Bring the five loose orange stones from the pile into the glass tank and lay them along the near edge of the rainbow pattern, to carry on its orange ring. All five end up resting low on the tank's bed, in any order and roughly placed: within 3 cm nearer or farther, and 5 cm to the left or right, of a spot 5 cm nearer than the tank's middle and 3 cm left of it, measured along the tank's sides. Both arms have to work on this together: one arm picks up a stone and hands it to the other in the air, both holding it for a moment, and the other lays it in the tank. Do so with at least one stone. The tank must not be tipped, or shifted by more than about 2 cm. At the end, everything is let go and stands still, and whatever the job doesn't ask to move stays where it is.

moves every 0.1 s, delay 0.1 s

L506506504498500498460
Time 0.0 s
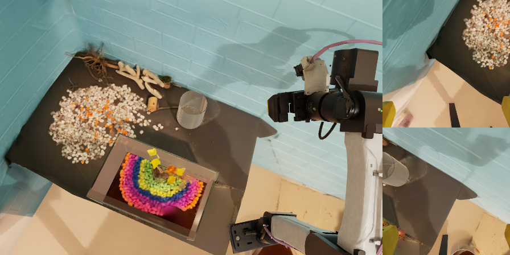C569 R575647324492588548598500518094 L399647285486588545597503525095

L512513509497499497460
L519523515495499495460
L522529520494497493472
L517524521495496494481
L517524522496495495495
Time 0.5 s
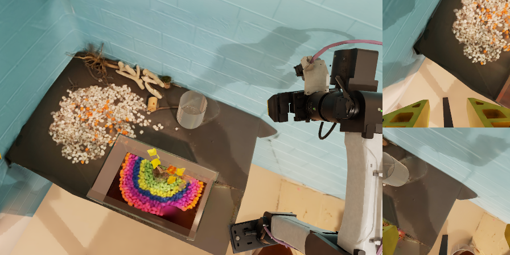C569 R575647324492588548598500518094 L406654288493592539597498523030

L519525522496494496500
L521528522495494496500
L522530522495493496500
L521532522495493497500
L521532520495493497500
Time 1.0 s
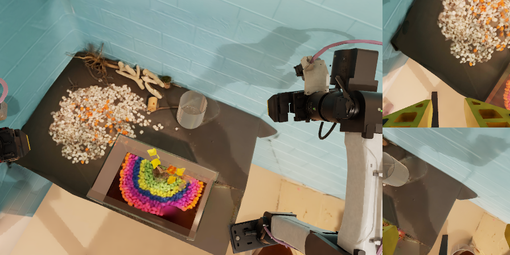C569 R575647324492588548598500518094 L416666295497596529596495526028

L521532519495492498500
L521534517495491499500
L522534515495492499500
L521536513495491499500
L520537512495490499500
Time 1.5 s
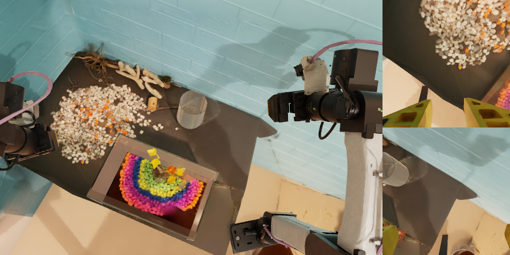C569 R575647324492588548598500518094 L426679300499598519594495532028

L519537510495490500500
L518539508495490501500
L516540507495489501500
L514541505495488501500
L510539504495488501500
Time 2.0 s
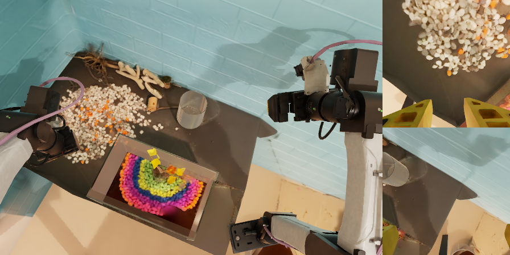C569 R575647324492588548598500518094 L434695301498599510591498542028

L506534502496489502500
L503528502497491502500
L502523501498492502500
L502519501498494502500
L501516500499496502500
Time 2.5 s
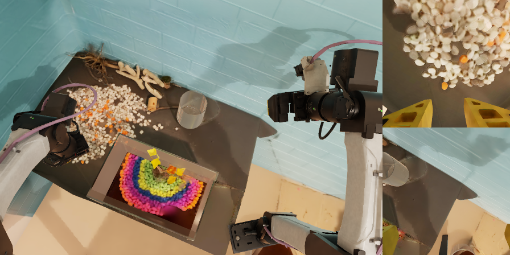C569 R575647324492588548598500518094 L437706301497600504586501551028

L500514499499497502500
L499513498
L499513498
L500514498
L500514498
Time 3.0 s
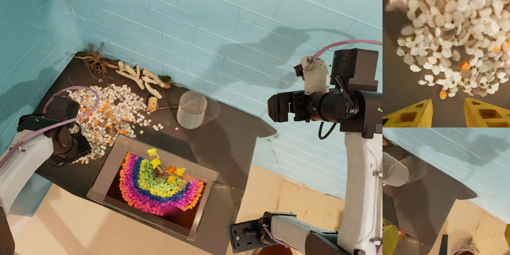C569 R575647324492588548598500518094 L438711302496600505584501554028

L500511498
L499507498
L499505498
L499504497
L499504496
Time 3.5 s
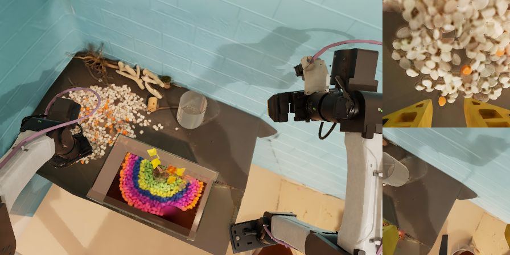C569 R575647324492588548598500518094 L438712302496600505584500554028

L499504496
L499505496
L499505496
L499504496
L499504496497500502500
L499504496497500502500
L499504496497500502500
L499504496
L499503496
L499503496
L499502497
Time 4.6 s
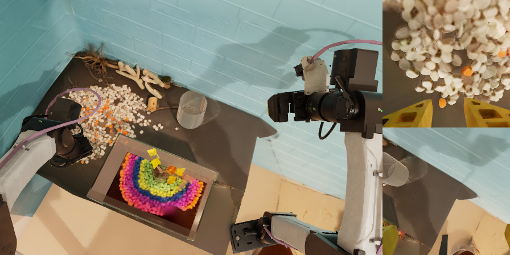C569 R575647324492588548598500518094 L438713302496600504584501554028

L499502497
L499504496
L500506495498500500500
L500509494497500500500
L500511494495500500500
L500511495496500500500
L500508496497500500500
L500503497
L500502498
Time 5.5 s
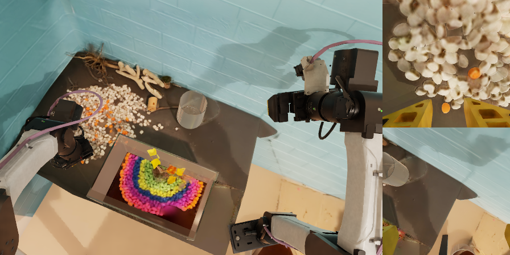C569 R575647324492588548598500518094 L437716301495600501584503554028

L500502497
L500502497
L500502497
L500502497
L500502497
L500502497
L500502498
L500502498
L500501498
L500501498
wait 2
L501501499
L502501499
L502503499
L501504499499501500500
L501507498498501500500
L501508498497501500500
L501508498
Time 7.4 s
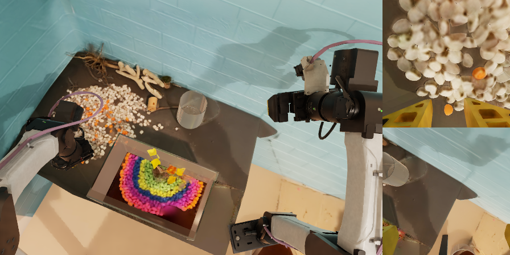C569 R575647324492588548598500518094 L437718300495600499584505554028

L502505499
L501505499
L501505499
L502505499
L501505499
L501505499
L502505499
L501505499
L501505499
L501505499
L501505499
L501505499
L502505499
L502503500499500500495
L502501500500500500495
L502501501500501500495
L502501501500501500495
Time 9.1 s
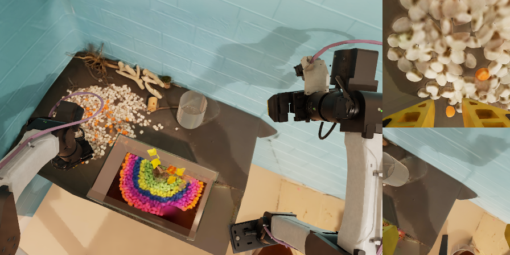C569 R575647324492588548598500518094 L437718300495600498584505554023

L502501501500501500495
L502501501500500500495
L503501501500500499495
L503501501500501499495
L503501502500501499495
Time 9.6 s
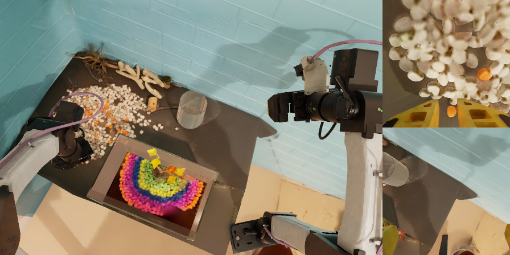C569 R575647324492588548598500518094 L437718299494600498584506554015

L503501502500501499495
L503501502500500499495
L503501502501500500495
L503501502501500500495
L503501502501501499495
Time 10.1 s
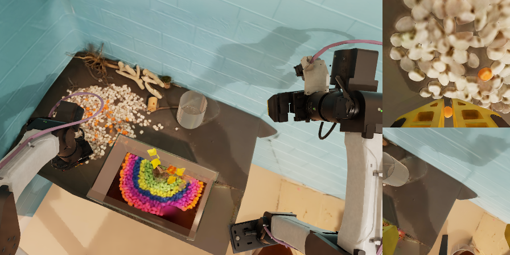C569 R575647324492588548598500518094 L437718299494600498584506554006

L503501502501501499495
L503501502500501499495
R493501502501496500495 L503490502500500499508
R485501503502493500495 L503479502
R471503505504487500495 L503465503501497497500
R461503506506482500495 L503452504502494495500
R469501506506485500495 L503457503503494495500
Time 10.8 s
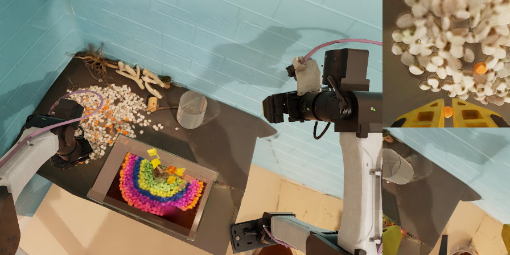C569 R570649324488588547597499525088 L438714300495600496584506554007

R468497507509485501495 L503462502503490492500
R464495509510483501495 L502470501501486490500
R464495507509484501495 L502476502501486490500
R460494508509483502495 L504473505502485488500
R458496508509482503495 L506470507503485487500
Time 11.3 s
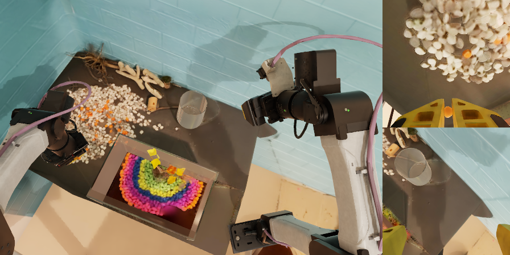C569 R555650327478584549589496546078 L439705300505600496576499565007

R460498507508483503495 L505469508504486488500
R458499507507482503495 L505466509504485488500
R455499508508482503495 L506465508503485487500
R455500507507483503495 L506466508503486487500
R453500505507482504495 L506465507503485487500
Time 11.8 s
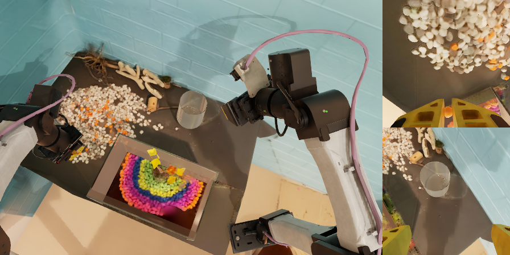C569 R541650327467581549578494562070 L440699302518598498564490576007

R453499505507482505495 L507464507502485486500
R453499504507483505495 L507464507502486486500
R451499501507482505495 L506462507502486486500
R450499499507482505495 L506462506502486486500
R450499498507482505495 L507462505502486486500
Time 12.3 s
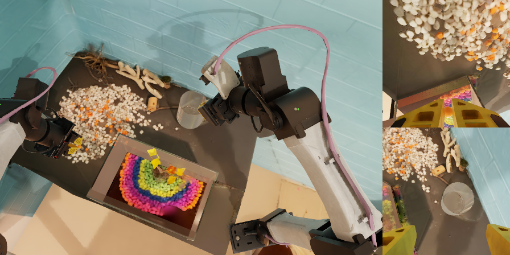C569 R522651327453576545561491578060 L442691304533594501547483587007

R449500497506482506495 L507461505502486485500
R449500496506482506495 L507461505502487485500
R448499495506482507495 L506460505502487484500
R462497497505487506495 L505467504502490488500
R462497495506487506495 L506467503502490488500
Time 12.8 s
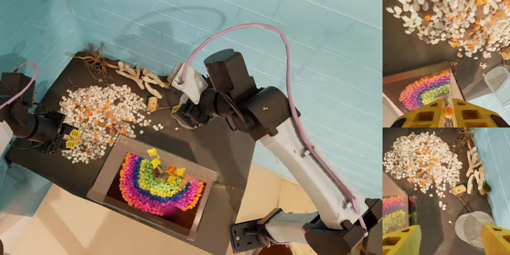C569 R504653325442572537544490589051 L444683306546589505530479593007

R459496493506486507495 L506466503502490487500
R450498490506483507495 L506462504502489486500
R460499492504486506495 L504466504503491489500
R461499492504486507495 L505466503502491488500
R459495490505486508495 L506466502502491487500
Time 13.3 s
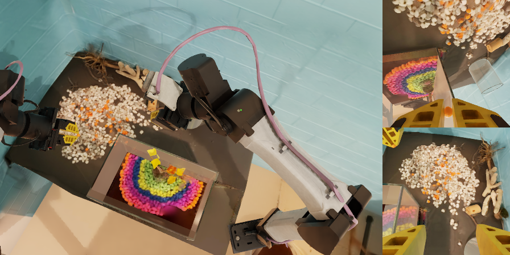C569 R491655321434569530531488594043 L445677307555583508517479596007

R451495486506483509495 L505464503501490485500
R459496489505486508495 L504467503503492488500
R459496489505486508495 L505467503502492487500
R458494489505486510495 L505468502502492486500
R451496485505483511495 L505467501501491484500
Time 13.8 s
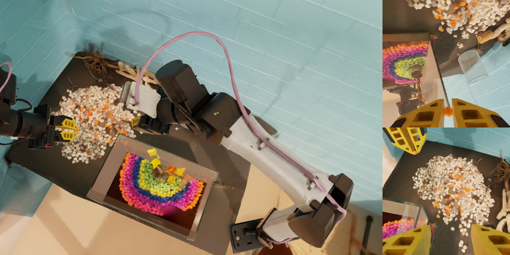C569 R477658316427565521516486598034 L446672308564576511504482598007

R459495488504486509495 L504470501502493487500
R462495489504486510495 L505473500502493487500
R465493491504487510495 L506477500502494487500
R465494490504487510495 L505479500502494487500
R467496490504488509495 L504481500502495488500
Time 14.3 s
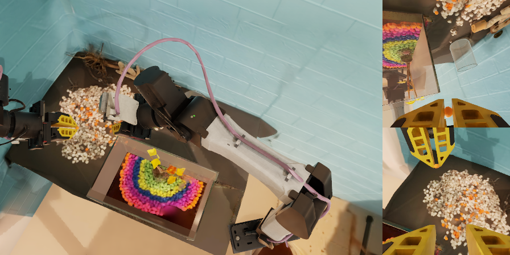C569 R466661312422561512503486599026 L447668309571568515494485599007

R472495491503490508495 L503482500502495490500
R476493493503491508495 L503483499503496491500
R479492494503492508495 L503483499503497492500
R481492494502493508500 L503483499503498493500
R482494494502493507500 L503484500504498493500
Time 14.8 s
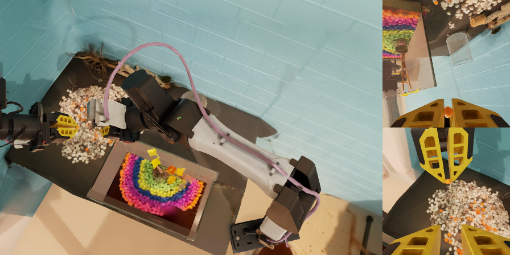C569 R459664310418557505496484599017 L448667309576563517488488599007

R482495493502493506500 L502486499503498493500
R483497494502493506500 L502486498503498494500
R484496494501494505500 L502485499503498494500
R486494495501495505500 L502484499504498495500
R489492496501495505500 L501485499504499496500
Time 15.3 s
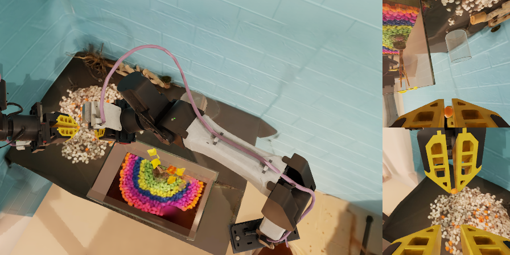C569 R456665309417555502492484598017 L448667309578560517486490598007

R490491496502496505500 L501485499504499496500
R491491497502496505500 L501485499504499497500
R491492497502497504500 L501485499504499497500
R492492497501497504500 L501485498504499497500
R492493497501497504500 L501485498504500497500
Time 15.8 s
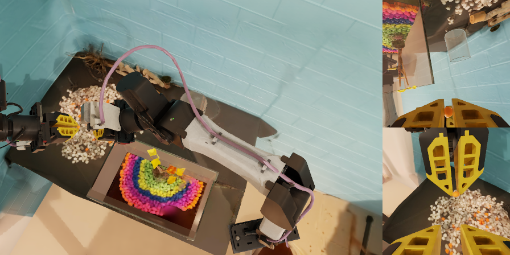C569 R455665309416555501491484598017 L448667309578560518485490598007

R492492497501497504500 L501485498504500497500
R492493497501497504500 L501486498504500497500
R492493497501497504500 L501486498504500497500
R492493497501497503500 L501485498504500497500
R492493497501497503500 L501486498504500497500
R492493497501497503500 L501486498504500497500
R493494496501497503500 L501486498504500497500
R493495496501497503500 L501486498504500497500
R493495496501497503500 L501486498504500497500
R493495496501497503500 L501487499504500497500
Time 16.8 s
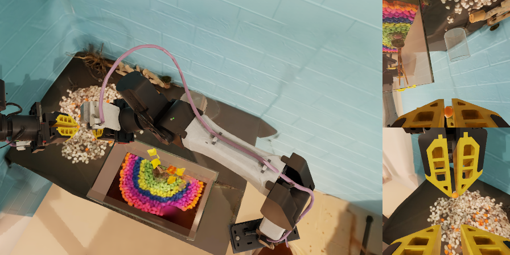C569 R455664309416554502491483598017 L448666309579559519485489598007

R493495496501497503500 L501491499503500498500
R493495496501497503500 L501495500
R493495497500497503500 L500498501
R495496499
R497496500
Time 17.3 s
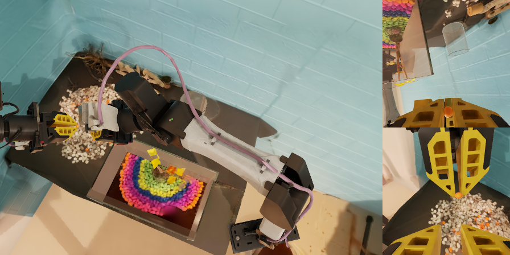C569 R454664308415553500489483598017 L449664308580557520485487598007

R498497501
R499497501
R499497501
R499497501
R499497502
R499497501
R499497501
R499497501
R499497501
R499497501
R499499500 L506500498500502500500
R500501498499499500500 L512500497500504500500
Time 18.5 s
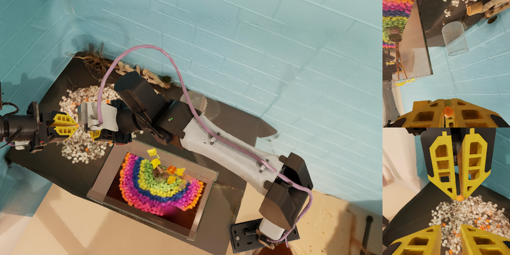C569 R453663308415552499489483598017 L448664308580557520485487598007

R501502498 L517500496500506500500
R501502498 L518500495500506500500
R501503499 L517500495500506500500
R501503499 L514500496500505500500
R501503499 L511500497500504500500
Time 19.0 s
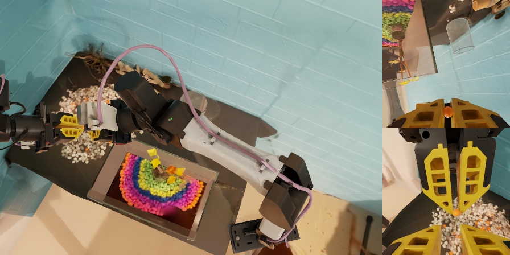C569 R453663307414551498488483598017 L452664307581556517489487598007

R501503499 L511500497500504500500
R501503499 L511500496500504500500
R501503500 L513500496500504500500
R501503500 L511500496500504500500
R501503499 L508500497
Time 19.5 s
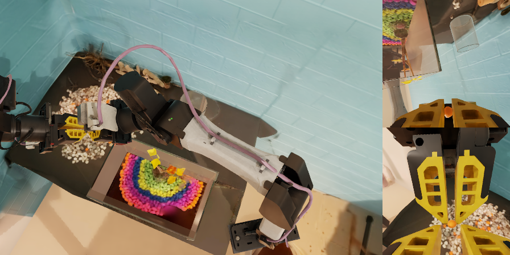C569 R453663307414551498488483598017 L455664306581556514492487599007

R501503500 L506500498
R501503500 L505500498
R501503500 L505500498
R501503500 L505500498
R501503500 L505500498
R501503500 L505500498
R501503500 L504500498
R501503500 L502500499
R501503500 L502500499
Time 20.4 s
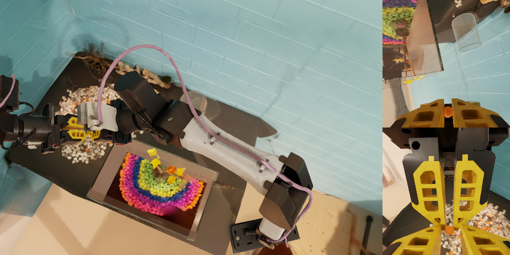C569 R453663307414551498488483598017 L456664306582556513493487599007

R501502500 L502500499
R501502500 L502500499
R501502500 L502500499
R501502500 L502500499
R501502500 L502500499
R501502500 L502500500
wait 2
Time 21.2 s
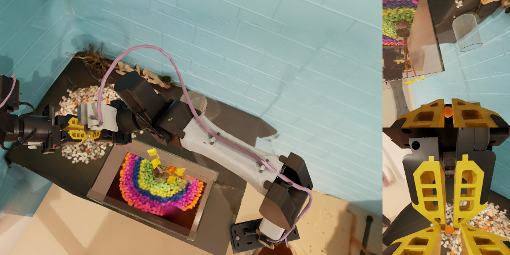C569 R453663307414552498487484598017 L456664306581557513494487599007

R500501501500500500495
R501501501500500500495 L501500500
R500501500500500500495
R500501500500500500495
R500501501500501500495
R500501502501501500495
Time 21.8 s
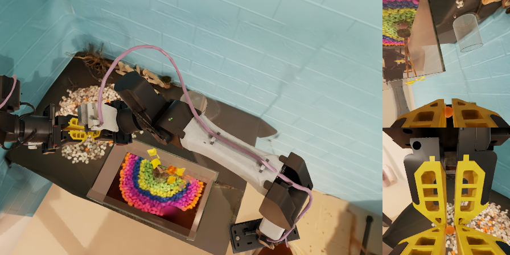C569 R454663307415552497487484598008 L456664306581557512494487599007

R500501502501501500495
R500501502501501500495
R500501502501501500495
R500501502501501500508
R500501502
R500501502
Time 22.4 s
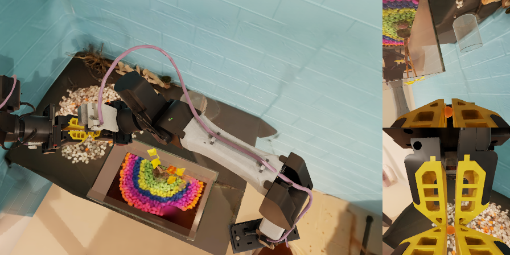C569 R454663307415552497487484598006 L456664306581557512494487599007

R500501502
R500501502
R500501502
R500501502
R500501502
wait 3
L500499500500500500521
L501498499500500500521
L500498500500500500512
R500501496
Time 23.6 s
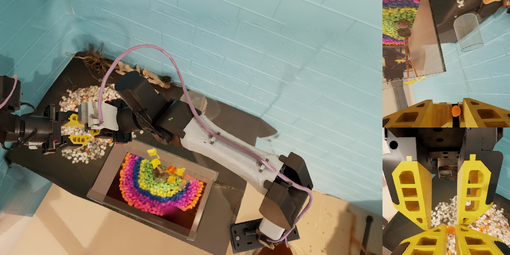C569 R454663308414552500489482598007 L457664305582557512495487599026

R500501496
R500501496
R505497496 L491502501501500502500
R511494497 L483506501502501503500
R518488497497500498500 L478510505505504508500
R525481497495501496500 L475514509508506514500
R527470495493504495500 L475521513509508520500
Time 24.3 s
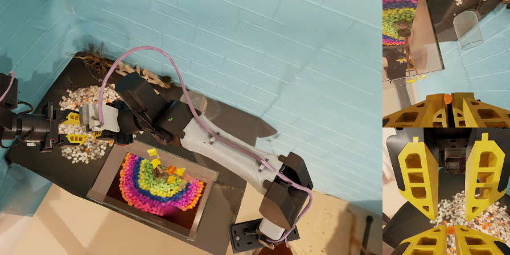C569 R455666307416554498488485598007 L455663307582556511499483598026

R527461495491506494500 L475527514508509525500
R527457490490507493500 L473532517508510528500
R530461486489509491500 L472535520508510530500
R536471481488510489500 L472538522508511530500
R538477477488510487500 L472539524507512531500
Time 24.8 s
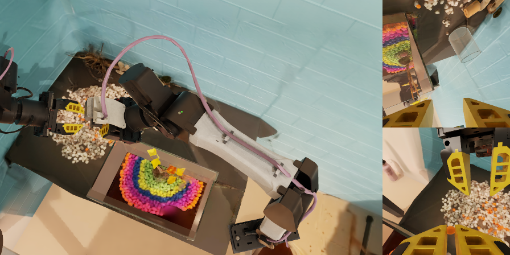C569 R462658305421562497492495600007 L450667315572569511516468594026

R540480474488511486500 L470540526507513531500
R540480470489510486500 L469541526507513531500
R542483466490510486500 L468543525506514531500
R544484465491510486500 L467544525505514532500
R546488466492511485500 L467545525505515532500
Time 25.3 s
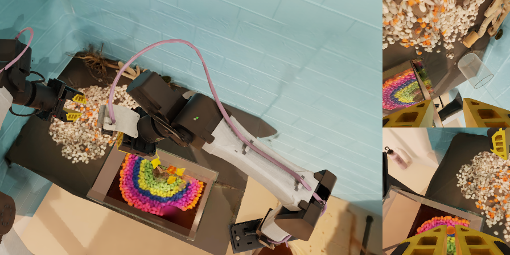C569 R475656295434575496504509599007 L446679328552585510543463582026

R547492466492511485500 L467545524505515531500
R537495475494509488500 L470536515502511525500
R539501476494509487500 L470535514502511525500
R541504475494509486500 L469535515502512527500
R536503479495507488500 L472531512501509524500
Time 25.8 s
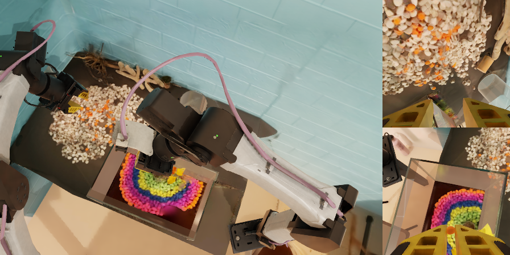C569 R485656286445583496513514598007 L442688336537592510562467571026

R538503477496508488500 L472535512501510524500
R540505477497508487500 L470537512500512526500
R536505480498507489500 L471531511501510523500
R538507480498507488500 L471533511500511524500
R537509483499508488500 L472533509500512525500
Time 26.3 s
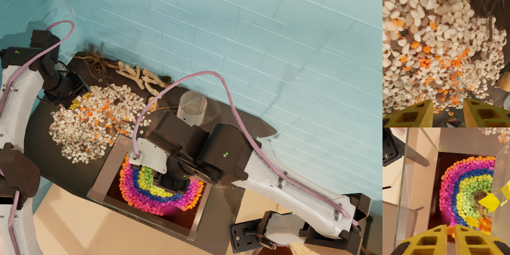C569 R496660278457590495521515597007 L439697341523597509577476559026

R534509484499507489500 L473528509500510523500
R530508487499507490500 L474530506499510523500
R527508490500507491500 L473527505499510522500
R525508490500506492500 L473526506500509522500
R521503492500505494500 L474521505500506519500
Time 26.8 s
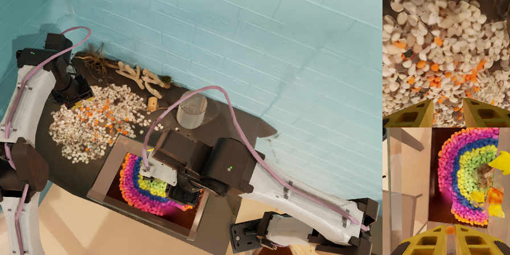C569 R505667273469595497528513595007 L438705343511599507588487546026

R517499494500504496500 L475520504500503517500
R515497496500504497500 L476520503500501515500
R515498495500503497500 L476522502499500513500
R515498495500503497500 L477525500498500513500
R515498495500502497500 L478525499498500512500
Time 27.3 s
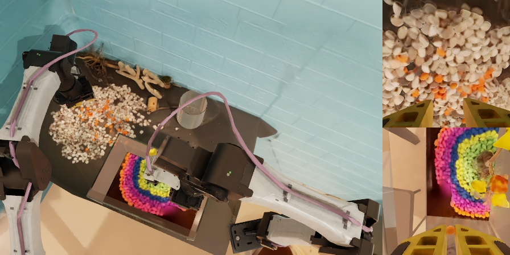C569 R508669272474596497531511594007 L437708345505599509591492541026

R514497495500502497500 L478526498498499512500
R514497495500502497500 L478525498498499512500
R513496495500502498500 L478520499498499512500
R512495495500502498500 L479516500499499512500
R511494496 L479515499498499512500
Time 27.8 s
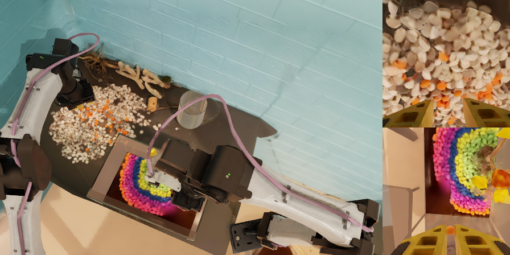C569 R509671272475597498532510594007 L437711345505600508591493540026

R511493496 L479515499498498511500
R511493497 L479515498498498511500
R511493496 L478514498498498511500
R511493496 L478514498498498511500
R511493496 L478514498498498511500
R511493496 L478514498498498511500
R511493496 L479514498498498511500
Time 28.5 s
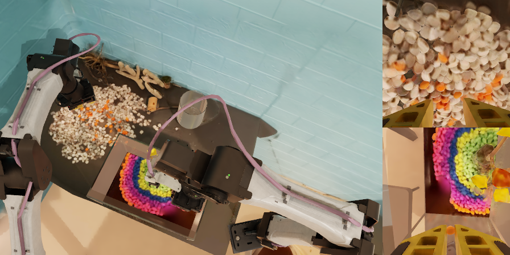C569 R509671272476597498532510594007 L437712345504600509592493540026

R509494497 L478514498498498511500
R506496498 L478514498498498511500
R502498500 L478514498498498511500
L478514498498498511500
L478514498498498511500
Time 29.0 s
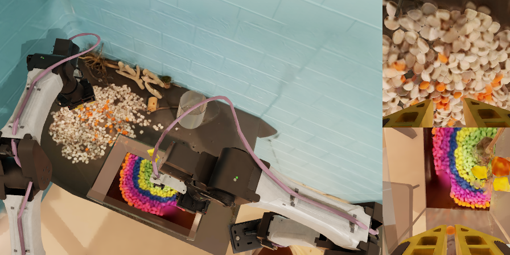C569 R512669270477597498533510594007 L437712345504600509592493540026

L480513497498498510500
L483510497498499509500
L487505499499499507500
R499499501 L489502501500499506500
R499499501 L490501501500499505500
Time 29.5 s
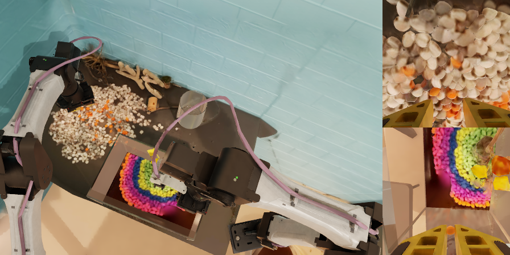C569 R512669270477597498533510594007 L434715344499600507592498540026

R499499501 L490500501500499505500
R499499501 L491499501500499505500
R499498501 L491499501501499505500
R499499501 L491498501501499505500
L491498501501499504500
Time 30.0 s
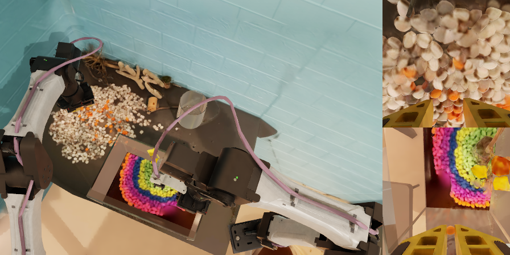C569 R512669270477597498533510594007 L434716344498600506592499540026

L491498500500499504500
L491498500500499504500
L491498500500499504500
L491498500500499504500
L491498500500499504500
L492498500500499504500
L494497500500499503500
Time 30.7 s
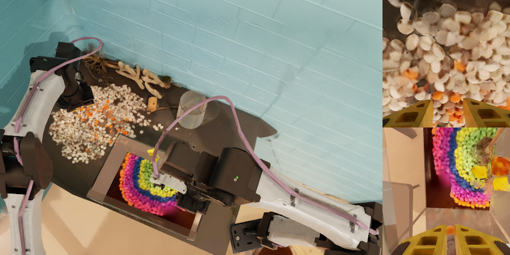C569 R512669270477597498533510594007 L433716344496600507592501540026

L495498500
L496497501
L497498501
L497497501
L497498501
L497498501
L497498501
L497498501
R499510498499501498500 L497498501
R499520497498501496500 L498498501
R500534495497502494500 L498498501
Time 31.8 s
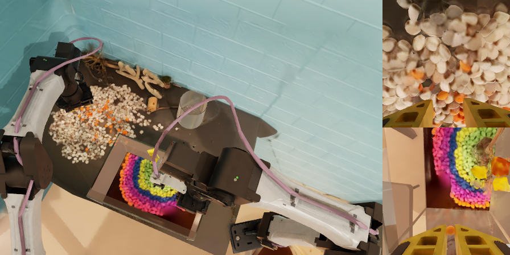C569 R512669271476597498534510594007 L432716344495600506592502540026

R502546492496501491500 L499498501
R501545492497501491500
R499545492498501492500
R499546493498501493500
R501549493498500492500
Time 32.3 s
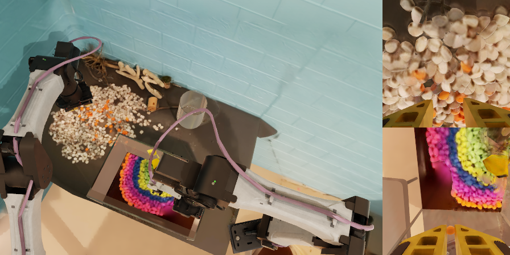C569 R513686268487599494536510593007 L432715344495600507591502540026

R500536495499500494500
R500536494501500495500
R500539493503500495500
R503548491504499492500
R503537494503500493500
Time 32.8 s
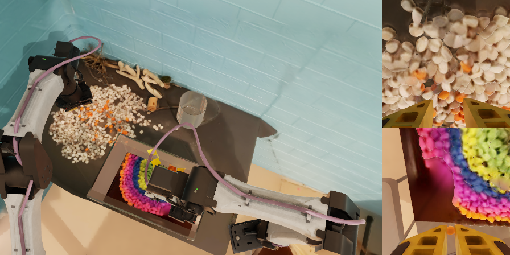C569 R513701265495600495535507593007 L432715344495600507591502540026

R487520500502501496500
R471505504
R462500504
R462501504496500499500
R471504503493500497500
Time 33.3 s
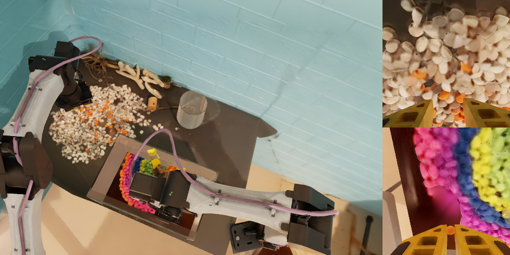C569 R504704266496600496536505593007 L432715344495600507591502540026

R479507502492500495500
R487507500491499494500
R493506498491499495500
R496505497492498495500
R498506497492498495500
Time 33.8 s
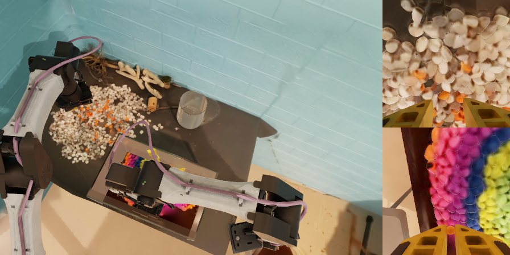C569 R492705269496599490537511592006 L432715344495600507591502540026

R499506497493498495500
R500507497493499495500
R500507497493499495500
R499507498493498495500
R502506498494498495500
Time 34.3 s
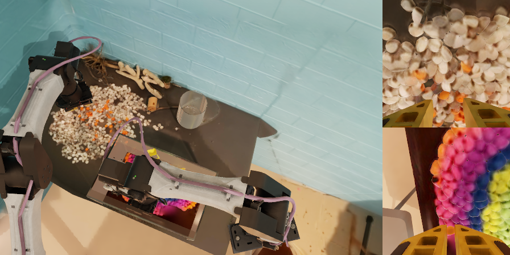C569 R488706269497599485536515592006 L432715344495600507591502540026

R505505497495498496500
R508504496496499496500
R508504496496499496500
R508504496497499496500
R507504496497499496500
R507504496497499496500
R507504496497499496500
R507504496497499497500
R507504497497499497500
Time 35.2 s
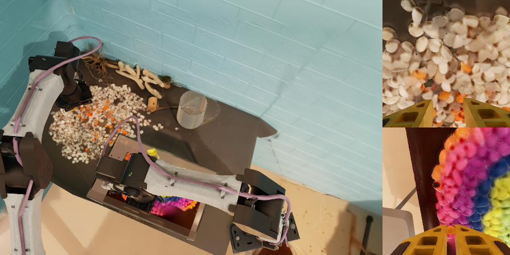C569 R488707269499599483536516592006 L432715344495600507591502540026

R506504497497499497500
R506504497497499497500
R506504497497499497500
R506504498498500497500
R505504498498500497500
R505504498498500497500
R505504498498500497500
R505504498498500497500
R505504498498500497500
R505504498498500498500
R504503499
R503502499
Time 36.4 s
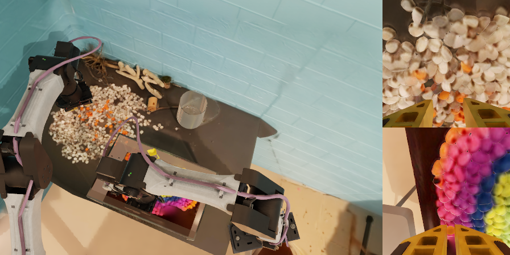C569 R489707268500598482536517592006 L432715344495600507591502540026

R503502499
R503502499
R503502499
R503502499
R503502499
R502501500
R501501500
hold
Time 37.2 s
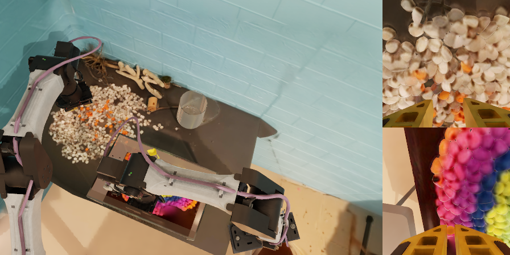C569 R489708268501598481536518592006 L432715344495600507591502540026

hold
hold
R500500500500500500514
R500500500500500500510
R500500500500500500505
hold
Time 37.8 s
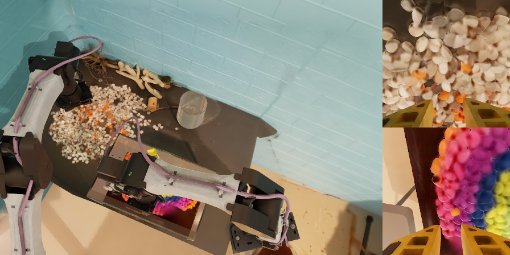C569 R489708268501598481536518592017 L432715344495600507591502540026

hold
hold
hold
R509498498503500500500
R518495497506500501500
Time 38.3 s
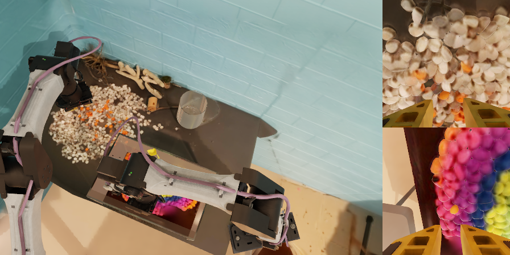C569 R489708268501598481536518592017 L432715344495600507591502540026

R526492495510501503500
R526483498513501506500
R523482497514501508500
R524488498514501507500
R525496498512501505500
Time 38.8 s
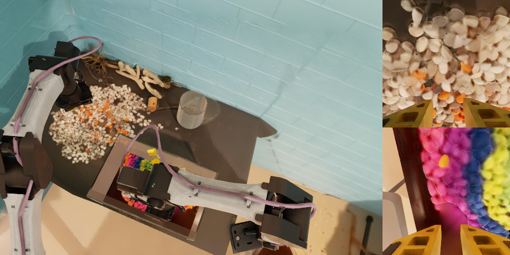C569 R503707265502599488535510593017 L432715344495600507591502540026

R525498499511501505500
R520493502506502505500
R517487504502502506500
R505475507500502508500
R501468509499501508500
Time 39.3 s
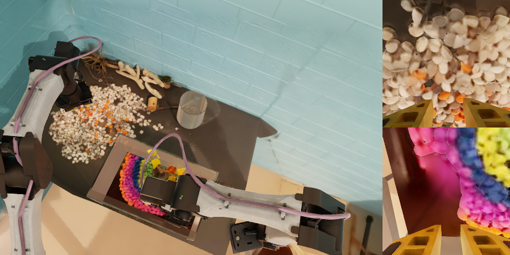C569 R514706264500600494536506593017 L432715344495600507591502540026

R496461507499500508500
R493455506500499509500
R494450505501499510500
R497447505502500510500
R499450505502500509500
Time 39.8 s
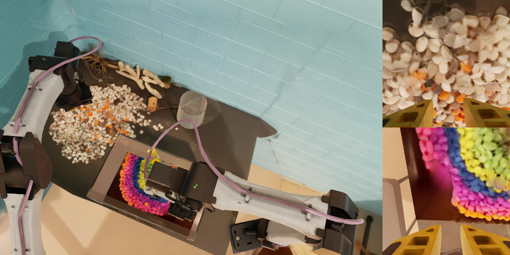C569 R512693267491599493537510593017 L432715344495600507591502540026

R504450502504500510500
R509450499506500511500
R512449496507500513500
R520451494508500514500
R527457493509501514500
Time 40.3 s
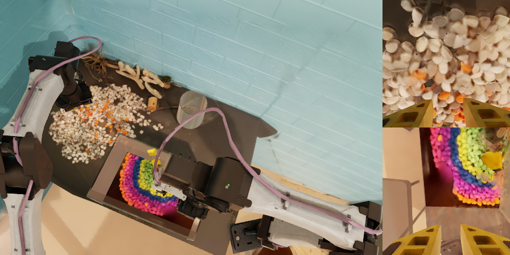C569 R515674267477597498536511593017 L432715344495600507591502540026

R532462491509501514500
R535471490509501513500 L500503499
R534482491507501510500 L500506499499500500500
R530490492506502508500 L500508498
R524493495505502507500 L500509498498500500500
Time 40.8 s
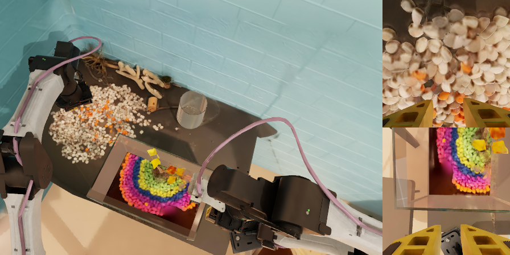C569 R528663263462592506533508594017 L432715345495600507591502540026

R516494497504502505500 L500509498
R512495498504502505500 L500510497497500500500
R509496499503502505500 L500509497
R509497499503502505500 L500508497
R509496500503502505500 L500506498498500500500
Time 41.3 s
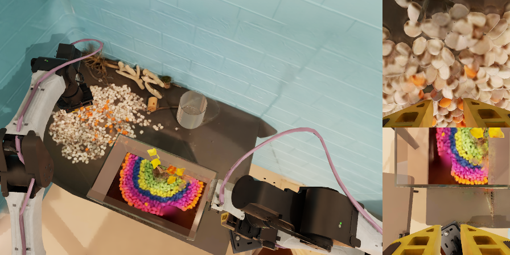C569 R534663261458591508533507594017 L432718344494600505591503540026

R508496500503502505500 L500506498
R507497500503502504500 L500507497
R507497500503502505500 L500506497
R505496501503502504500 L500506497
R502496502503502504500 L500506497
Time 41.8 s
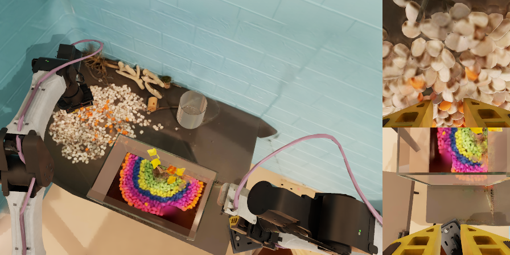C569 R539662259455589509533507594017 L432719344494600504591503540026

R499496502502502503500 L500506497
R498496502502502504500 L500506497
R498495502502502504500 L500506497
R498495502502502504500 L500506497
R497495502502502504500 L500506497
R497495502502501504500 L500506497
R497495503503501504500 L500506497
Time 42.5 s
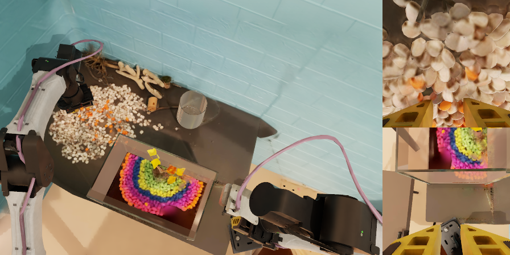C569 R539663259455589509533507594017 L432719344494600504591503540026

R498495503503501504500 L500506497
R498495503503502504500 L500506497
R497495503502501504500 L500506497
R497495503502501504500 L500506497
R497495503502502503500 L500506497
R497495503503502503500 L500504497498500500496
R497495503503502503500 L500501498
R497495503502502504500 L500501498499500500495
R497495503502502504500 L501501498499500500495
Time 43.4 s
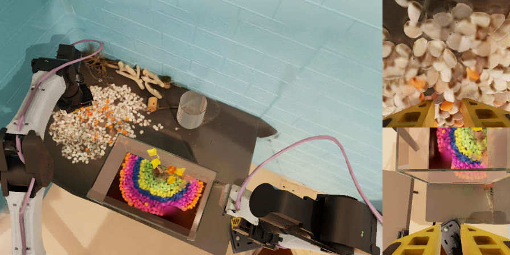C569 R539663259455589510533506594017 L432719344494600504591504540023

R497495503502502504500 L501501498499500500495
R497495503502502504500 L502501499499500499495
R497495504502502504500 L502501499499500499495
R497495504503502504500 L503501499499500499495
R497495503503502504500 L503501499499501499495
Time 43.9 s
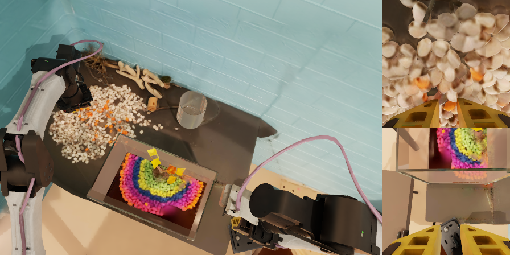C569 R539663259455589510533506594017 L431719344493600504591505541014

R497495504503502504500 L504501499499501499495
R497495503502502504500 L504501499499501498495
R497495503502502504500 L505501500499501498495
R497495503502502504500 L505501500499501498495
R497495504502502504500 L505501500499501498495
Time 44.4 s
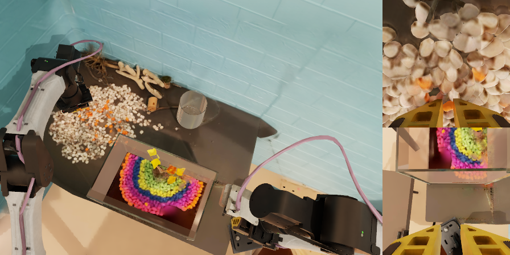C569 R539663259455589510533506594017 L431719344493600504591505541009

R497495504502502504500 L505501500499501498495
R497495504503501504500 L505490500500501498508
R497495503503501504500 L504479500
R497495503502502504500 L504461499502504498500
R497495504502502504500 L504445499504509498500
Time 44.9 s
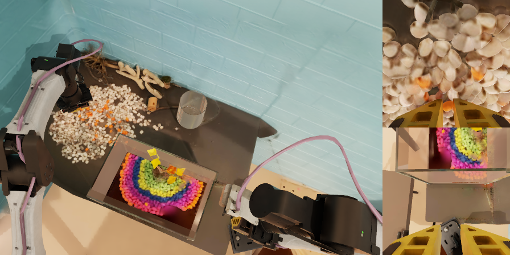C569 R539663259455589510533506594017 L431717344493600503591505540009

R497495504502502504500 L506444497506516498500
R497495503503501504500 L507445495507522498500
R497495503502501504500 L508446493508525498500
R497495503502501504500 L510441493510527498500
R497495503502502504500 L512439493512528498500
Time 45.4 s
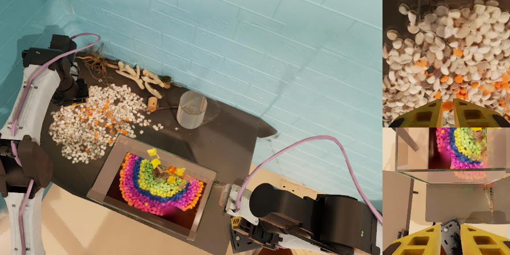C569 R539663259455589510533506594017 L432705344497600508598502519009

R497495503502501504500 L514440491512529498500
R497495503502501504500 L516444488511529498500
R497495503502501504500 L518447487511530499500
R497495502502501504500 L521450485511530499500
R497495502502501504500 L524450484511531499500
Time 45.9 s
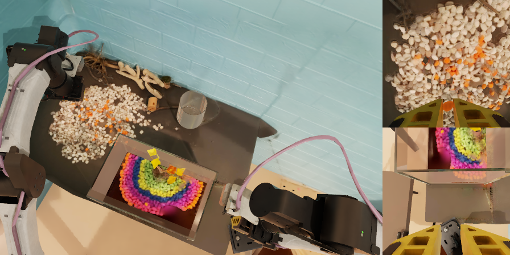C569 R539663259455589510534506594017 L435692341503599517599499488009

R497495502502501503500 L525449482512531499500
R497495503502501503500 L525450481512530499500
R497495503502501503500 L525451478512530500500
R497495503502501503500 L525452479512530500500
R497495502502501503500 L526455477511530500500
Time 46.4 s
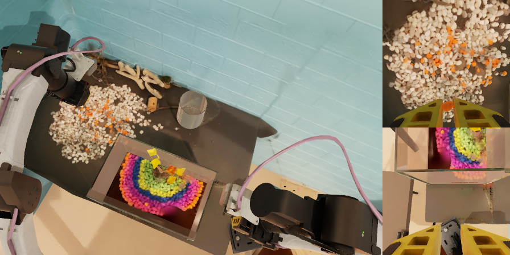C569 R539662259455589510534506594017 L441682337509597522591502458009

R497495502502501503500 L527457475511530499500
R497495503502501503500 L527459472511530499500
R497495503502501503500 L527459470511530499500
R497495503502501503500 L527459469512530499500
R497495502502501503500 L527461468512530499500
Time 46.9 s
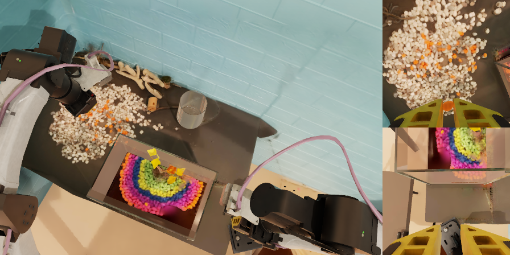C569 R539662259455589510534506594017 L449673329516596525571507430009

R497495502502501503500 L528464466511530500500
R497495503502501503500 L528465465511530499500
R497495503502501503500 L527468463510530499500
R497495503502501503500 L526470461510530499500
R497495502502501503500 L526473460510530499500
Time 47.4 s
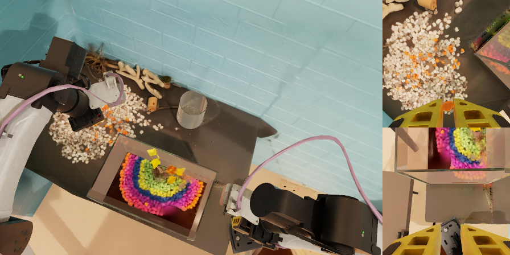C569 R539662259455589510534506594017 L458666318523594525540514410009

R497495502502501503500 L526475458509530499500
R497495503502501503500 L526477457509530499500
R497495503502501503500 L524479457509529499500
R497495503502501503500 L523483455508529499500
R497495502502501503500 L522485455507529498500
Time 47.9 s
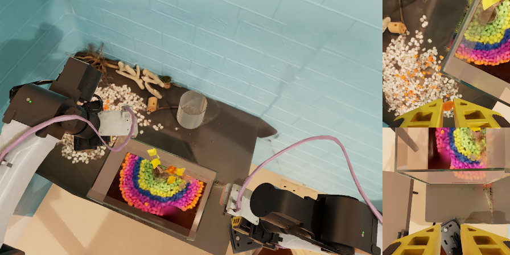C569 R539662259455589510534506594017 L466664305528594521510519402009

R497495502502501503500 L516486467506521497500
R497495503502501503500 L514488470505519497500
R497495503502501503500 L512490471505517497500
R497495503502501503500 L513490470504517497500
R497495502502501503500 L511488475505514496500
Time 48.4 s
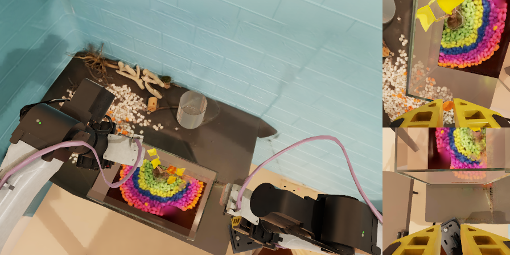C569 R539662259455589510534506594017 L472665294530594514483520404009

R497495502502501503500 L509486479505512496500
R497495503502501503500 L507488480504511496500
R497495503502501503500 L507488481504510496500
R497495503502501503500 L507488482504510496500
R497495502502501503500 L506487484504508495500
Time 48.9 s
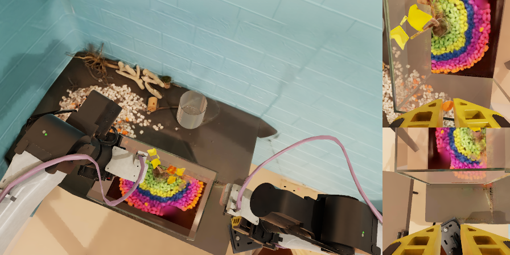C569 R539662259455589510534506594017 L474666290531594512473521406009

R497495502502501503500 L505489488503506496500
R497495503502501503500 L505492491502504496500
R497495503502501503500 L505493492501503496500
R497495503502501503500 L505493492501503496500
R497495502502501503500 L505492493501503496500
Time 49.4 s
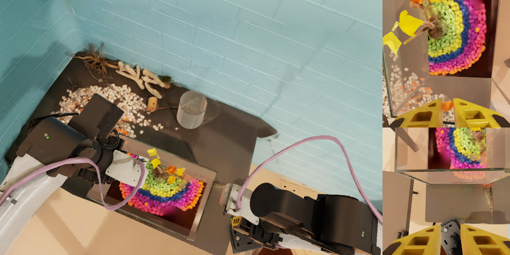C569 R539662259455589510534506594017 L474666288531595511470521407009

R497495502502501503500 L505492493502503496500
R497495503502501503500 L505492493502503496500
R497495503502501503500 L505492493501503496500
R497495503502501503500 L505491493502503496500
R497495502502501503500 L505491493502503496500
R497495502502501503500 L506491493502503496500
R497495503502501503500 L506491493502503496500
R497495503502501503500 L505491493502503496500
R497495503502501503500 L505491494502502496500
R497495502502501503500 L505491494502502496500
R497495502502501503500 L505491494502502496500
R497495503502501503500 L506501494500503498500
R497495503502501503500 L507510495499503500500
R497495503502501503500 L506525495497503503500
R497495502502501503500 L506535496495502506500
R497495502502501503500 L504534498496502507500
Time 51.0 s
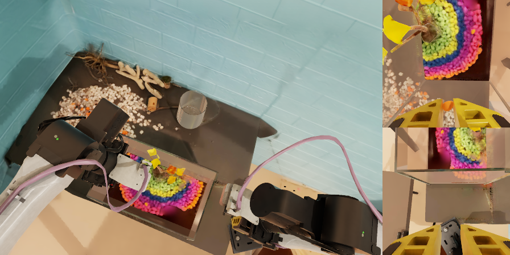C569 R539662259455589510534506594017 L476673286528596505466515407009

R497495503502501503500 L503535500497501507500
R497495503502501503500 L502535500499501507500
R497495503502501503500 L501537499498501507500
R497495502502501503500 L502540499499501507500
R497495502502501503500 L502541501500501506500
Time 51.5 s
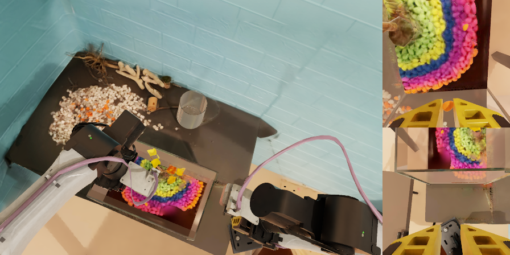C569 R539662259455589510534506594017 L476690285517599497462504408009

R497495503502501503500 L502539501501502505500
R497495503502501503500 L502525503502501503500
R497495503502501503500 L502519499502500501500
R497495502502501503500 L502514495502500499500
R497495502502501503500 L502515490500500499500
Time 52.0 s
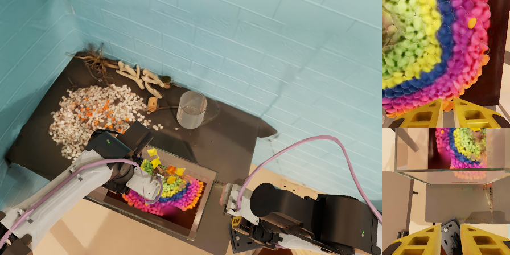C569 R539662259455589510534506594017 L476703284512599495460501408009

R497495503502501503500 L502511491
R497495503502501503500 L504507493
R497495503502501503500 L504502495
R497495502502501503500 L504498494500498498500
R497495502502501503500 L503494493499498498500
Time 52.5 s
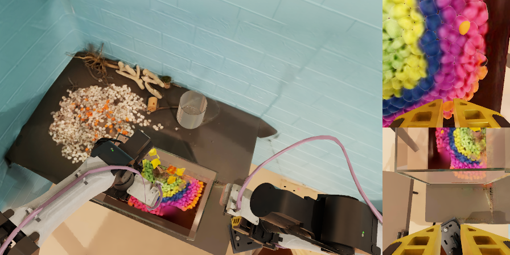C569 R539662259455589510534506594017 L476708281511599494460499408009

R497495503502501503500 L503493490498497498500
R497496503502501503500 L502493487497497498500
R497495503502501503500 L502493484496497498500
R497495502502501503500 L501492486497498498500
R497496502502501503500 L501491489498499498500
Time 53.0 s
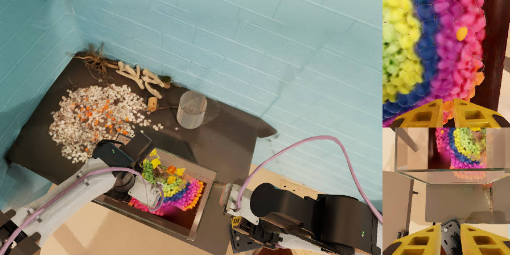C569 R539662259455589510534506594017 L476709279511599493462498407009

R497495503502501503500 L501491491
R497495503502501503500 L501491491
R497495503502501503500 L501491491
R497495502502501503500 L501491491
R497495502502501503500 L500491492
R497495503502501503500 L500491492
R497495503502501503500 L500492493
R497495503502501503500 L500493494
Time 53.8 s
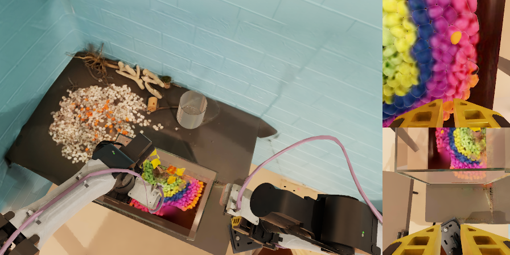C569 R539662259455589510534506594017 L477708278512599492463497407009

R497495502502501503500 L500493495
R497495502502501503500 L501493495
R497495503502501503500 L501493495
R497495503502501503500 L501493496
R497495503502501503500 L501493496
R497495502502501503500 L501493496
R497495502502501503500 L501493496
R497495503502501503500 L501493496
R497495503502501503500 L500494496
R497495503502501503500 L500497497
R497495502502501503500
R497495502502501503500
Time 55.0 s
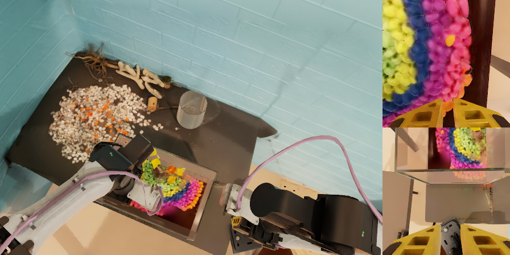C569 R539662259455589510534506594017 L477706277513599492463497407009

R497495503502501503500
R497495503502501503500
R497495503502501503500 L500501500499500500514
R497495502502501503500 L500500500499500500511
R497495502502501503500 L500500500500500500506
R497495503502501503500
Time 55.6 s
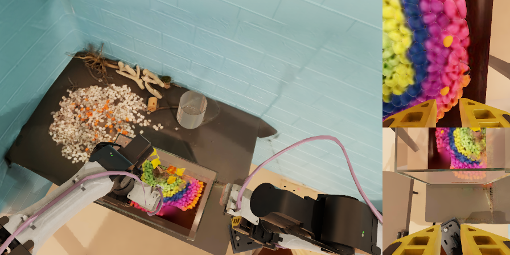C569 R539662259455589510534506594017 L477707277513599491463497407020

R497495503502501503500
R497495503502501503500
R497495502502501503500 L503500507502500498500
R497495502502501503500 L505500513504501495500
R497495503502501503500 L508499520507501492500
R497495503502501503500 L511498526509502490500
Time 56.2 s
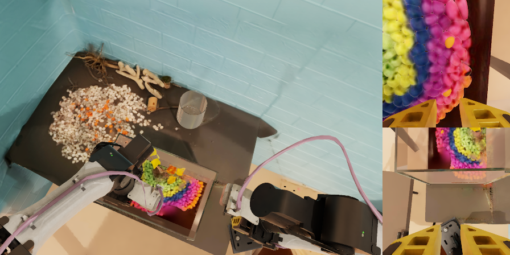C569 R539662259455589510534506594017 L477707277515599492463498407020

R497495503502501503500 L511495529511502489500
R497495502502501503500 L511491530512502488500
R497495502502501503500 L510479524513502488500
R497495503502501503500 L508468519514502488500
R497495503502501503500 L506453514517502487500
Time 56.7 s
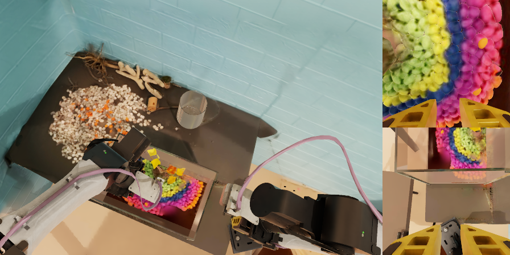C569 R539662259455589510534506594017 L481704284526597502462512408020

R497495503502501503500 L503443511519502486500
R497495502502501503500 L500436507521501485500
R497495502502501503500 L498433504522501485500
R497495503502501503500 L493439514518498490507
R497495503502501503500 L488444527513496495507
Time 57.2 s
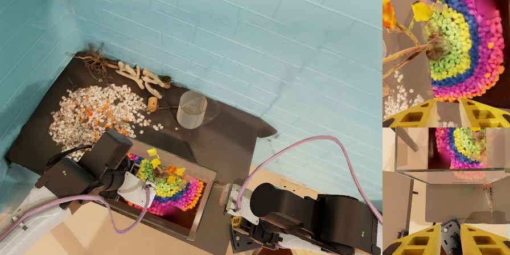C569 R539662259455589510534506594017 L481677285545585526467543416022

R497495503502501503500 L485460542507495501500
R497495502502501503500 L484474548503494504500
R497495502502501503500 L483489547499495507500
R497495503502501503500 L486498532498497507500
R497495503502501503500 L484500532499497507500
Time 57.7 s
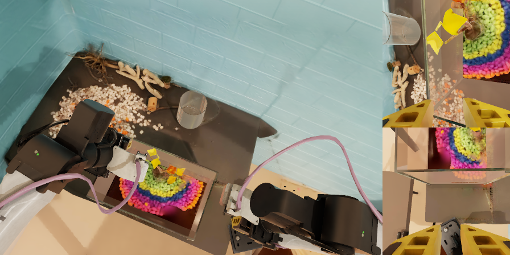C569 R539662259455589510534506594017 L477665299542585532473546415026

R497495503502501503500 L481501536500497507500
R497495502502501503500 L478501547500496508500
R497495502502501503500 L482503539501496507500
R497495503502501503500 L481508536501497507500
R497495503502501503500 L479511535500497508500
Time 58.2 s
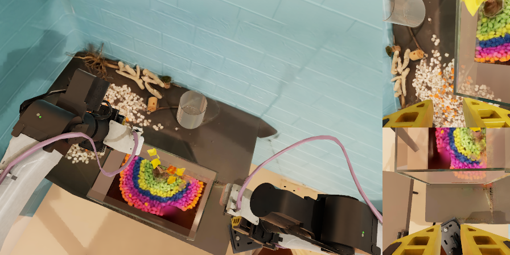C569 R539662259455589510534506594017 L472666310535588531474541412026

R497495503502501503500 L475512545500497508500
R497495502502501503500 L479511538501497507500
R497495502502501503500 L478515534500498507500
R497495503502501503500 L477517532499498508500
R497495503502501503500 L474519540500498508500
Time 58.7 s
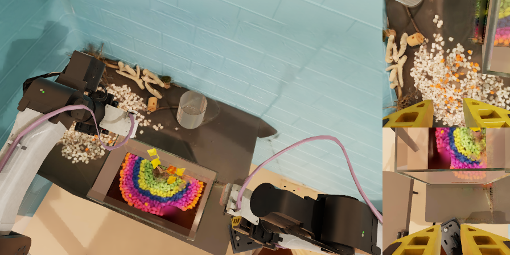C569 R539662259455589510534506594017 L466670321529591529475537410026

R497495503502501503500 L477518533500498507500
R497495502502501503500 L475522530499499508500
R497495502502501503500 L475523530499499508500
R497495503502501503500 L472527536499499508500
R497495503502501503500 L475524529499499507500
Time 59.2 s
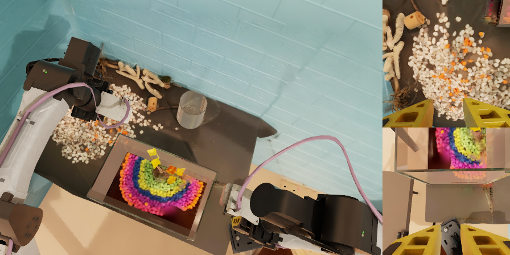C569 R539662259455589510534506594017 L458678333522594527475532409026

R497495503502501503500 L475527526498499507500
R497495502502501503500 L475529524498500508500
R497495502502501503500 L472533529498500508500
R497495503502501503500 L475529523498500507500
R497495503502501503500 L475532521497501508500
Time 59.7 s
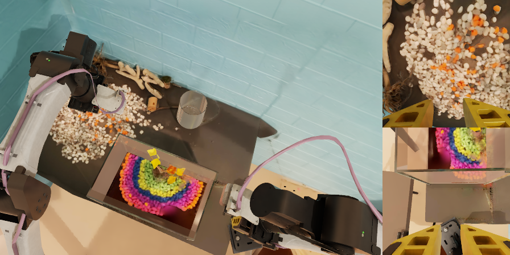C569 R539662259455589510534506594017 L451689340516596522475526407026

R497495503502501503500 L475534519497502508500
R497495502502501503500 L474539521497502509500
R497495502502501503500 L477533516497501507500
R497495503502501503500 L479534514497502507500
R497495503502501503500 L483530513499503507500
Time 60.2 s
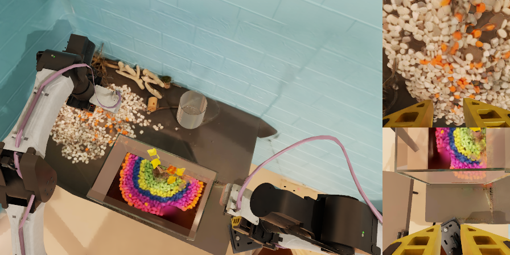C569 R539662259455589510534506594017 L446700344511598516472518406026

R497495503502501503500 L485530512499504507500
R497495502502501503500 L485530512499503506500
R497495502502501503500 L486529510498503506500
R497495503502501503500 L487526509499502505500
R497495503502501503500 L487522509500501504500
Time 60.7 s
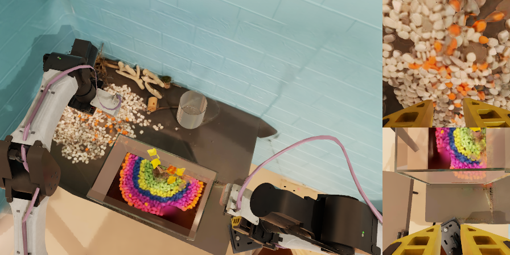C569 R539662259455589510534506594017 L445708345507599512468514406026

R497495503502501503500 L488519509501500503500
R497495502502501503500 L488520507501500503500
R497495502502501503500 L488523505500500504500
R497495503502501503500 L489522505500500504500
R497495503502501503500 L489517507501500503500
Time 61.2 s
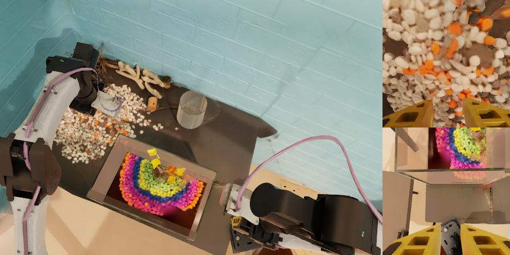C569 R539662259455589510534506594017 L444711346507599513467514407026

R497495503502501503500 L490514507501500503500
R497495502502501503500 L490513506
R497495502502501503500 L490512505
R497495503502501503500 L490512504499500503500
R497495503502501503500 L490512504499500503500
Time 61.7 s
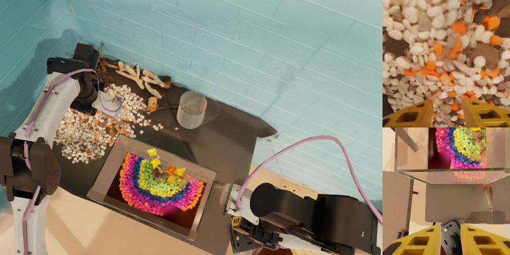C569 R539662259455589510534506594017 L444712346507599514467515407026

R497495503502501503500 L491511503
R497495502502501503500 L492509504
R497495502502501503500 L492507504
R497495503502501503500 L492507504
R497495503502501503500 L492507504
R497495503502501503500 L492507504
R497495502502501503500 L493507504
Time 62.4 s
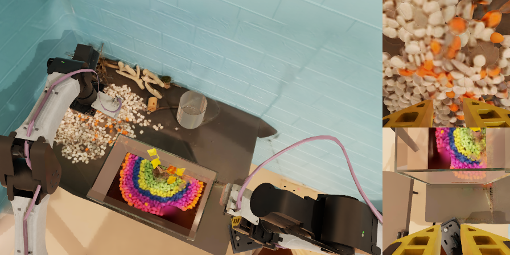C569 R539662259455589510534506594017 L443713346506599513467514407026

R497495502502501503500 L494506504
R497495503502501503500 L497503504
R497495503502501503500 L499499504
R497495503502501503500 L499499504
R497495502502501503500 L499499503
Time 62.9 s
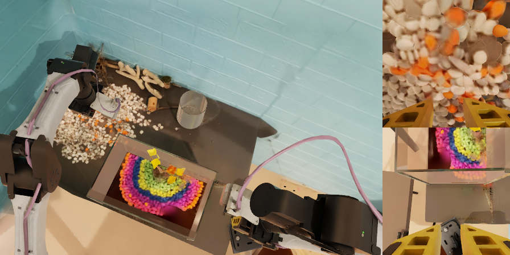C569 R539662259455589510534506594017 L442715347504599512467513406026

R497495502502501503500 L499500502
R497495503502501503500
R497495503502501503500
R497495503502501503500
R497495502502501503500
R497495502502501503500 L498504500499500500500
R497495503502501503500 L497508499
R497495503502501503500 L497510498498499500500
R497495503502501503500 L498511497497499500500
R497495502502501503500 L499513495496500500500
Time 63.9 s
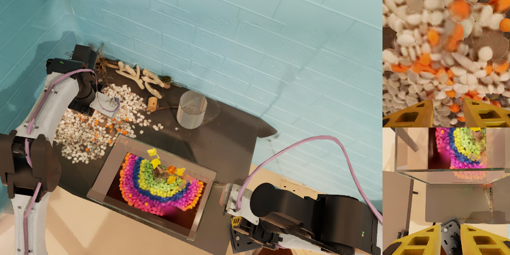C569 R539662259455589510534506594017 L441716347504599513467513407026

R497495502502501503500 L499514494496500500500
R497495503502501503500 L500512495496500500500
R497495503502501503500 L500507496
R497495503502501503500 L500507496
R497495502502501503500 L500507497
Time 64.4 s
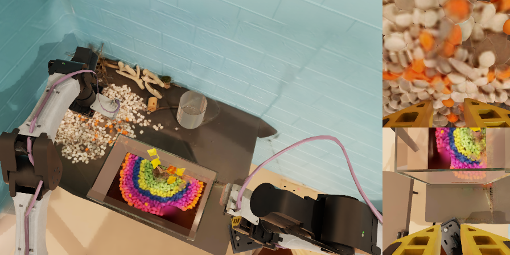C569 R539662259455589510534506594017 L441719347504599511467511406026

R497495502502501503500 L500507496
R497495503502501503500 L500507496
R497495503502501503500 L500507496
R497495503502501503500 L500507496
R497495502502501503500 L500507496
R497495502502501503500 L500507496
R497495503502501503500 L500507496
R497495503502501503500 L500507496
R497495503502501503500 L500507496
R497495502502501503500 L500507496
R497495502502501503500 L500504497499500500496
R497495503502501503500 L500501498
R497495503502501503500 L500502497499500500495
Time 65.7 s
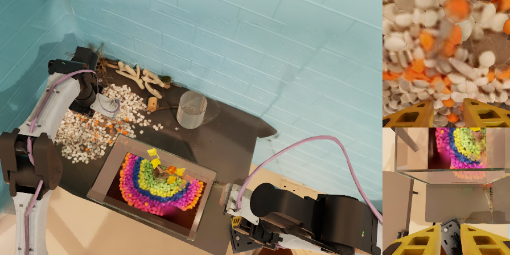C569 R539662259455589510534506594017 L441719347504599510467511406023

R497495503502501503500 L500502497499500500495
R497495502502501503500 L500502498499500500495
R497495502502501503500 L500502497499500500495
R497495503502501503500 L500501497499500500495
R497495503502501503500 L500501498499500500495
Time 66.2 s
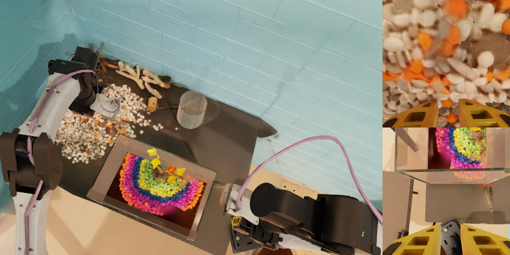C569 R539662259455589510534506594017 L441719347504599510467511406016

R497495503502501503500 L500502497499500500495
R497495502502501503500 L500501498499500500495
R497495502502501503500 L500501498500500500495
R497495503502501503500 L500501498500500500495
R497495503502501503500 L500501498500500500495
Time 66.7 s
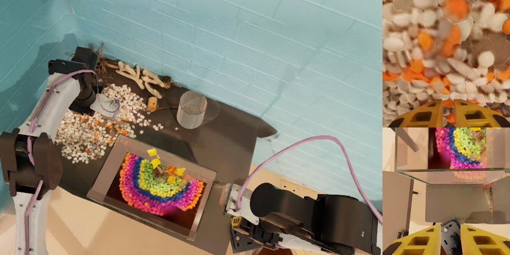C569 R539662259455589510534506594017 L441719347504599510467511406009

R497495503502501503500 L500501497499500500495
R497495502502501503500 L500501497499500500508
R497495502502501503500 L500491497
R497495503502501503500 L500480497
R497495503502501503500 L501460499502499499500
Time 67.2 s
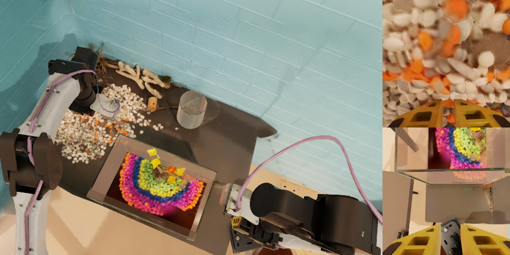C569 R539662259455589510534506594017 L441718347504599510467511406009

R497495503502501503500 L502442500505499498500
R497495502502501503500 L504430497509497495500
R497495502502501503500 L506419494512495493500
R497495503502501503500 L505429495512495493500
R497495503502501503500 L510426491512494491500
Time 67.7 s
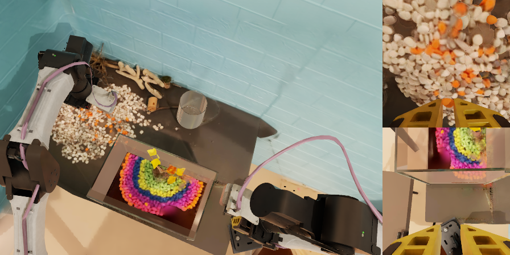C569 R539662259455589510534506594017 L441702348506598517469518407009

R497495503502501503500 L515429485511494489500
R497495502502501503500 L522429474509494487500
R497495502502501503500 L529425467509495486500
R497495503502501503500 L535427460508497485500
R497495503502501503500 L543433454506499485500
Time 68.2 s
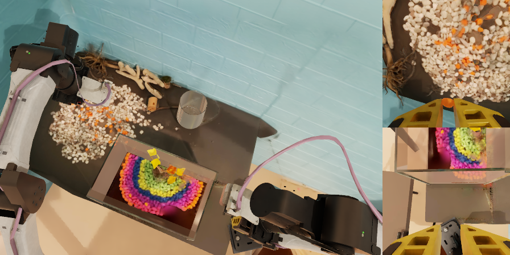C569 R539662259455589510534506594017 L445677341515594530478533408009

R497495503502501503500 L543449452502501486500
R497495502502501503500 L539460454500501488500
R497495502502501503500 L533468457499501489500
R497495503502501503500 L523475469500500491500
R497495503502501503500 L523477467500501492500
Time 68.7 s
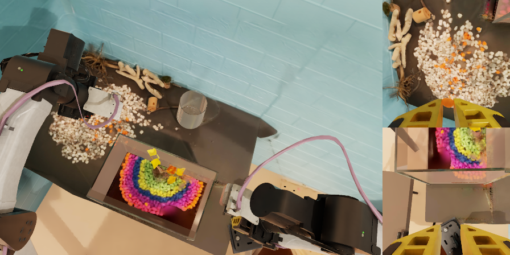C569 R539662259455589510534506594017 L457665327525592530479535409009

R497495503502501503500 L525477463500502492500
R497495502502501503500 L530476456499503492500
R497495502502501503500 L525476465500503492500
R497495503502501503500 L522479464500503493500
R497495503502501503500 L521485460498503494500
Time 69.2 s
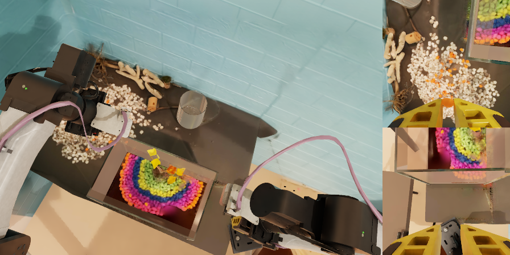C569 R539662259455589510534506594017 L464662315530592526478533408009

R497495503502501503500 L524488453497504494500
R497495502502501503500 L521485463499504494500
R497495502502501503500 L519486463499504494500
R497495503502501503500 L517490464498504495500
R497495503502501503500 L516494461497504496500
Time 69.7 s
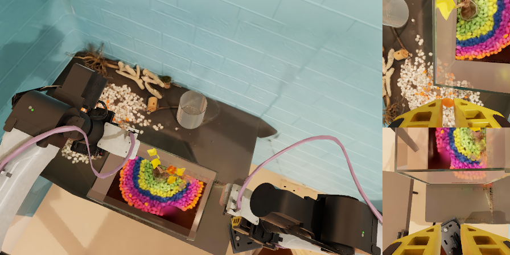C569 R539662259455589510534506594017 L470662303532593520473529408009

R497495503502501503500 L517492465498504496500
R497495502502501503500 L513491470499503496500
R497495502502501503500 L510491474499503496500
R497495503502501503500 L508492476499502496500
R497495503502501503500 L508491479500502496500
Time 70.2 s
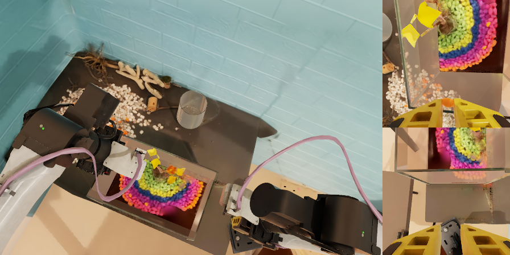C569 R539662259455589510534506594017 L474664293532594514467524409009

R497495503502501503500 L507491480500502496500
R497495502502501503500 L507490482500502495500
R497495502502501503500 L506492486500501496500
R497495503502501503500 L506494490499500496500
R497495503502501503500 L507495492499500497500
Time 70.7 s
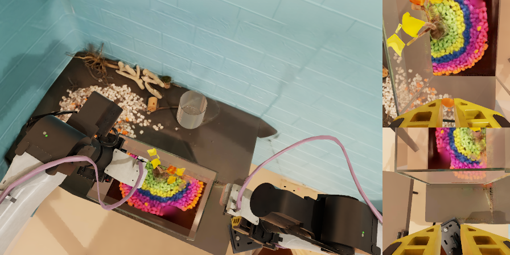C569 R539662259455589510534506594017 L474665289532594511466522409009

R497495503502501503500 L507494493499500497500
R497495502502501503500 L506494493500500497500
R497495502502501503500 L506494493500500497500
R497495503502501503500 L506494493500500497500
R497495503502501503500 L506494493500500497500
R497495503502501503500 L505494494500500497500
R497495502502501503500 L505494494500500497500
R497495502502501503500 L504494494500501497500
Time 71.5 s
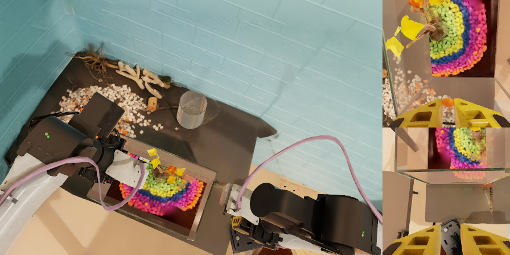C569 R539662259455589510534506594017 L475666289532594511466522409009

R497495503502501503500 L504494495500501497500
R497495503502501503500 L504494494500501497500
R497495503502501503500 L504495495500501497500
R497495502502501503500 L504494495500501497500
R497495502502501503500 L504495495500501497500
R497495503502501503500 L504494495500500497500
R497495503502501503500 L503495495
R497495503502501503500 L503495495
R497495502502501503500 L503495495
R497495502502501503500 L503494495
R497495503502501503500 L504494495500501497500
R497495503502501503500 L503494496
R497495503502501503500 L503494496
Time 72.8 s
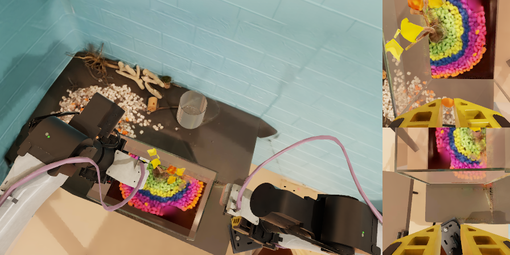C569 R539662259455589510534506594017 L475666288533594510466521408009

R497495502502501503500 L502494496
R497495502502501503500 L502494496
R497495503502501503500 L503504496500500500500
R497495503502501503500 L503514495498500503500
R497495503502501503500 L503528495496500506500
R497495502502501503500 L503535497496499508500
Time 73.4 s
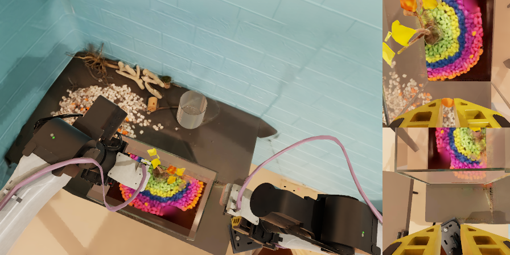C569 R539662259455589510534506594017 L476669287531595507465518408009

R497495502502501503500 L502535500497499509500
R497495503502501503500 L501538502498499509500
R497495503502501503500 L501539504499500508500
R497495503502501503500 L501542503498500509500
R497495502502501503500 L501544503499501508500
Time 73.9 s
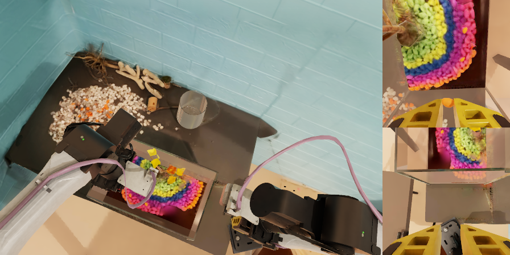C569 R539662259455589510534506594017 L476684284521598499463507407009

R497495502502501503500 L502545503500502507500
R497495503502501503500 L501542503501503506500
R497495503502501503500 L502528505502502504500
R497495503502501503500 L504522501502501502500
R497495502502501503500 L505517496
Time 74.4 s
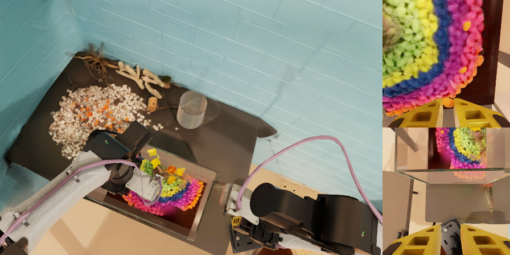C569 R539662259455589510534506594017 L477700284514599495461501408009

R497495502502501503500 L505518491500500501500
R497495503502501503500 L504515491
R497495503502501503500 L504510495
R497495503502501503500 L504506494500499500500
R497495502502501503500 L504501493499498500500
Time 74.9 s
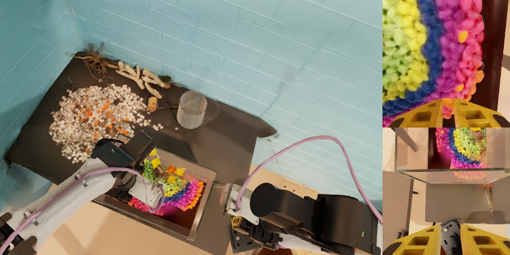C569 R539662259455589510534506594017 L478707280513599495460500408009

R497495502502501503500 L504499492498498500500
R497495503502501503500 L503499490497498500500
R497495503502501503500 L503498488496498500500
R497495503502501503500 L503498488496498500500
R497495502502501503500 L501498489497498500500
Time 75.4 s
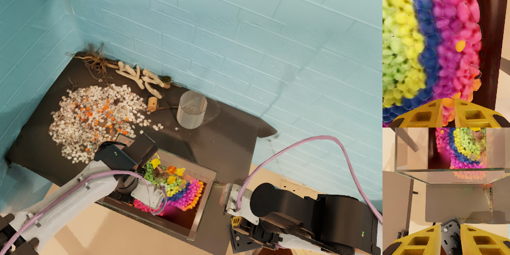C569 R539662259455589510534506594017 L479707278513599494462499407009

R497495502502501503500 L500498491497499500500
R497495503502501503500 L499498493
R497495503502501503500 L500497495
R497495503502501503500 L500497495
R497495502502501503500 L500497495
R497495502502501503500 L500497495
R497495503502501503500 L500497495
R497495503502501503500 L500497496
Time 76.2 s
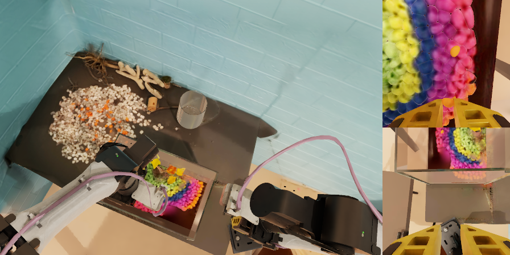C569 R539662259455589510534506594017 L479707277513599492463497407009

R497495503502501503500 L500497497
R497495502502501503500 L500497498
R497495502502501503500 L500497499
R497495503502501503500 L500497500
R497495503502501503500 L500497500
R497495503502501503500 L500497500
R497495502502501503500 L500497500
R497495502502501503500 L501497500
R497495503502501503500 L501497500
R497495503502501503500 L501497500
R497495503502501503500 L500497500
R497495502502501503500 L501497500501500500514
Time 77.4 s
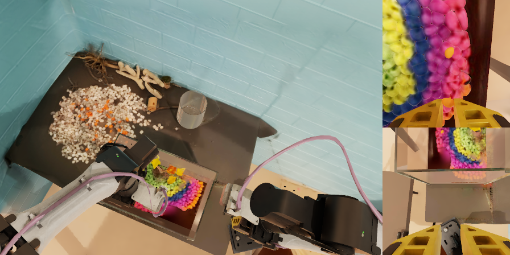C569 R539662259455589510534506594017 L479707276512599490463496407009

R497495502502501503500 L500497501501500500511
R497495503502501503500 L500497501501500500506
R497495503502501503500 L500497501
R497495503502501503500 L500497502
R497495502502501503500 L500497502
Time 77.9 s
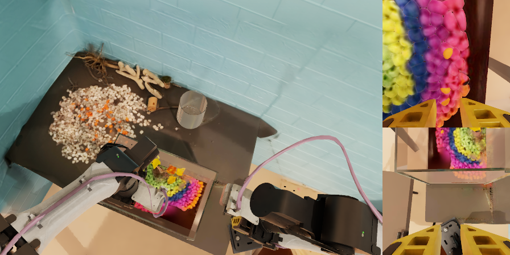C569 R539662259455589510534506594017 L479707276512599490463495407021

R497495502502501503500 L502498508502501496500
R497495503502501503500 L504500515504502493500
R497495503502501503500 L506499522506502490500
R497495503502501503500 L506498528508503488500
R497495502502501503500 L506493529509504487500
R497495502502501503500 L507488527511505487500
R497495503502501503500 L507476521513504488500
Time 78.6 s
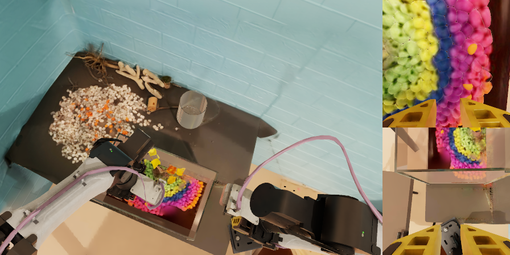C569 R539662259455589510534506594017 L481707282522597494462503408021

R497495503502501503500 L506466516514503488500
R497495503502501503500 L504452511517502487500
R497495502502501503500 L502444509519502486500
R497495502502501503500 L499437505521501486500
R497495503502501503500 L498434503522501485500
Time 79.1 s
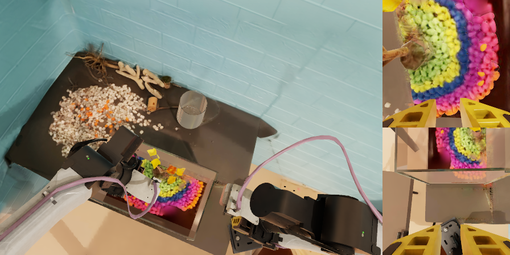C569 R539662259455589510534506594017 L482690285537592511462526411021

R497495503502501503500 L493436513517499491506
R497495503502501503500 L490440525512497496506
R497495502502501503500 L487455539506495502500
R497495502502501503500 L484471544502494506500
R497495503502501503500 L480487543497494510500
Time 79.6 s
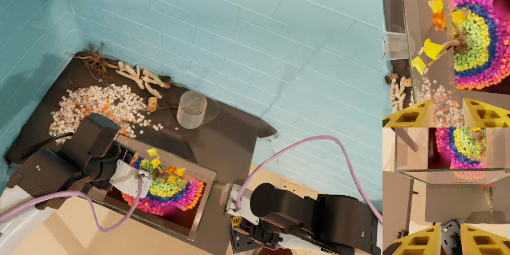C569 R539662259455589510534506594017 L480664291547583529469546417026

R497495503502501503500 L483497530497496509500
R497495503502501503500 L481502531498496509500
R497495502502501503500 L478506532498496510500
R497495502502501503500 L475507544498494511500
R497495503502501503500 L479508536499495509500
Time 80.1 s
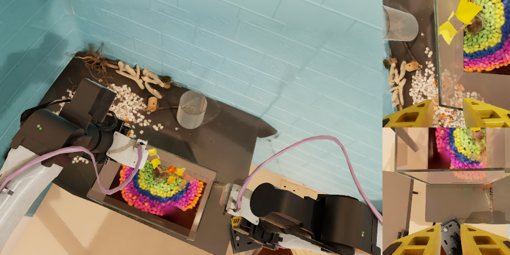C569 R539662259455589510534506594017 L475663304538589527471539413026

R497495503502501503500 L478514533499496509500
R497495503502501503500 L477518531498497509500
R497495502502501503500 L475521540499497510500
R497495502502501503500 L479518533499498509500
R497495503502501503500 L479522530499498509500
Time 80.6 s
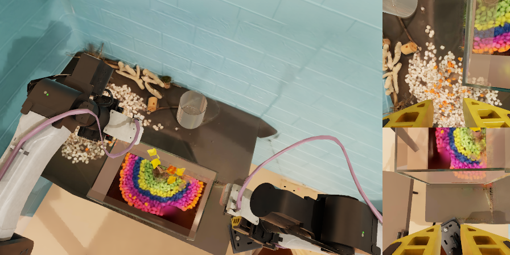C569 R539662259455589510534506594017 L469668316528593524473531409026

R497495503502501503500 L478525528499499509500
R497495503502501503500 L475530533499498509500
R497495502502501503500 L478525529499498508500
R497495502502501503500 L480528527499499508500
R497495503502501503500 L481530526499500508500
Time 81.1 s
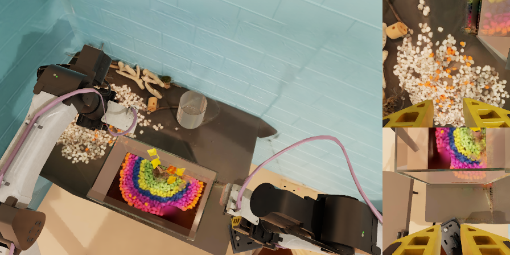C569 R539662259455589510534506594017 L462679324519596518473523407026

R497495503502501503500 L478536527499500508500
R497495503502501503500 L480530525500500507500
R497495502502501503500 L481533523500501507500
R497495502502501503500 L483536521500502507500
R497495503502501503500 L482544521498502508500
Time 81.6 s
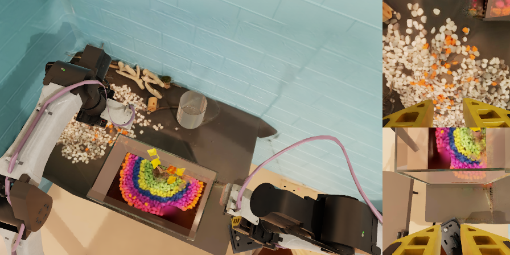C569 R539662259455589510534506594017 L458690329514598514471518406026

R497495503502501503500 L483539517498501507500
R497495503502501503500 L484540512498501507500
R497495502502501503500 L486536509499502507500
R497495502502501503500 L487535508499502507500
R497495503502501503500 L488535509499502506500
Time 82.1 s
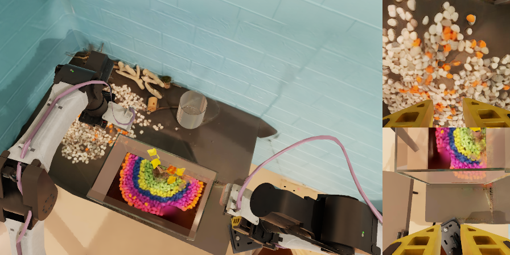C569 R539662259455589510534506594017 L456701331509599510469513406026

R497495503502501503500 L488532508499502506500
R497495503502501503500 L489528507499502505500
R497495502502501503500 L490524507500501504500
R497495502502501503500 L491522506500501504500
R497495503502501503500 L491522506500501503500
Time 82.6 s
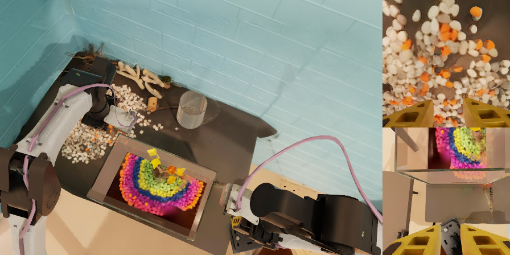C569 R539662259455589510534506594017 L455708332507599509468510406026

R497495503502501503500 L491522506500501503500
R497495503502501503500 L491523505500500503500
R497495502502501503500 L491521505500500503500
R497495502502501503500 L490518505500500503500
R497495503502501503500 L491514505500500503500
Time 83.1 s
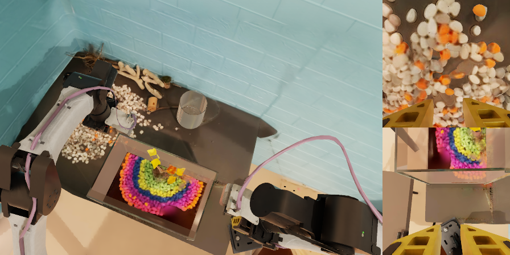C569 R539662259455589510534506594017 L455711332507599509467511406026

R497495503502501503500 L491513504499500503500
R497495503502501503500 L490513504499500504500
R497495502502501503500 L490513504499500504500
R497495502502501503500 L490512504500500503500
R497495503502501503500 L491511505500500503500
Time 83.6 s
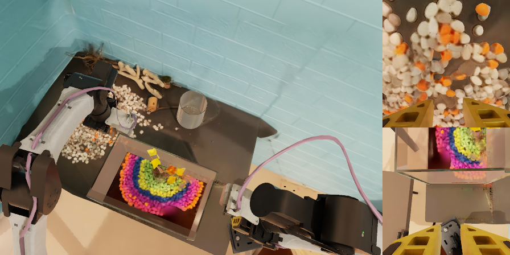C569 R539662259455589510534506594017 L455712332507599509467511406026

R497495503502501503500 L491511504500500503500
R497495503502501503500 L491511504500500503500
R497495502502501503500 L491511504500500503500
R497495502502501503500 L491511504499500503500
R497495503502501503500 L491511503499500503500
R497495503502501503500 L491511504499500503500
R497495503502501503500 L491511504500500503500
R497495502502501503500 L491511504500500503500
R497495502502501503500 L491511504500500503500
R497495503502501503500 L489508506500499502500
R497495503502501503500 L487506507500497501500
R497495503502501503500 L488510506499497502500
R497495502502501503500 L491514505498498502500
R497495502502501503500 L494514504
R497495503502501503500 L496514504498499502500
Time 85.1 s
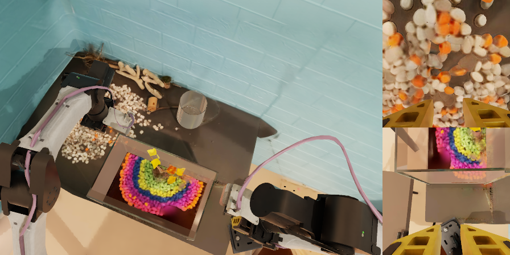C569 R539662259455589510534506594017 L453715332506600507469509405026

R497495503502501503500 L496511505
R497495503502501503500 L496512504499499502500
R497495502502501503500 L496512504499499502500
R497495502502501503500 L495513504499499502500
R497495503502501503500 L496511504
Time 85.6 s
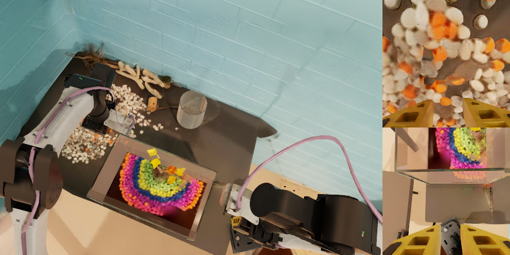C569 R539662259455589510534506594017 L453717332505600505469506405026

R497495503502501503500 L496509505
R497495503502501503500 L496507505
R497495502502501503500 L496506504
R497495502502501503500 L496506504
R497495503502501503500 L496506504
R497495503502501503500 L496506504
R497495503502501503500 L495506504
R497495502502501503500 L495506504
R497495502502501503500 L496506504
R497495503502501503500 L496506504
R497495503502501503500 L496506504
R497495503502501503500 L496506504
R497495502502501503500 L496506504
R497495502502501503500 L496505504
R497495503502501503500 L496505503
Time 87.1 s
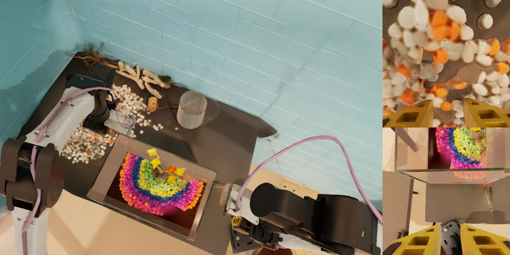C569 R539662259455589510534506594017 L452719333505600505469506405026

R497495503502501503500 L496505502
R497495503502501503500 L496505501
R497495502502501503500 L496505501
R497495502502501503500 L496505501
R497495503502501503500 L496505501
R497495503502501503500 L496505501
R497495503502501503500 L496505501
R497495502502501503500 L496505501
R497495502502501503500 L497505501
R497495503502501503500 L497505500
R497495503502501503500 L497503501499500501496
R497495503502501503500 L497501501
R497495502502501503500 L497501501500500500495
R497495502502501503500 L497501500500500500495
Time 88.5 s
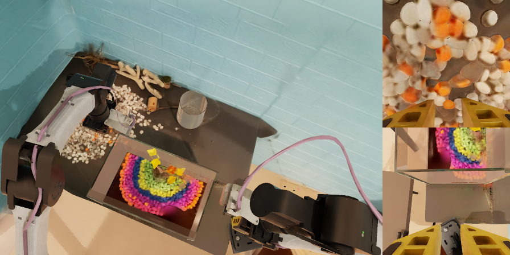C569 R539662259455589510534506594017 L452719333504600505469506405022

R497495503502501503500 L498501500500500500495
R497495503502501503500 L499501499500500500495
R497495503502501503500 L499501499500500500495
R497495502502501503500 L499501499500500500495
R497495502502501503500 L499501498499500500495
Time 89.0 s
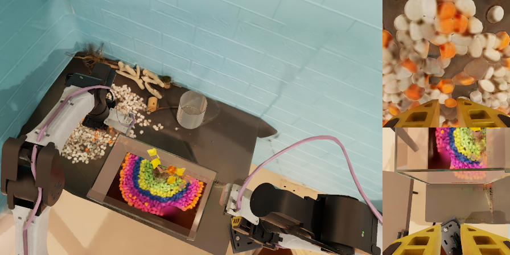C569 R539662259455589510534506594017 L452719334504600506469507405013

R497495503502501503500 L499501498499500500495
R497495503502501503500 L499501497499500500495
R497495503502501503500 L499501498499500500495
R497495502502501503500 L499501498499500500495
R497495502502501503500 L499501498499500500495
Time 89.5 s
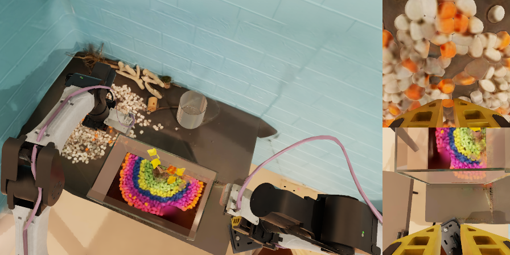C569 R539662259455589510534506594017 L452719334504600506469507405009

R497495503502501503500 L499491498499500500508
R497495503502501503500 L499480498
R497495503502501503500 L500460499501500499500
R497495502502501503500 L501443500503500498500
R497495502502501503500 L502429500507498496500
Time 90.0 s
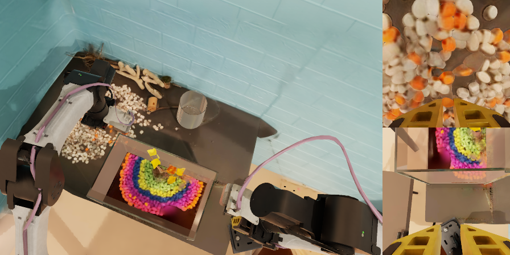C569 R539662259455589510534506594017 L452713335504600506470507405009

R497495503502501503500 L503418499511497494500
R497495503502501503500 L506409494514496491500
R497495503502501503500 L507427494511497492500
R497495502502501503500 L509428491511497490500
R497495502502501503500 L514432483510498489500
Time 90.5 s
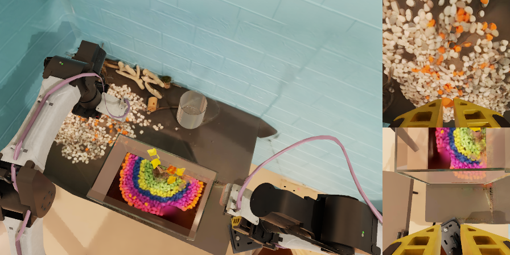C569 R539662259455589510534506594017 L452690336509598518474520406009

R497495503502501503500 L518426475510498487500
R497495503502501503500 L524421464510499485500
R497495503502501503500 L521439469508500487500
R497495502502501503500 L527446463506502487500
R497495502502501503500 L529463459502503489500
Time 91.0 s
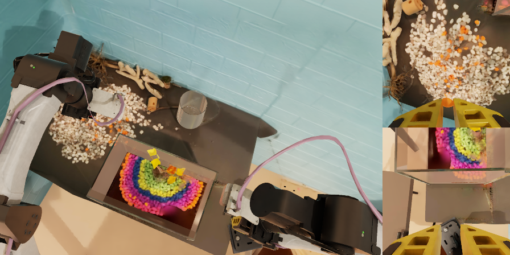C569 R539662259455589510534506594017 L456668327520594528479532408009

R497495503502501503500 L530470455500504489500
R497495503502501503500 L530469452500504489500
R497495503502501503500 L522473465501503491500
R497495502502501503500 L522477465500504492500
R497495502502501503500 L523483461499505492500
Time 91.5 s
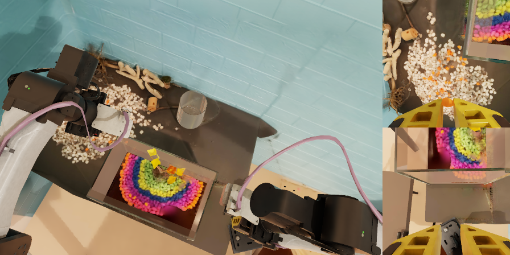C569 R539662259455589510534506594017 L464662314527593526478532408009

R497495503502501503500 L526487453497506492500
R497495503502501503500 L521484462499505493500
R497495503502501503500 L519484463500505493500
R497495502502501503500 L518489463499506494500
R497495502502501503500 L519493460498507495500
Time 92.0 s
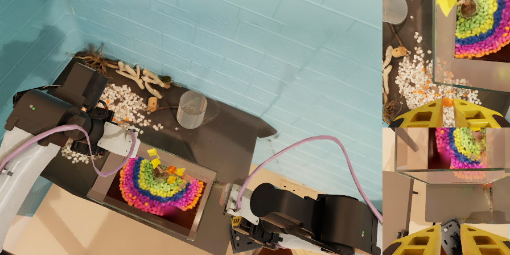C569 R539662259455589510534506594017 L469662302530593519474528407009

R497495503502501503500 L518491466500506494500
R497495503502501503500 L514491471500505494500
R497495503502501503500 L511491475500504495500
R497495502502501503500 L511490479501504495500
R497495502502501503500 L511491481501503495500
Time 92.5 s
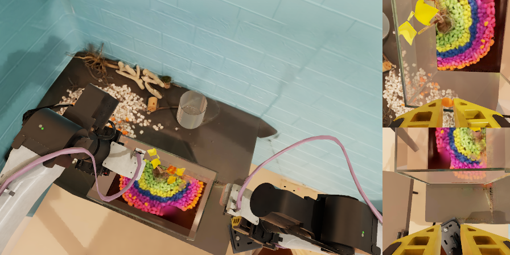C569 R539662259455589510534506594017 L473664292531594513469523408009

R497495503502501503500 L509490482501503495500
R497495503502501503500 L508490484502503495500
R497495503502501503500 L508491488501503495500
R497495502502501503500 L508494491501502495500
R497495502502501503500 L508495493500502496500
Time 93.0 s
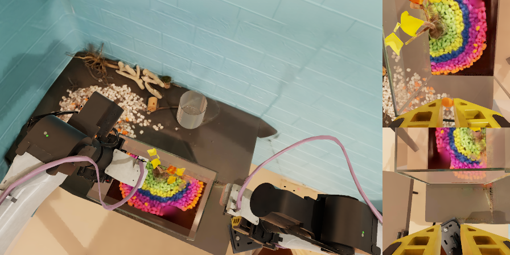C569 R539662259455589510534506594017 L474665289531595511467521408009

R497495503502501503500 L508495494500502496500
R497495503502501503500 L508493494501502496500
R497495503502501503500 L508493494501502496500
R497495502502501503500 L508493494501502495500
R497495502502501503500 L507493494501502496500
R497495503502501503500 L507493494501501496500
R497495503502501503500 L507493494501501496500
R497495503502501503500 L507493494501502496500
R497495502502501503500 L507493494501502496500
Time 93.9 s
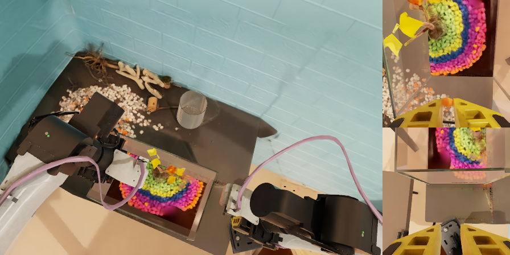C569 R539662259455589510534506594017 L474666289531595510467521408009

R497495502502501503500 L507493494501502496500
R497495503502501503500 L507493494501502496500
R497495503502501503500 L507493494501502496500
R497495503502501503500 L507493494501502496500
R497495502502501503500 L506493495501502496500
R497495502502501503500 L504494497501501496500
R497495502502501503500 L502494498501500497500
R497495503502501503500 L501495498
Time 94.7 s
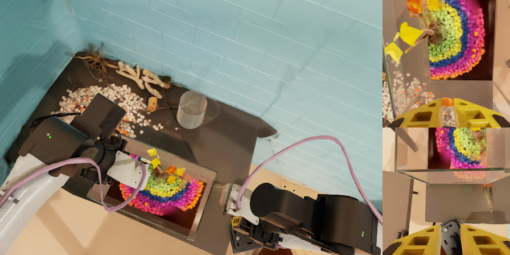C569 R539662259455589510534506594017 L476665288533594509466521408009

R497495503502501503500 L500495498
R497495503502501503500 L499495498
R497495502502501503500 L499495498
R497495502502501503500 L499495498
R497495503502501503500 L499496499
R497495502502501503500 L499496499
R497495502502501503500 L499496499
R497495502502501503500 L499497499
R497495502502501503500 L499498499
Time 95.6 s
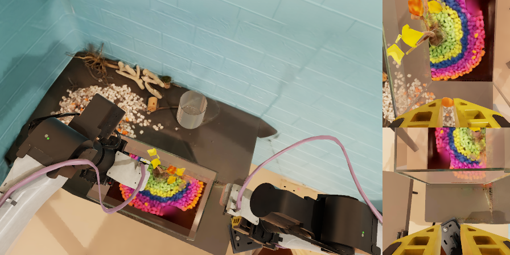C569 R539663259455589510534506594017 L476665287534594510466522408009

R497495502501501504500 L499498499
R497495501501501504500 L500497500
R496496501501501503500 L500497500
R496496502501501503500 L500497500
R496496502501501503500 L500497500
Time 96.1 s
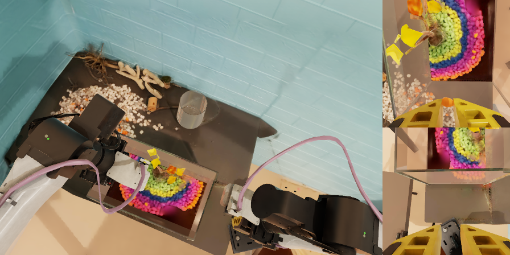C569 R539662259454588511534506594017 L476665287534594509466521408009

R496496502501501503500 L500497500
R496496502 L500497500
R496496502 L500507500500500502500
R496496502 L501518499498500505500
R497496502 L501533498496500508500
R497497502 L501543498495499511500
R498497501 L500545501495499512500
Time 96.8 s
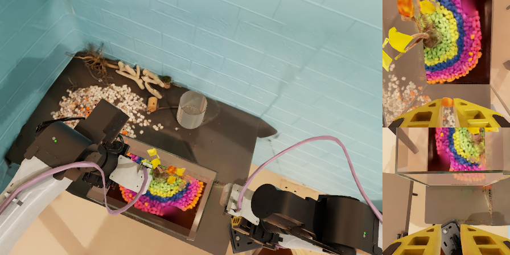C569 R539662260453588511534506594017 L477670285532595507465518408009

R499498501 L500547504496499512500
R499498501 L499549505496500512500
R499498501 L498552504497501512500
R499498501 L498539505498501509500
L498539505500501508500
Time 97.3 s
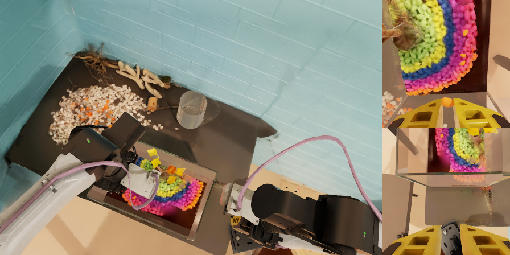C569 R539662260453588511534506594017 L477688283520598499463506407009

R499498501 L499540505501502507500
L499548502501503507500
L499540503500502507500
L503530498500501506500
L507521493500500505500
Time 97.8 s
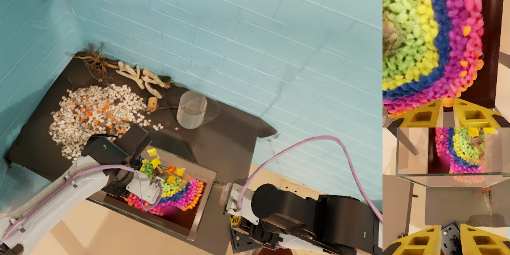C569 R538662260453587512534506594017 L478701283516599498461504408009

L508519487499499506500
L505518487498498506500
L502516490498498506500
L498514495499498506500
L497512494498498507500
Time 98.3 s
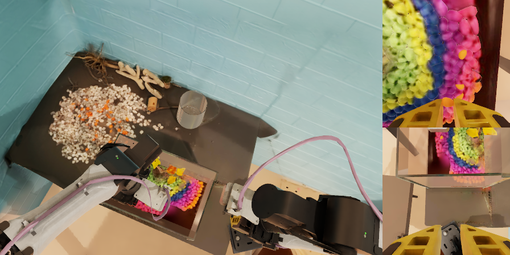C569 R538661260452587512534506594017 L482704278515599498461504408009

L497510494497498507500
L498510492496498508500
L498509492496498508500
L499507492496498508500
L498504494496498507500
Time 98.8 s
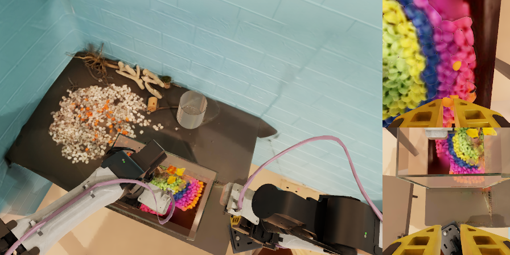C569 R538661260452587512534506594017 L484705275512599495463500407009

L497503498497499506500
L496503499498499505500
L496504500499500505500
L496504500499500505500
L496504500499501505500
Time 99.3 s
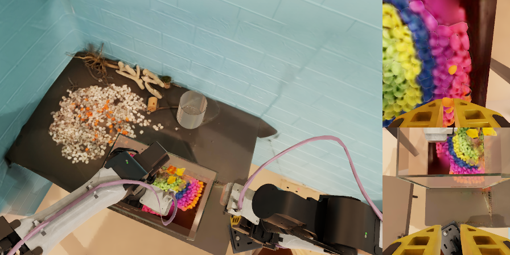C569 R538661260452587512534506594017 L484705275511599494464499407009

L496504500499501504500
L496504500499501504500
L496504500499501504500
L496504500499501504500
L495504500499501505500
L496504500499501504500
L497503501499501503500
L498501501
L498501501
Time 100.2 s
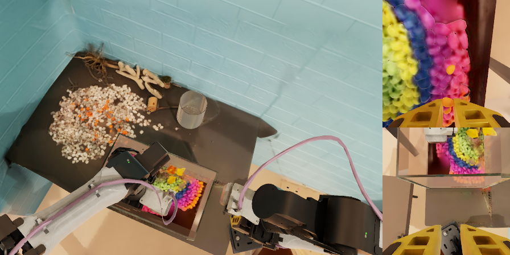C569 R538661260452587512534506594017 L483706274509599493464497407009

L498501501
L498501501
L498501501
L498501501
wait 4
L500500501500500501514
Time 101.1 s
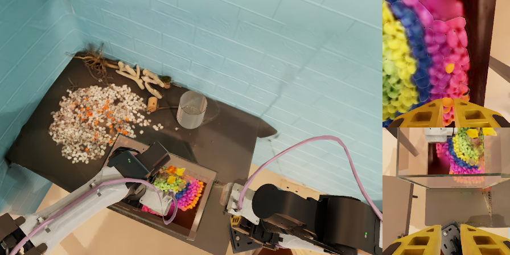C569 R538661260452587512534506594017 L483706274508599493464496407009

L500500501500500501511
L500500500500500500506
hold
hold
hold
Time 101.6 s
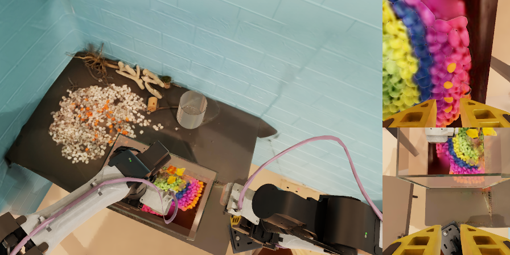C569 R538661260452587512534506594017 L483706275507599493463496407020

L499500505500501497500
L499500510500502493500
L498499517501503490500
L497498523501504486500
L498495524503505485500
L500491522504506484500
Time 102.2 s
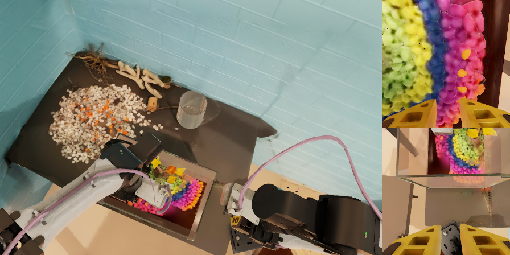C569 R538661260452587512534506594017 L481706282515599494461500408020

L504478515507505485500
L506466509510504485500
L507446504516503484500
L506434502519502482500
L502429497520501482500
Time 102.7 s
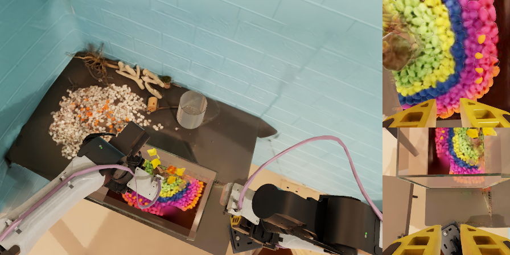C569 R538661260452587512534506594017 L481693286530595507458520411020

L499429494520501482500
L498442503510492487507
L498453514501484491507
L498464524493477493500
L497471527490474494500
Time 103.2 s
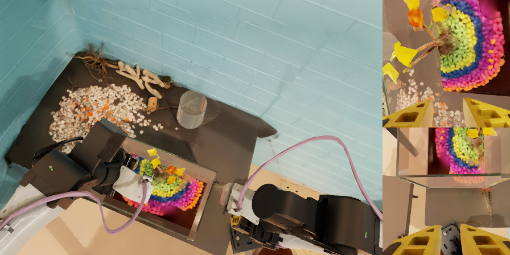C569 R538661260452587512534506594017 L481670288542587524468539414026

L494478524488472494500
L494480522488472494500
L493483523489471494500
L493485525490471493500
L492489528490470493500
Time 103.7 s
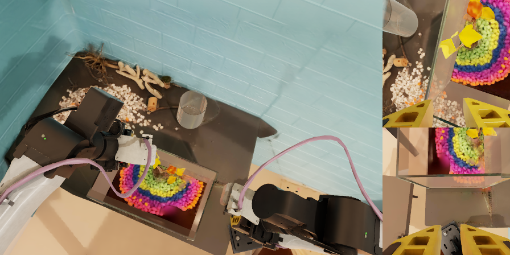C569 R538661260452587512534506594017 L478661299538588528502529404026

L491491530490470494500
L490495532490470494500
L490499532491470494500
L488504531491469494500
L488506532491469494500
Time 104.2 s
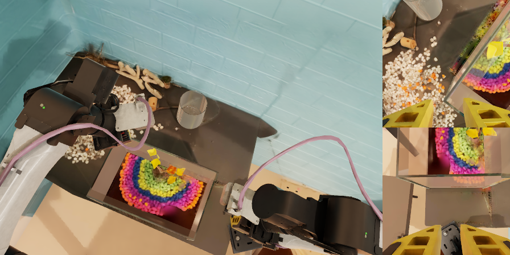C569 R538661260452587512534506594017 L475660310533590529533518407026

L488509532491469495500
L488511532491470495500
L488516529490470495500
L487518527490470496500
L487521524490470496500
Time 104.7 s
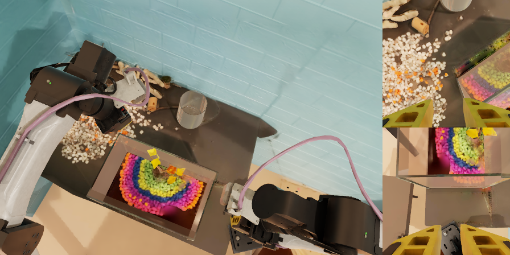C569 R538661260452587512534506594017 L471666320527593527563504423026

L487522523490470497500
L487523521489471497500
L487524520489471498500
L487527517489471498500
L487528513488471499500
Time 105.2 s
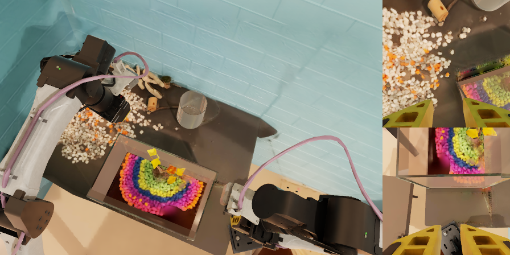C569 R538661260452587512534506594017 L467677326520596518586492450026

L487529510488471500500
L487531508487471500500
L487531506487471501500
L487532503487471502500
L487532500486472503500
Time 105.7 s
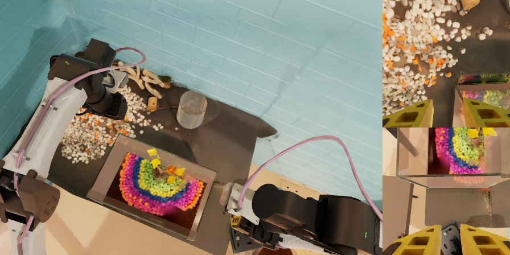C569 R538661260452587512534506594017 L464687327515599508597487478026

L488532497486474504500
L489526497488479503500
L490523496490481504500
L490520495491483504500
L491519495492484504500
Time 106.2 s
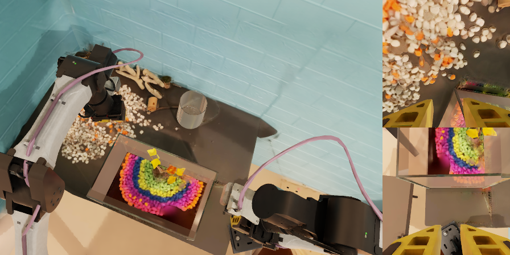C569 R538661260452587512534506594017 L462696325511599498599489504026

L491519495492486503500
L491517496493488503500
L491516496493489503500
L491516495493488503500
L491516494492488504500
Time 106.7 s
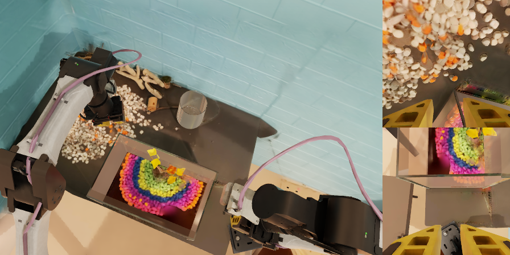C569 R538661260452587512534506594017 L462699324510599492598492518026

L491517494492488504500
L492514495494490503500
L493510497496493503500
L493508498497495502500
L493506499498496502500
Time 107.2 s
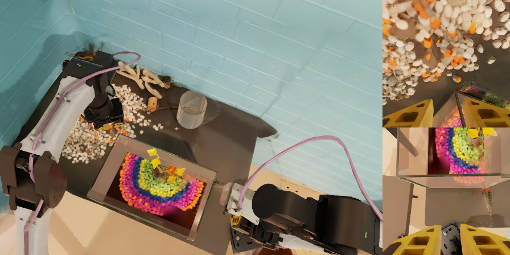C569 R538661260452587512534506594017 L461702323509599488597495525026

L493506499498496502500
L493506499498496502500
L494506499498496502500
L494506499498497502500
L493506499498497502500
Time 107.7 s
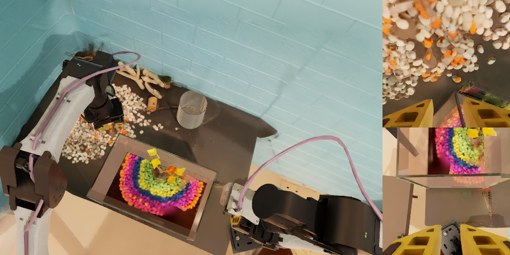C569 R538661260452587512534506594017 L461702323509599488596495526026

L494506499498497502500
L494506499498497502500
L494506499498497502500
L493506499498497502500
L502515494496500503500
L509522489494502503500
L510523489494502503500
L514523489494503503500
L515519491496503502500
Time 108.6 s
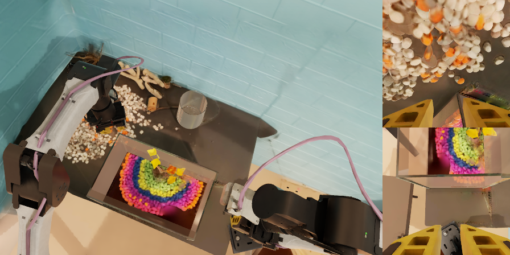C569 R538661260452587512534506594017 L463706320506598483597498525026

L513517492496503502500
L511516493497503502500
L508514494497502502500
L506512495498501502500
L506511495498501502500
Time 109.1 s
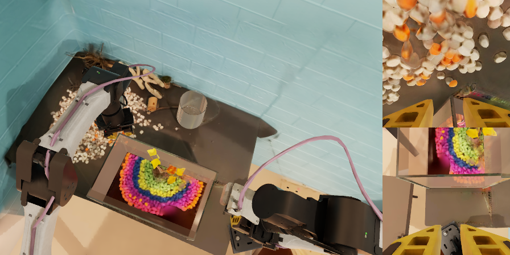C569 R538661260452587512534506594017 L467710318505598480598500521026

L506512495498501502500
L507513494497502502500
L507513494497502502500
L505511495498501502500
L503507497
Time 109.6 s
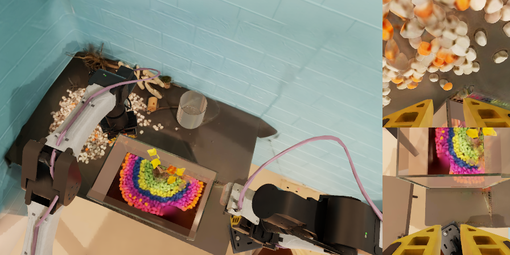C569 R538661260452587512534506594017 L469712317503597477598501519026

L501505498
L500505498
L500505498
L500505498
L500504498
L500504498
L500504497
L500504498
L500504498
L500504498
L500504498
L502505497499501501500
L505505496
L504509495498502501500
L503512495497501501500
L502513495497501501500
L501514495496501502500
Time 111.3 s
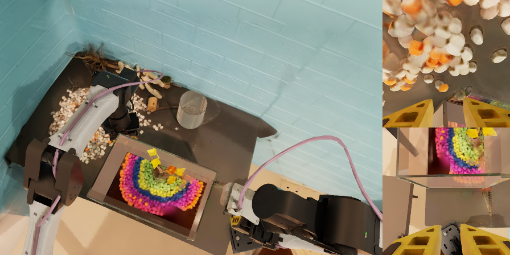C569 R538661260452587512534506594017 L470714316503597477598501518026

L501514495497501502500
L501514495496501502500
L501513495497500502500
L501512496497500501500
L501508497
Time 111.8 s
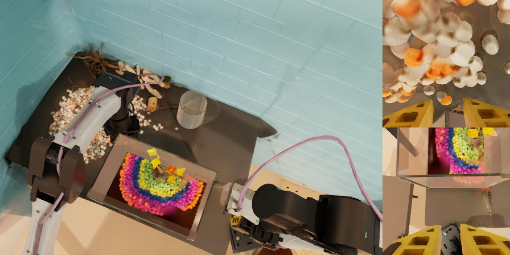C569 R538661260452587512534506594017 L470717315501596473598503517026

L501507497
L501506497
L501506497
L501506497
L501506497
L501506497
L501506497
L501506497
L501506497
L501506497
L501506497
L501505497
L501503498499501501495
L501501498500501501495
L501501499500501500495
L502501499500500500495
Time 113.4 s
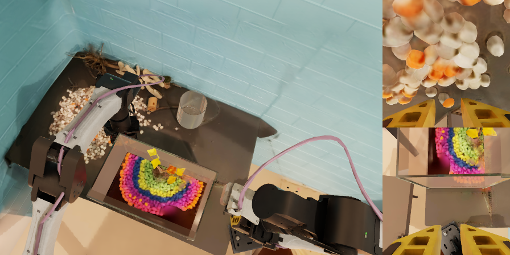C569 R538661260452587512534506594017 L469718315500596473598505517022

L502501499500500500495
L502501499500500499495
L503501500500500499495
L503501500500500499495
L504501500500500499495
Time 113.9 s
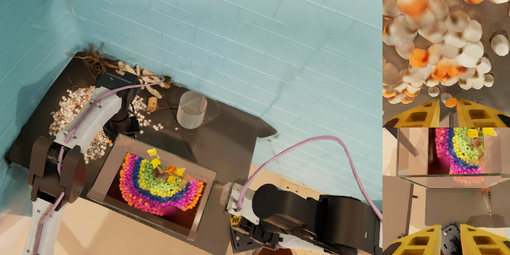C569 R538661260452587512534506594017 L469718315499596473598506517014

L504501500500500498495
L504501501500500498495
L505501501500500498495
L505501501500500498495
L504501501500500498495
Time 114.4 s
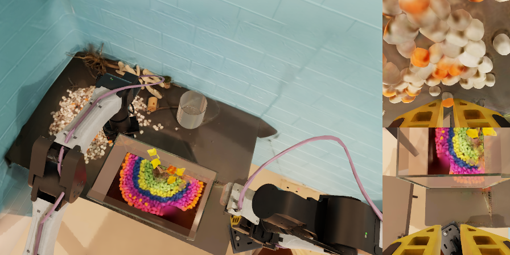C569 R538661260452587512534506594017 L469718315499596473598506517009

L504501501500500498508
L503491504503499497500
L502481507506499496500
L493464514510496495500
L485448520514493493500
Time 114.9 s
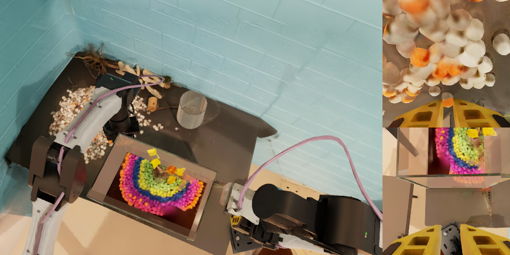C569 R538661260452587512534506594017 L469718315499596473598506517009

L478428524519492492500
L480435520517493493500
L479430518518493493500
L482432511518498493500
L483427508520502493500
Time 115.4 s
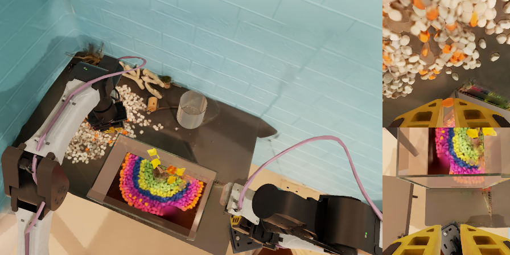C569 R538661260452587512534506594017 L462702321506599488597497524009

L487424504522509493500
L490425501523515493500
L495434496521520494500
L498443492519523495500
L500449490517524496500
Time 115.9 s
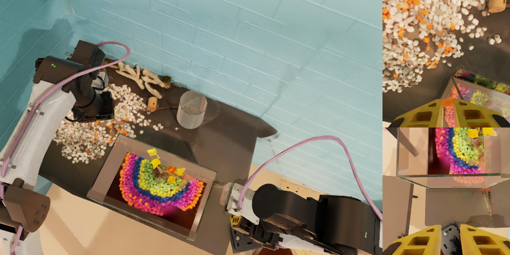C569 R538661260452587512534506594017 L459680321513599509599486507009

L501451488517525497500
L503452487517526498500
L504453485518527498500
L506455483518527499500
L508457482517528499500
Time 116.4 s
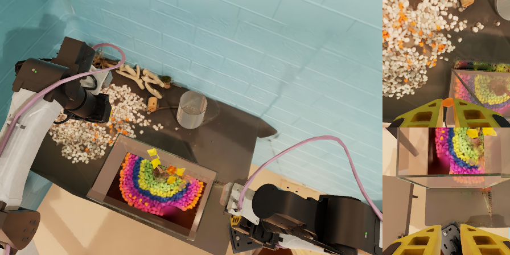C569 R538661260452587512534506594017 L459671318518597517597486479009

L511459482517528499500
L511462482517528499500
L510464481517528500500
L511464481517528500500
L511466482517528500500
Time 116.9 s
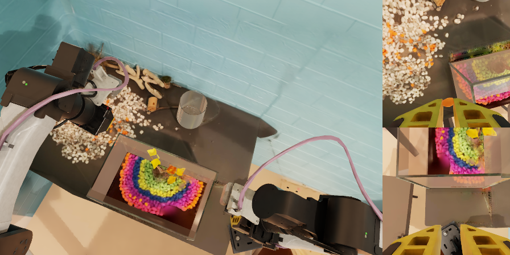C569 R538661260452587512534506594017 L463663312523595523583493445009

L511468481516528500500
L511471480515529500500
L511472480515529500500
L511474479515529500500
L511475478515529500500
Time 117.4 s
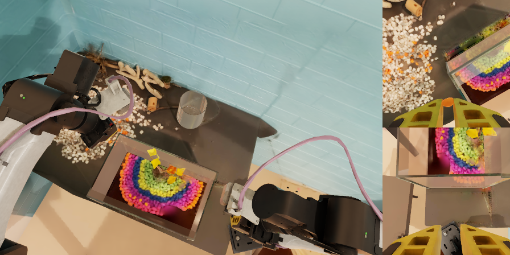C569 R538661260452587512534506594017 L467659307527593524561503420009

L511476478514529500500
L511477479514529500500
L510480479514529500500
L510482478513529500500
L510484478513529500500
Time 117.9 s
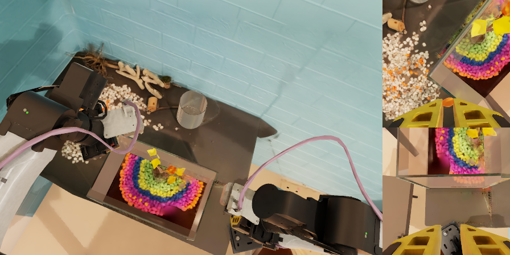C569 R538661260452587512534506594017 L470659301530593522533512406009

L510485479513529499500
L509488479512529499500
L509489480511529499500
L509491481511529499500
L508493482510527499500
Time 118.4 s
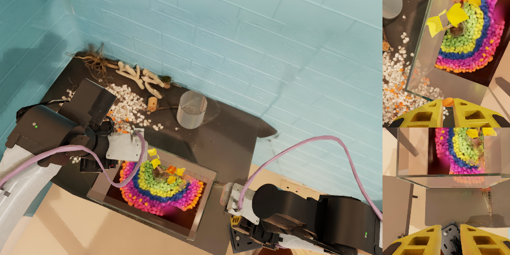C569 R538661260452587512534506594017 L473662293531594515496518402009

L506491486509522497500
L505489489509518496500
L505488491508515496500
L505488490507514496500
L505488491507513495500
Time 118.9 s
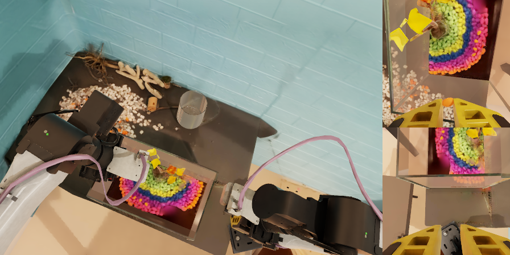C569 R538661260452587512534506594017 L474665289531595510475518405009

L504487492507510495500
L504487496506507495500
L505487499505504495500
L505489500504503495500
L504489500503502495500
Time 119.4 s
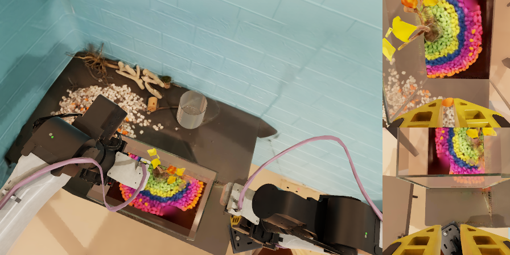C569 R538661260452587512534506594017 L475667287530595508467519407009

L504489500503502495500
L504489500503502495500
L504489500503502495500
L504489500503501495500
L504489500503501495500
L504489500503501495500
L504489500503501495500
L504489500503501495500
L504489500503501495500
L504489500503501495500
L503490500503501496500
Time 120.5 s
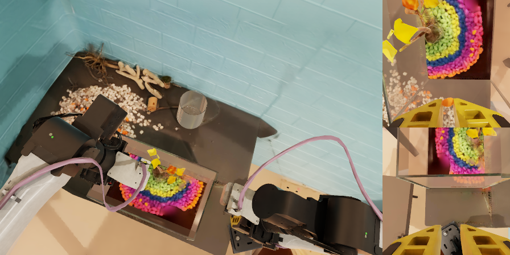C569 R538661260452587512534506594017 L476667287532594508466519408009

L501490500503501497500
L500490500503500497500
L500491499503500497500
L500491499503500497500
L500491499502500498500
L499492499
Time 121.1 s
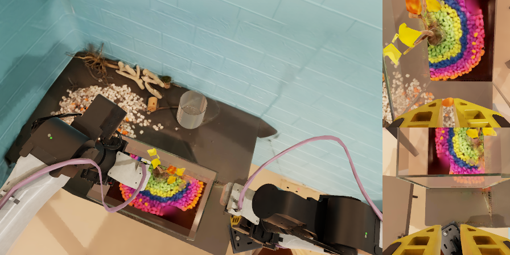C569 R538661260452587512534506594017 L476666287533594509466521408009

L499493499
L499493499
L499493499
L499493499
L499493499
L499493499
L499493499
L500494499
L500496499
L500497500
L499497500
L499497500
L500497500
L500497500
L500497500
L499497500
L499497500
L500497500
L500508499500500502500
L501519499498500505500
L500533498496499508500
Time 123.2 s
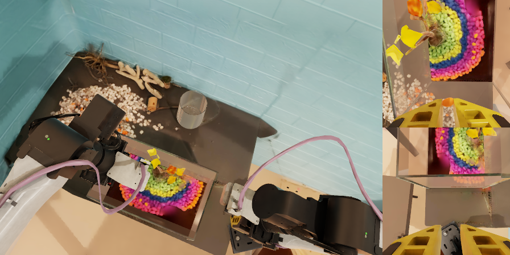C569 R538661260452587512534506594017 L476665287534594509466521408009

L500545498495499511500
L500549500494498512500
L500553503495498512500
L500554504496499512500
L499556503496499512500
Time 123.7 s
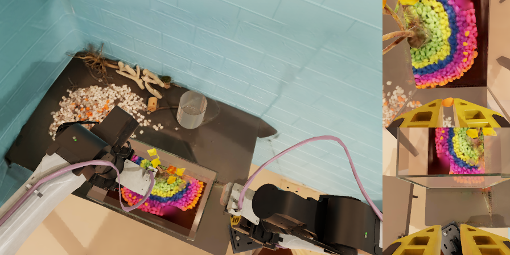C569 R538661260452587512534506594017 L477681284524597501462510408009

L499543503498499510500
L499543503500500508500
L500545502501501507500
L500552500501501507500
L500544501501501506500
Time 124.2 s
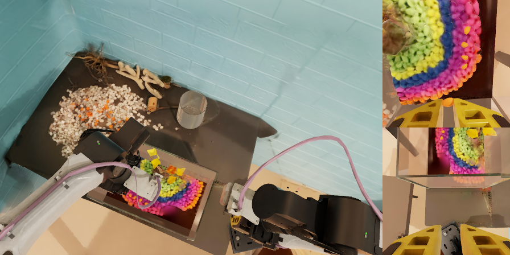C569 R538661260452587512534506594017 L477694284517598498460506408009

L506533495500499504500
L511522490499498502500
L513519485498498502500
L511518483496497503500
L508517484495496503500
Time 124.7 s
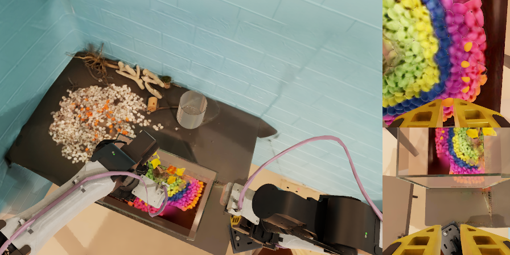C569 R538661260452587512534506594017 L482703280516599498458506409009

L504515488496496503500
L502514489494496503500
L501513489494497504500
L502512488493497504500
L503511487493497504500
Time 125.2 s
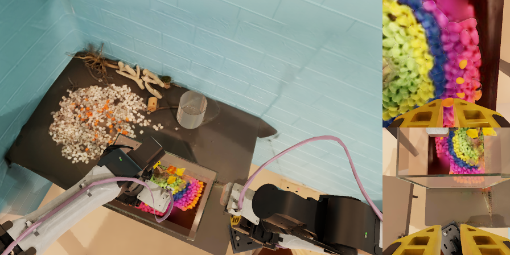C569 R538661260452587512534506594017 L485704277516599496460503408009

L504509487493497503500
L503507488494497503500
L502506492495497503500
L500506494496498503500
L499506496496498503500
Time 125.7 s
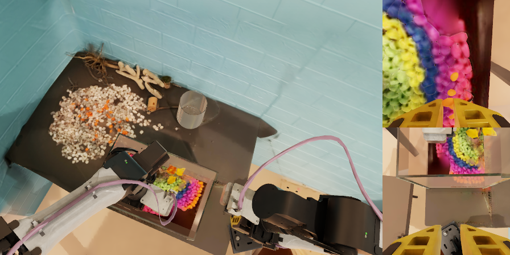C569 R538661260452587512534506594017 L486705274516598493462500408009

L499507496497499503500
L499507496497499503500
L498507497497499503500
L498507497497499503500
L499507497497499503500
L498507497497499503500
L498507497497499503500
L498507496497499503500
L498507497497499503500
L498507497497499503500
L498507497497499503500
L498507497497499503500
L498507497497499503500
L498506497498499503500
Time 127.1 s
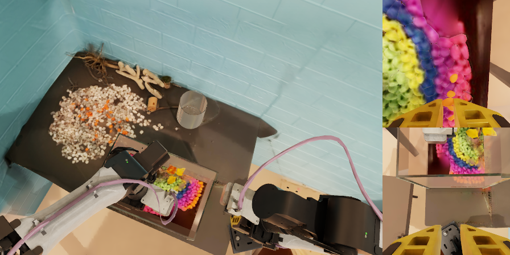C569 R538661260452587512534506594017 L486705274516598491462498408009

L499503498
hold
hold
hold
L500501499500500501514
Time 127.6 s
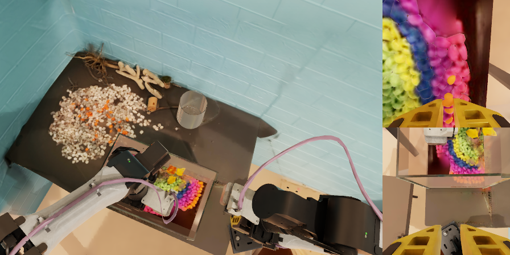C569 R538661260452587512534506594017 L486706273514598490463496407009

L500501500500500501511
L499501500500500501506
hold
hold
hold
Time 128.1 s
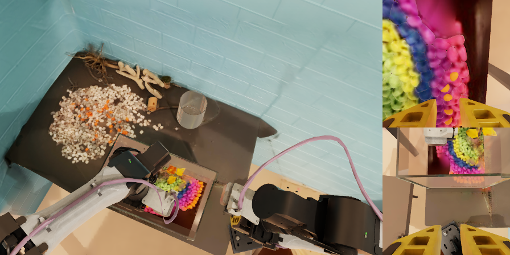C569 R538661260452587512534506594017 L486706273514598490463496407020

L496500509501501497500
L492499517502502494500
L489498527504504491500
L486498535505505489500
L490489530508506488500
L495481523510507488500
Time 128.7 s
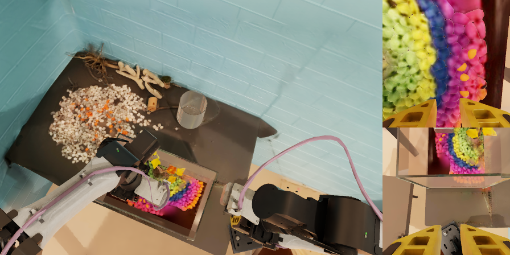C569 R538661260452587512534506594017 L481706282521598492463500407020

L502464514514506487500
L504449509518505486500
L503434505521503484500
L500429502522502484500
L496430499519501486500
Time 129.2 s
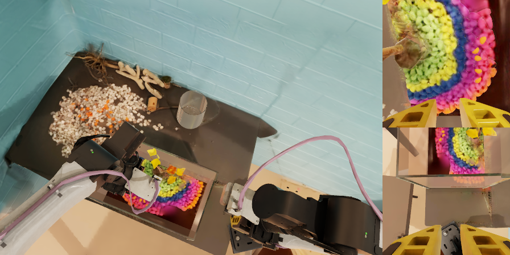C569 R538661260452587512534506594017 L482691285534594507460521411020

L493432498517500488500
L490444503505498496500
L487456508494496503500
L485472508488495507500
L483488501484495509500
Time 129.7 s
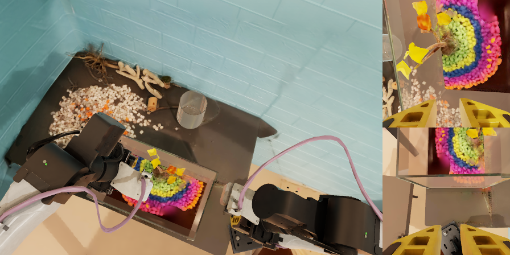C569 R538661260452587512534506594017 L480666288542588521465537414020

L484499491487497507500
L488500491492499504500
L492500493496500502500
L495499498
L498498501
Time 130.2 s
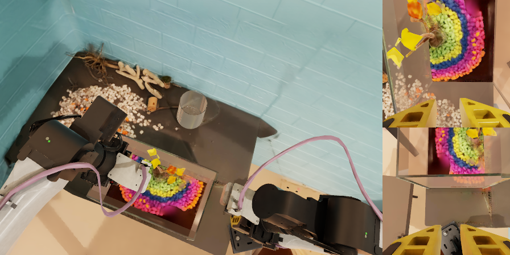C569 R538661260452587512534506594017 L477665287534594510465522409020

L499498503
L499498503
L499498504
L499498504
L499498504
L499498504
L499498504
L499498504
L499498504
L500498504
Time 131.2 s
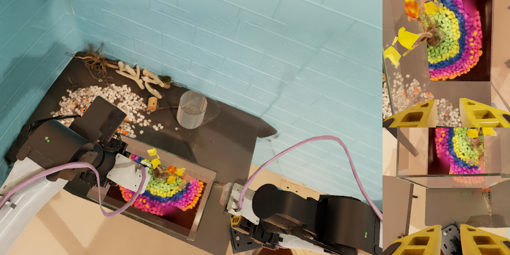C569 R538661260452587512534506594017 L476664286533594509466521409020

L501498503
L501499502
L501499502
L501500501
L501500501
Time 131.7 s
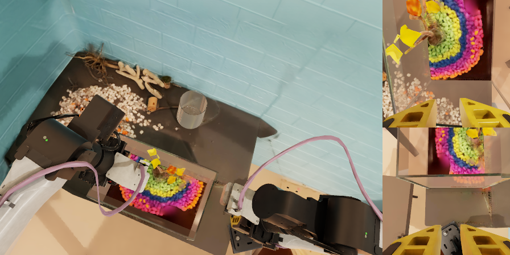C569 R538661260452587512534506594017 L476664287533594510466522409020

L502500501
L502500501
L501500501
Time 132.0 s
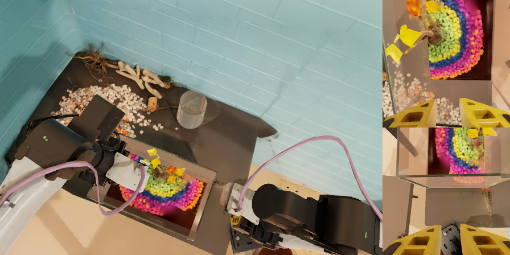C569 R538661260452587512534506594017 L476664287533594510466522409020

done
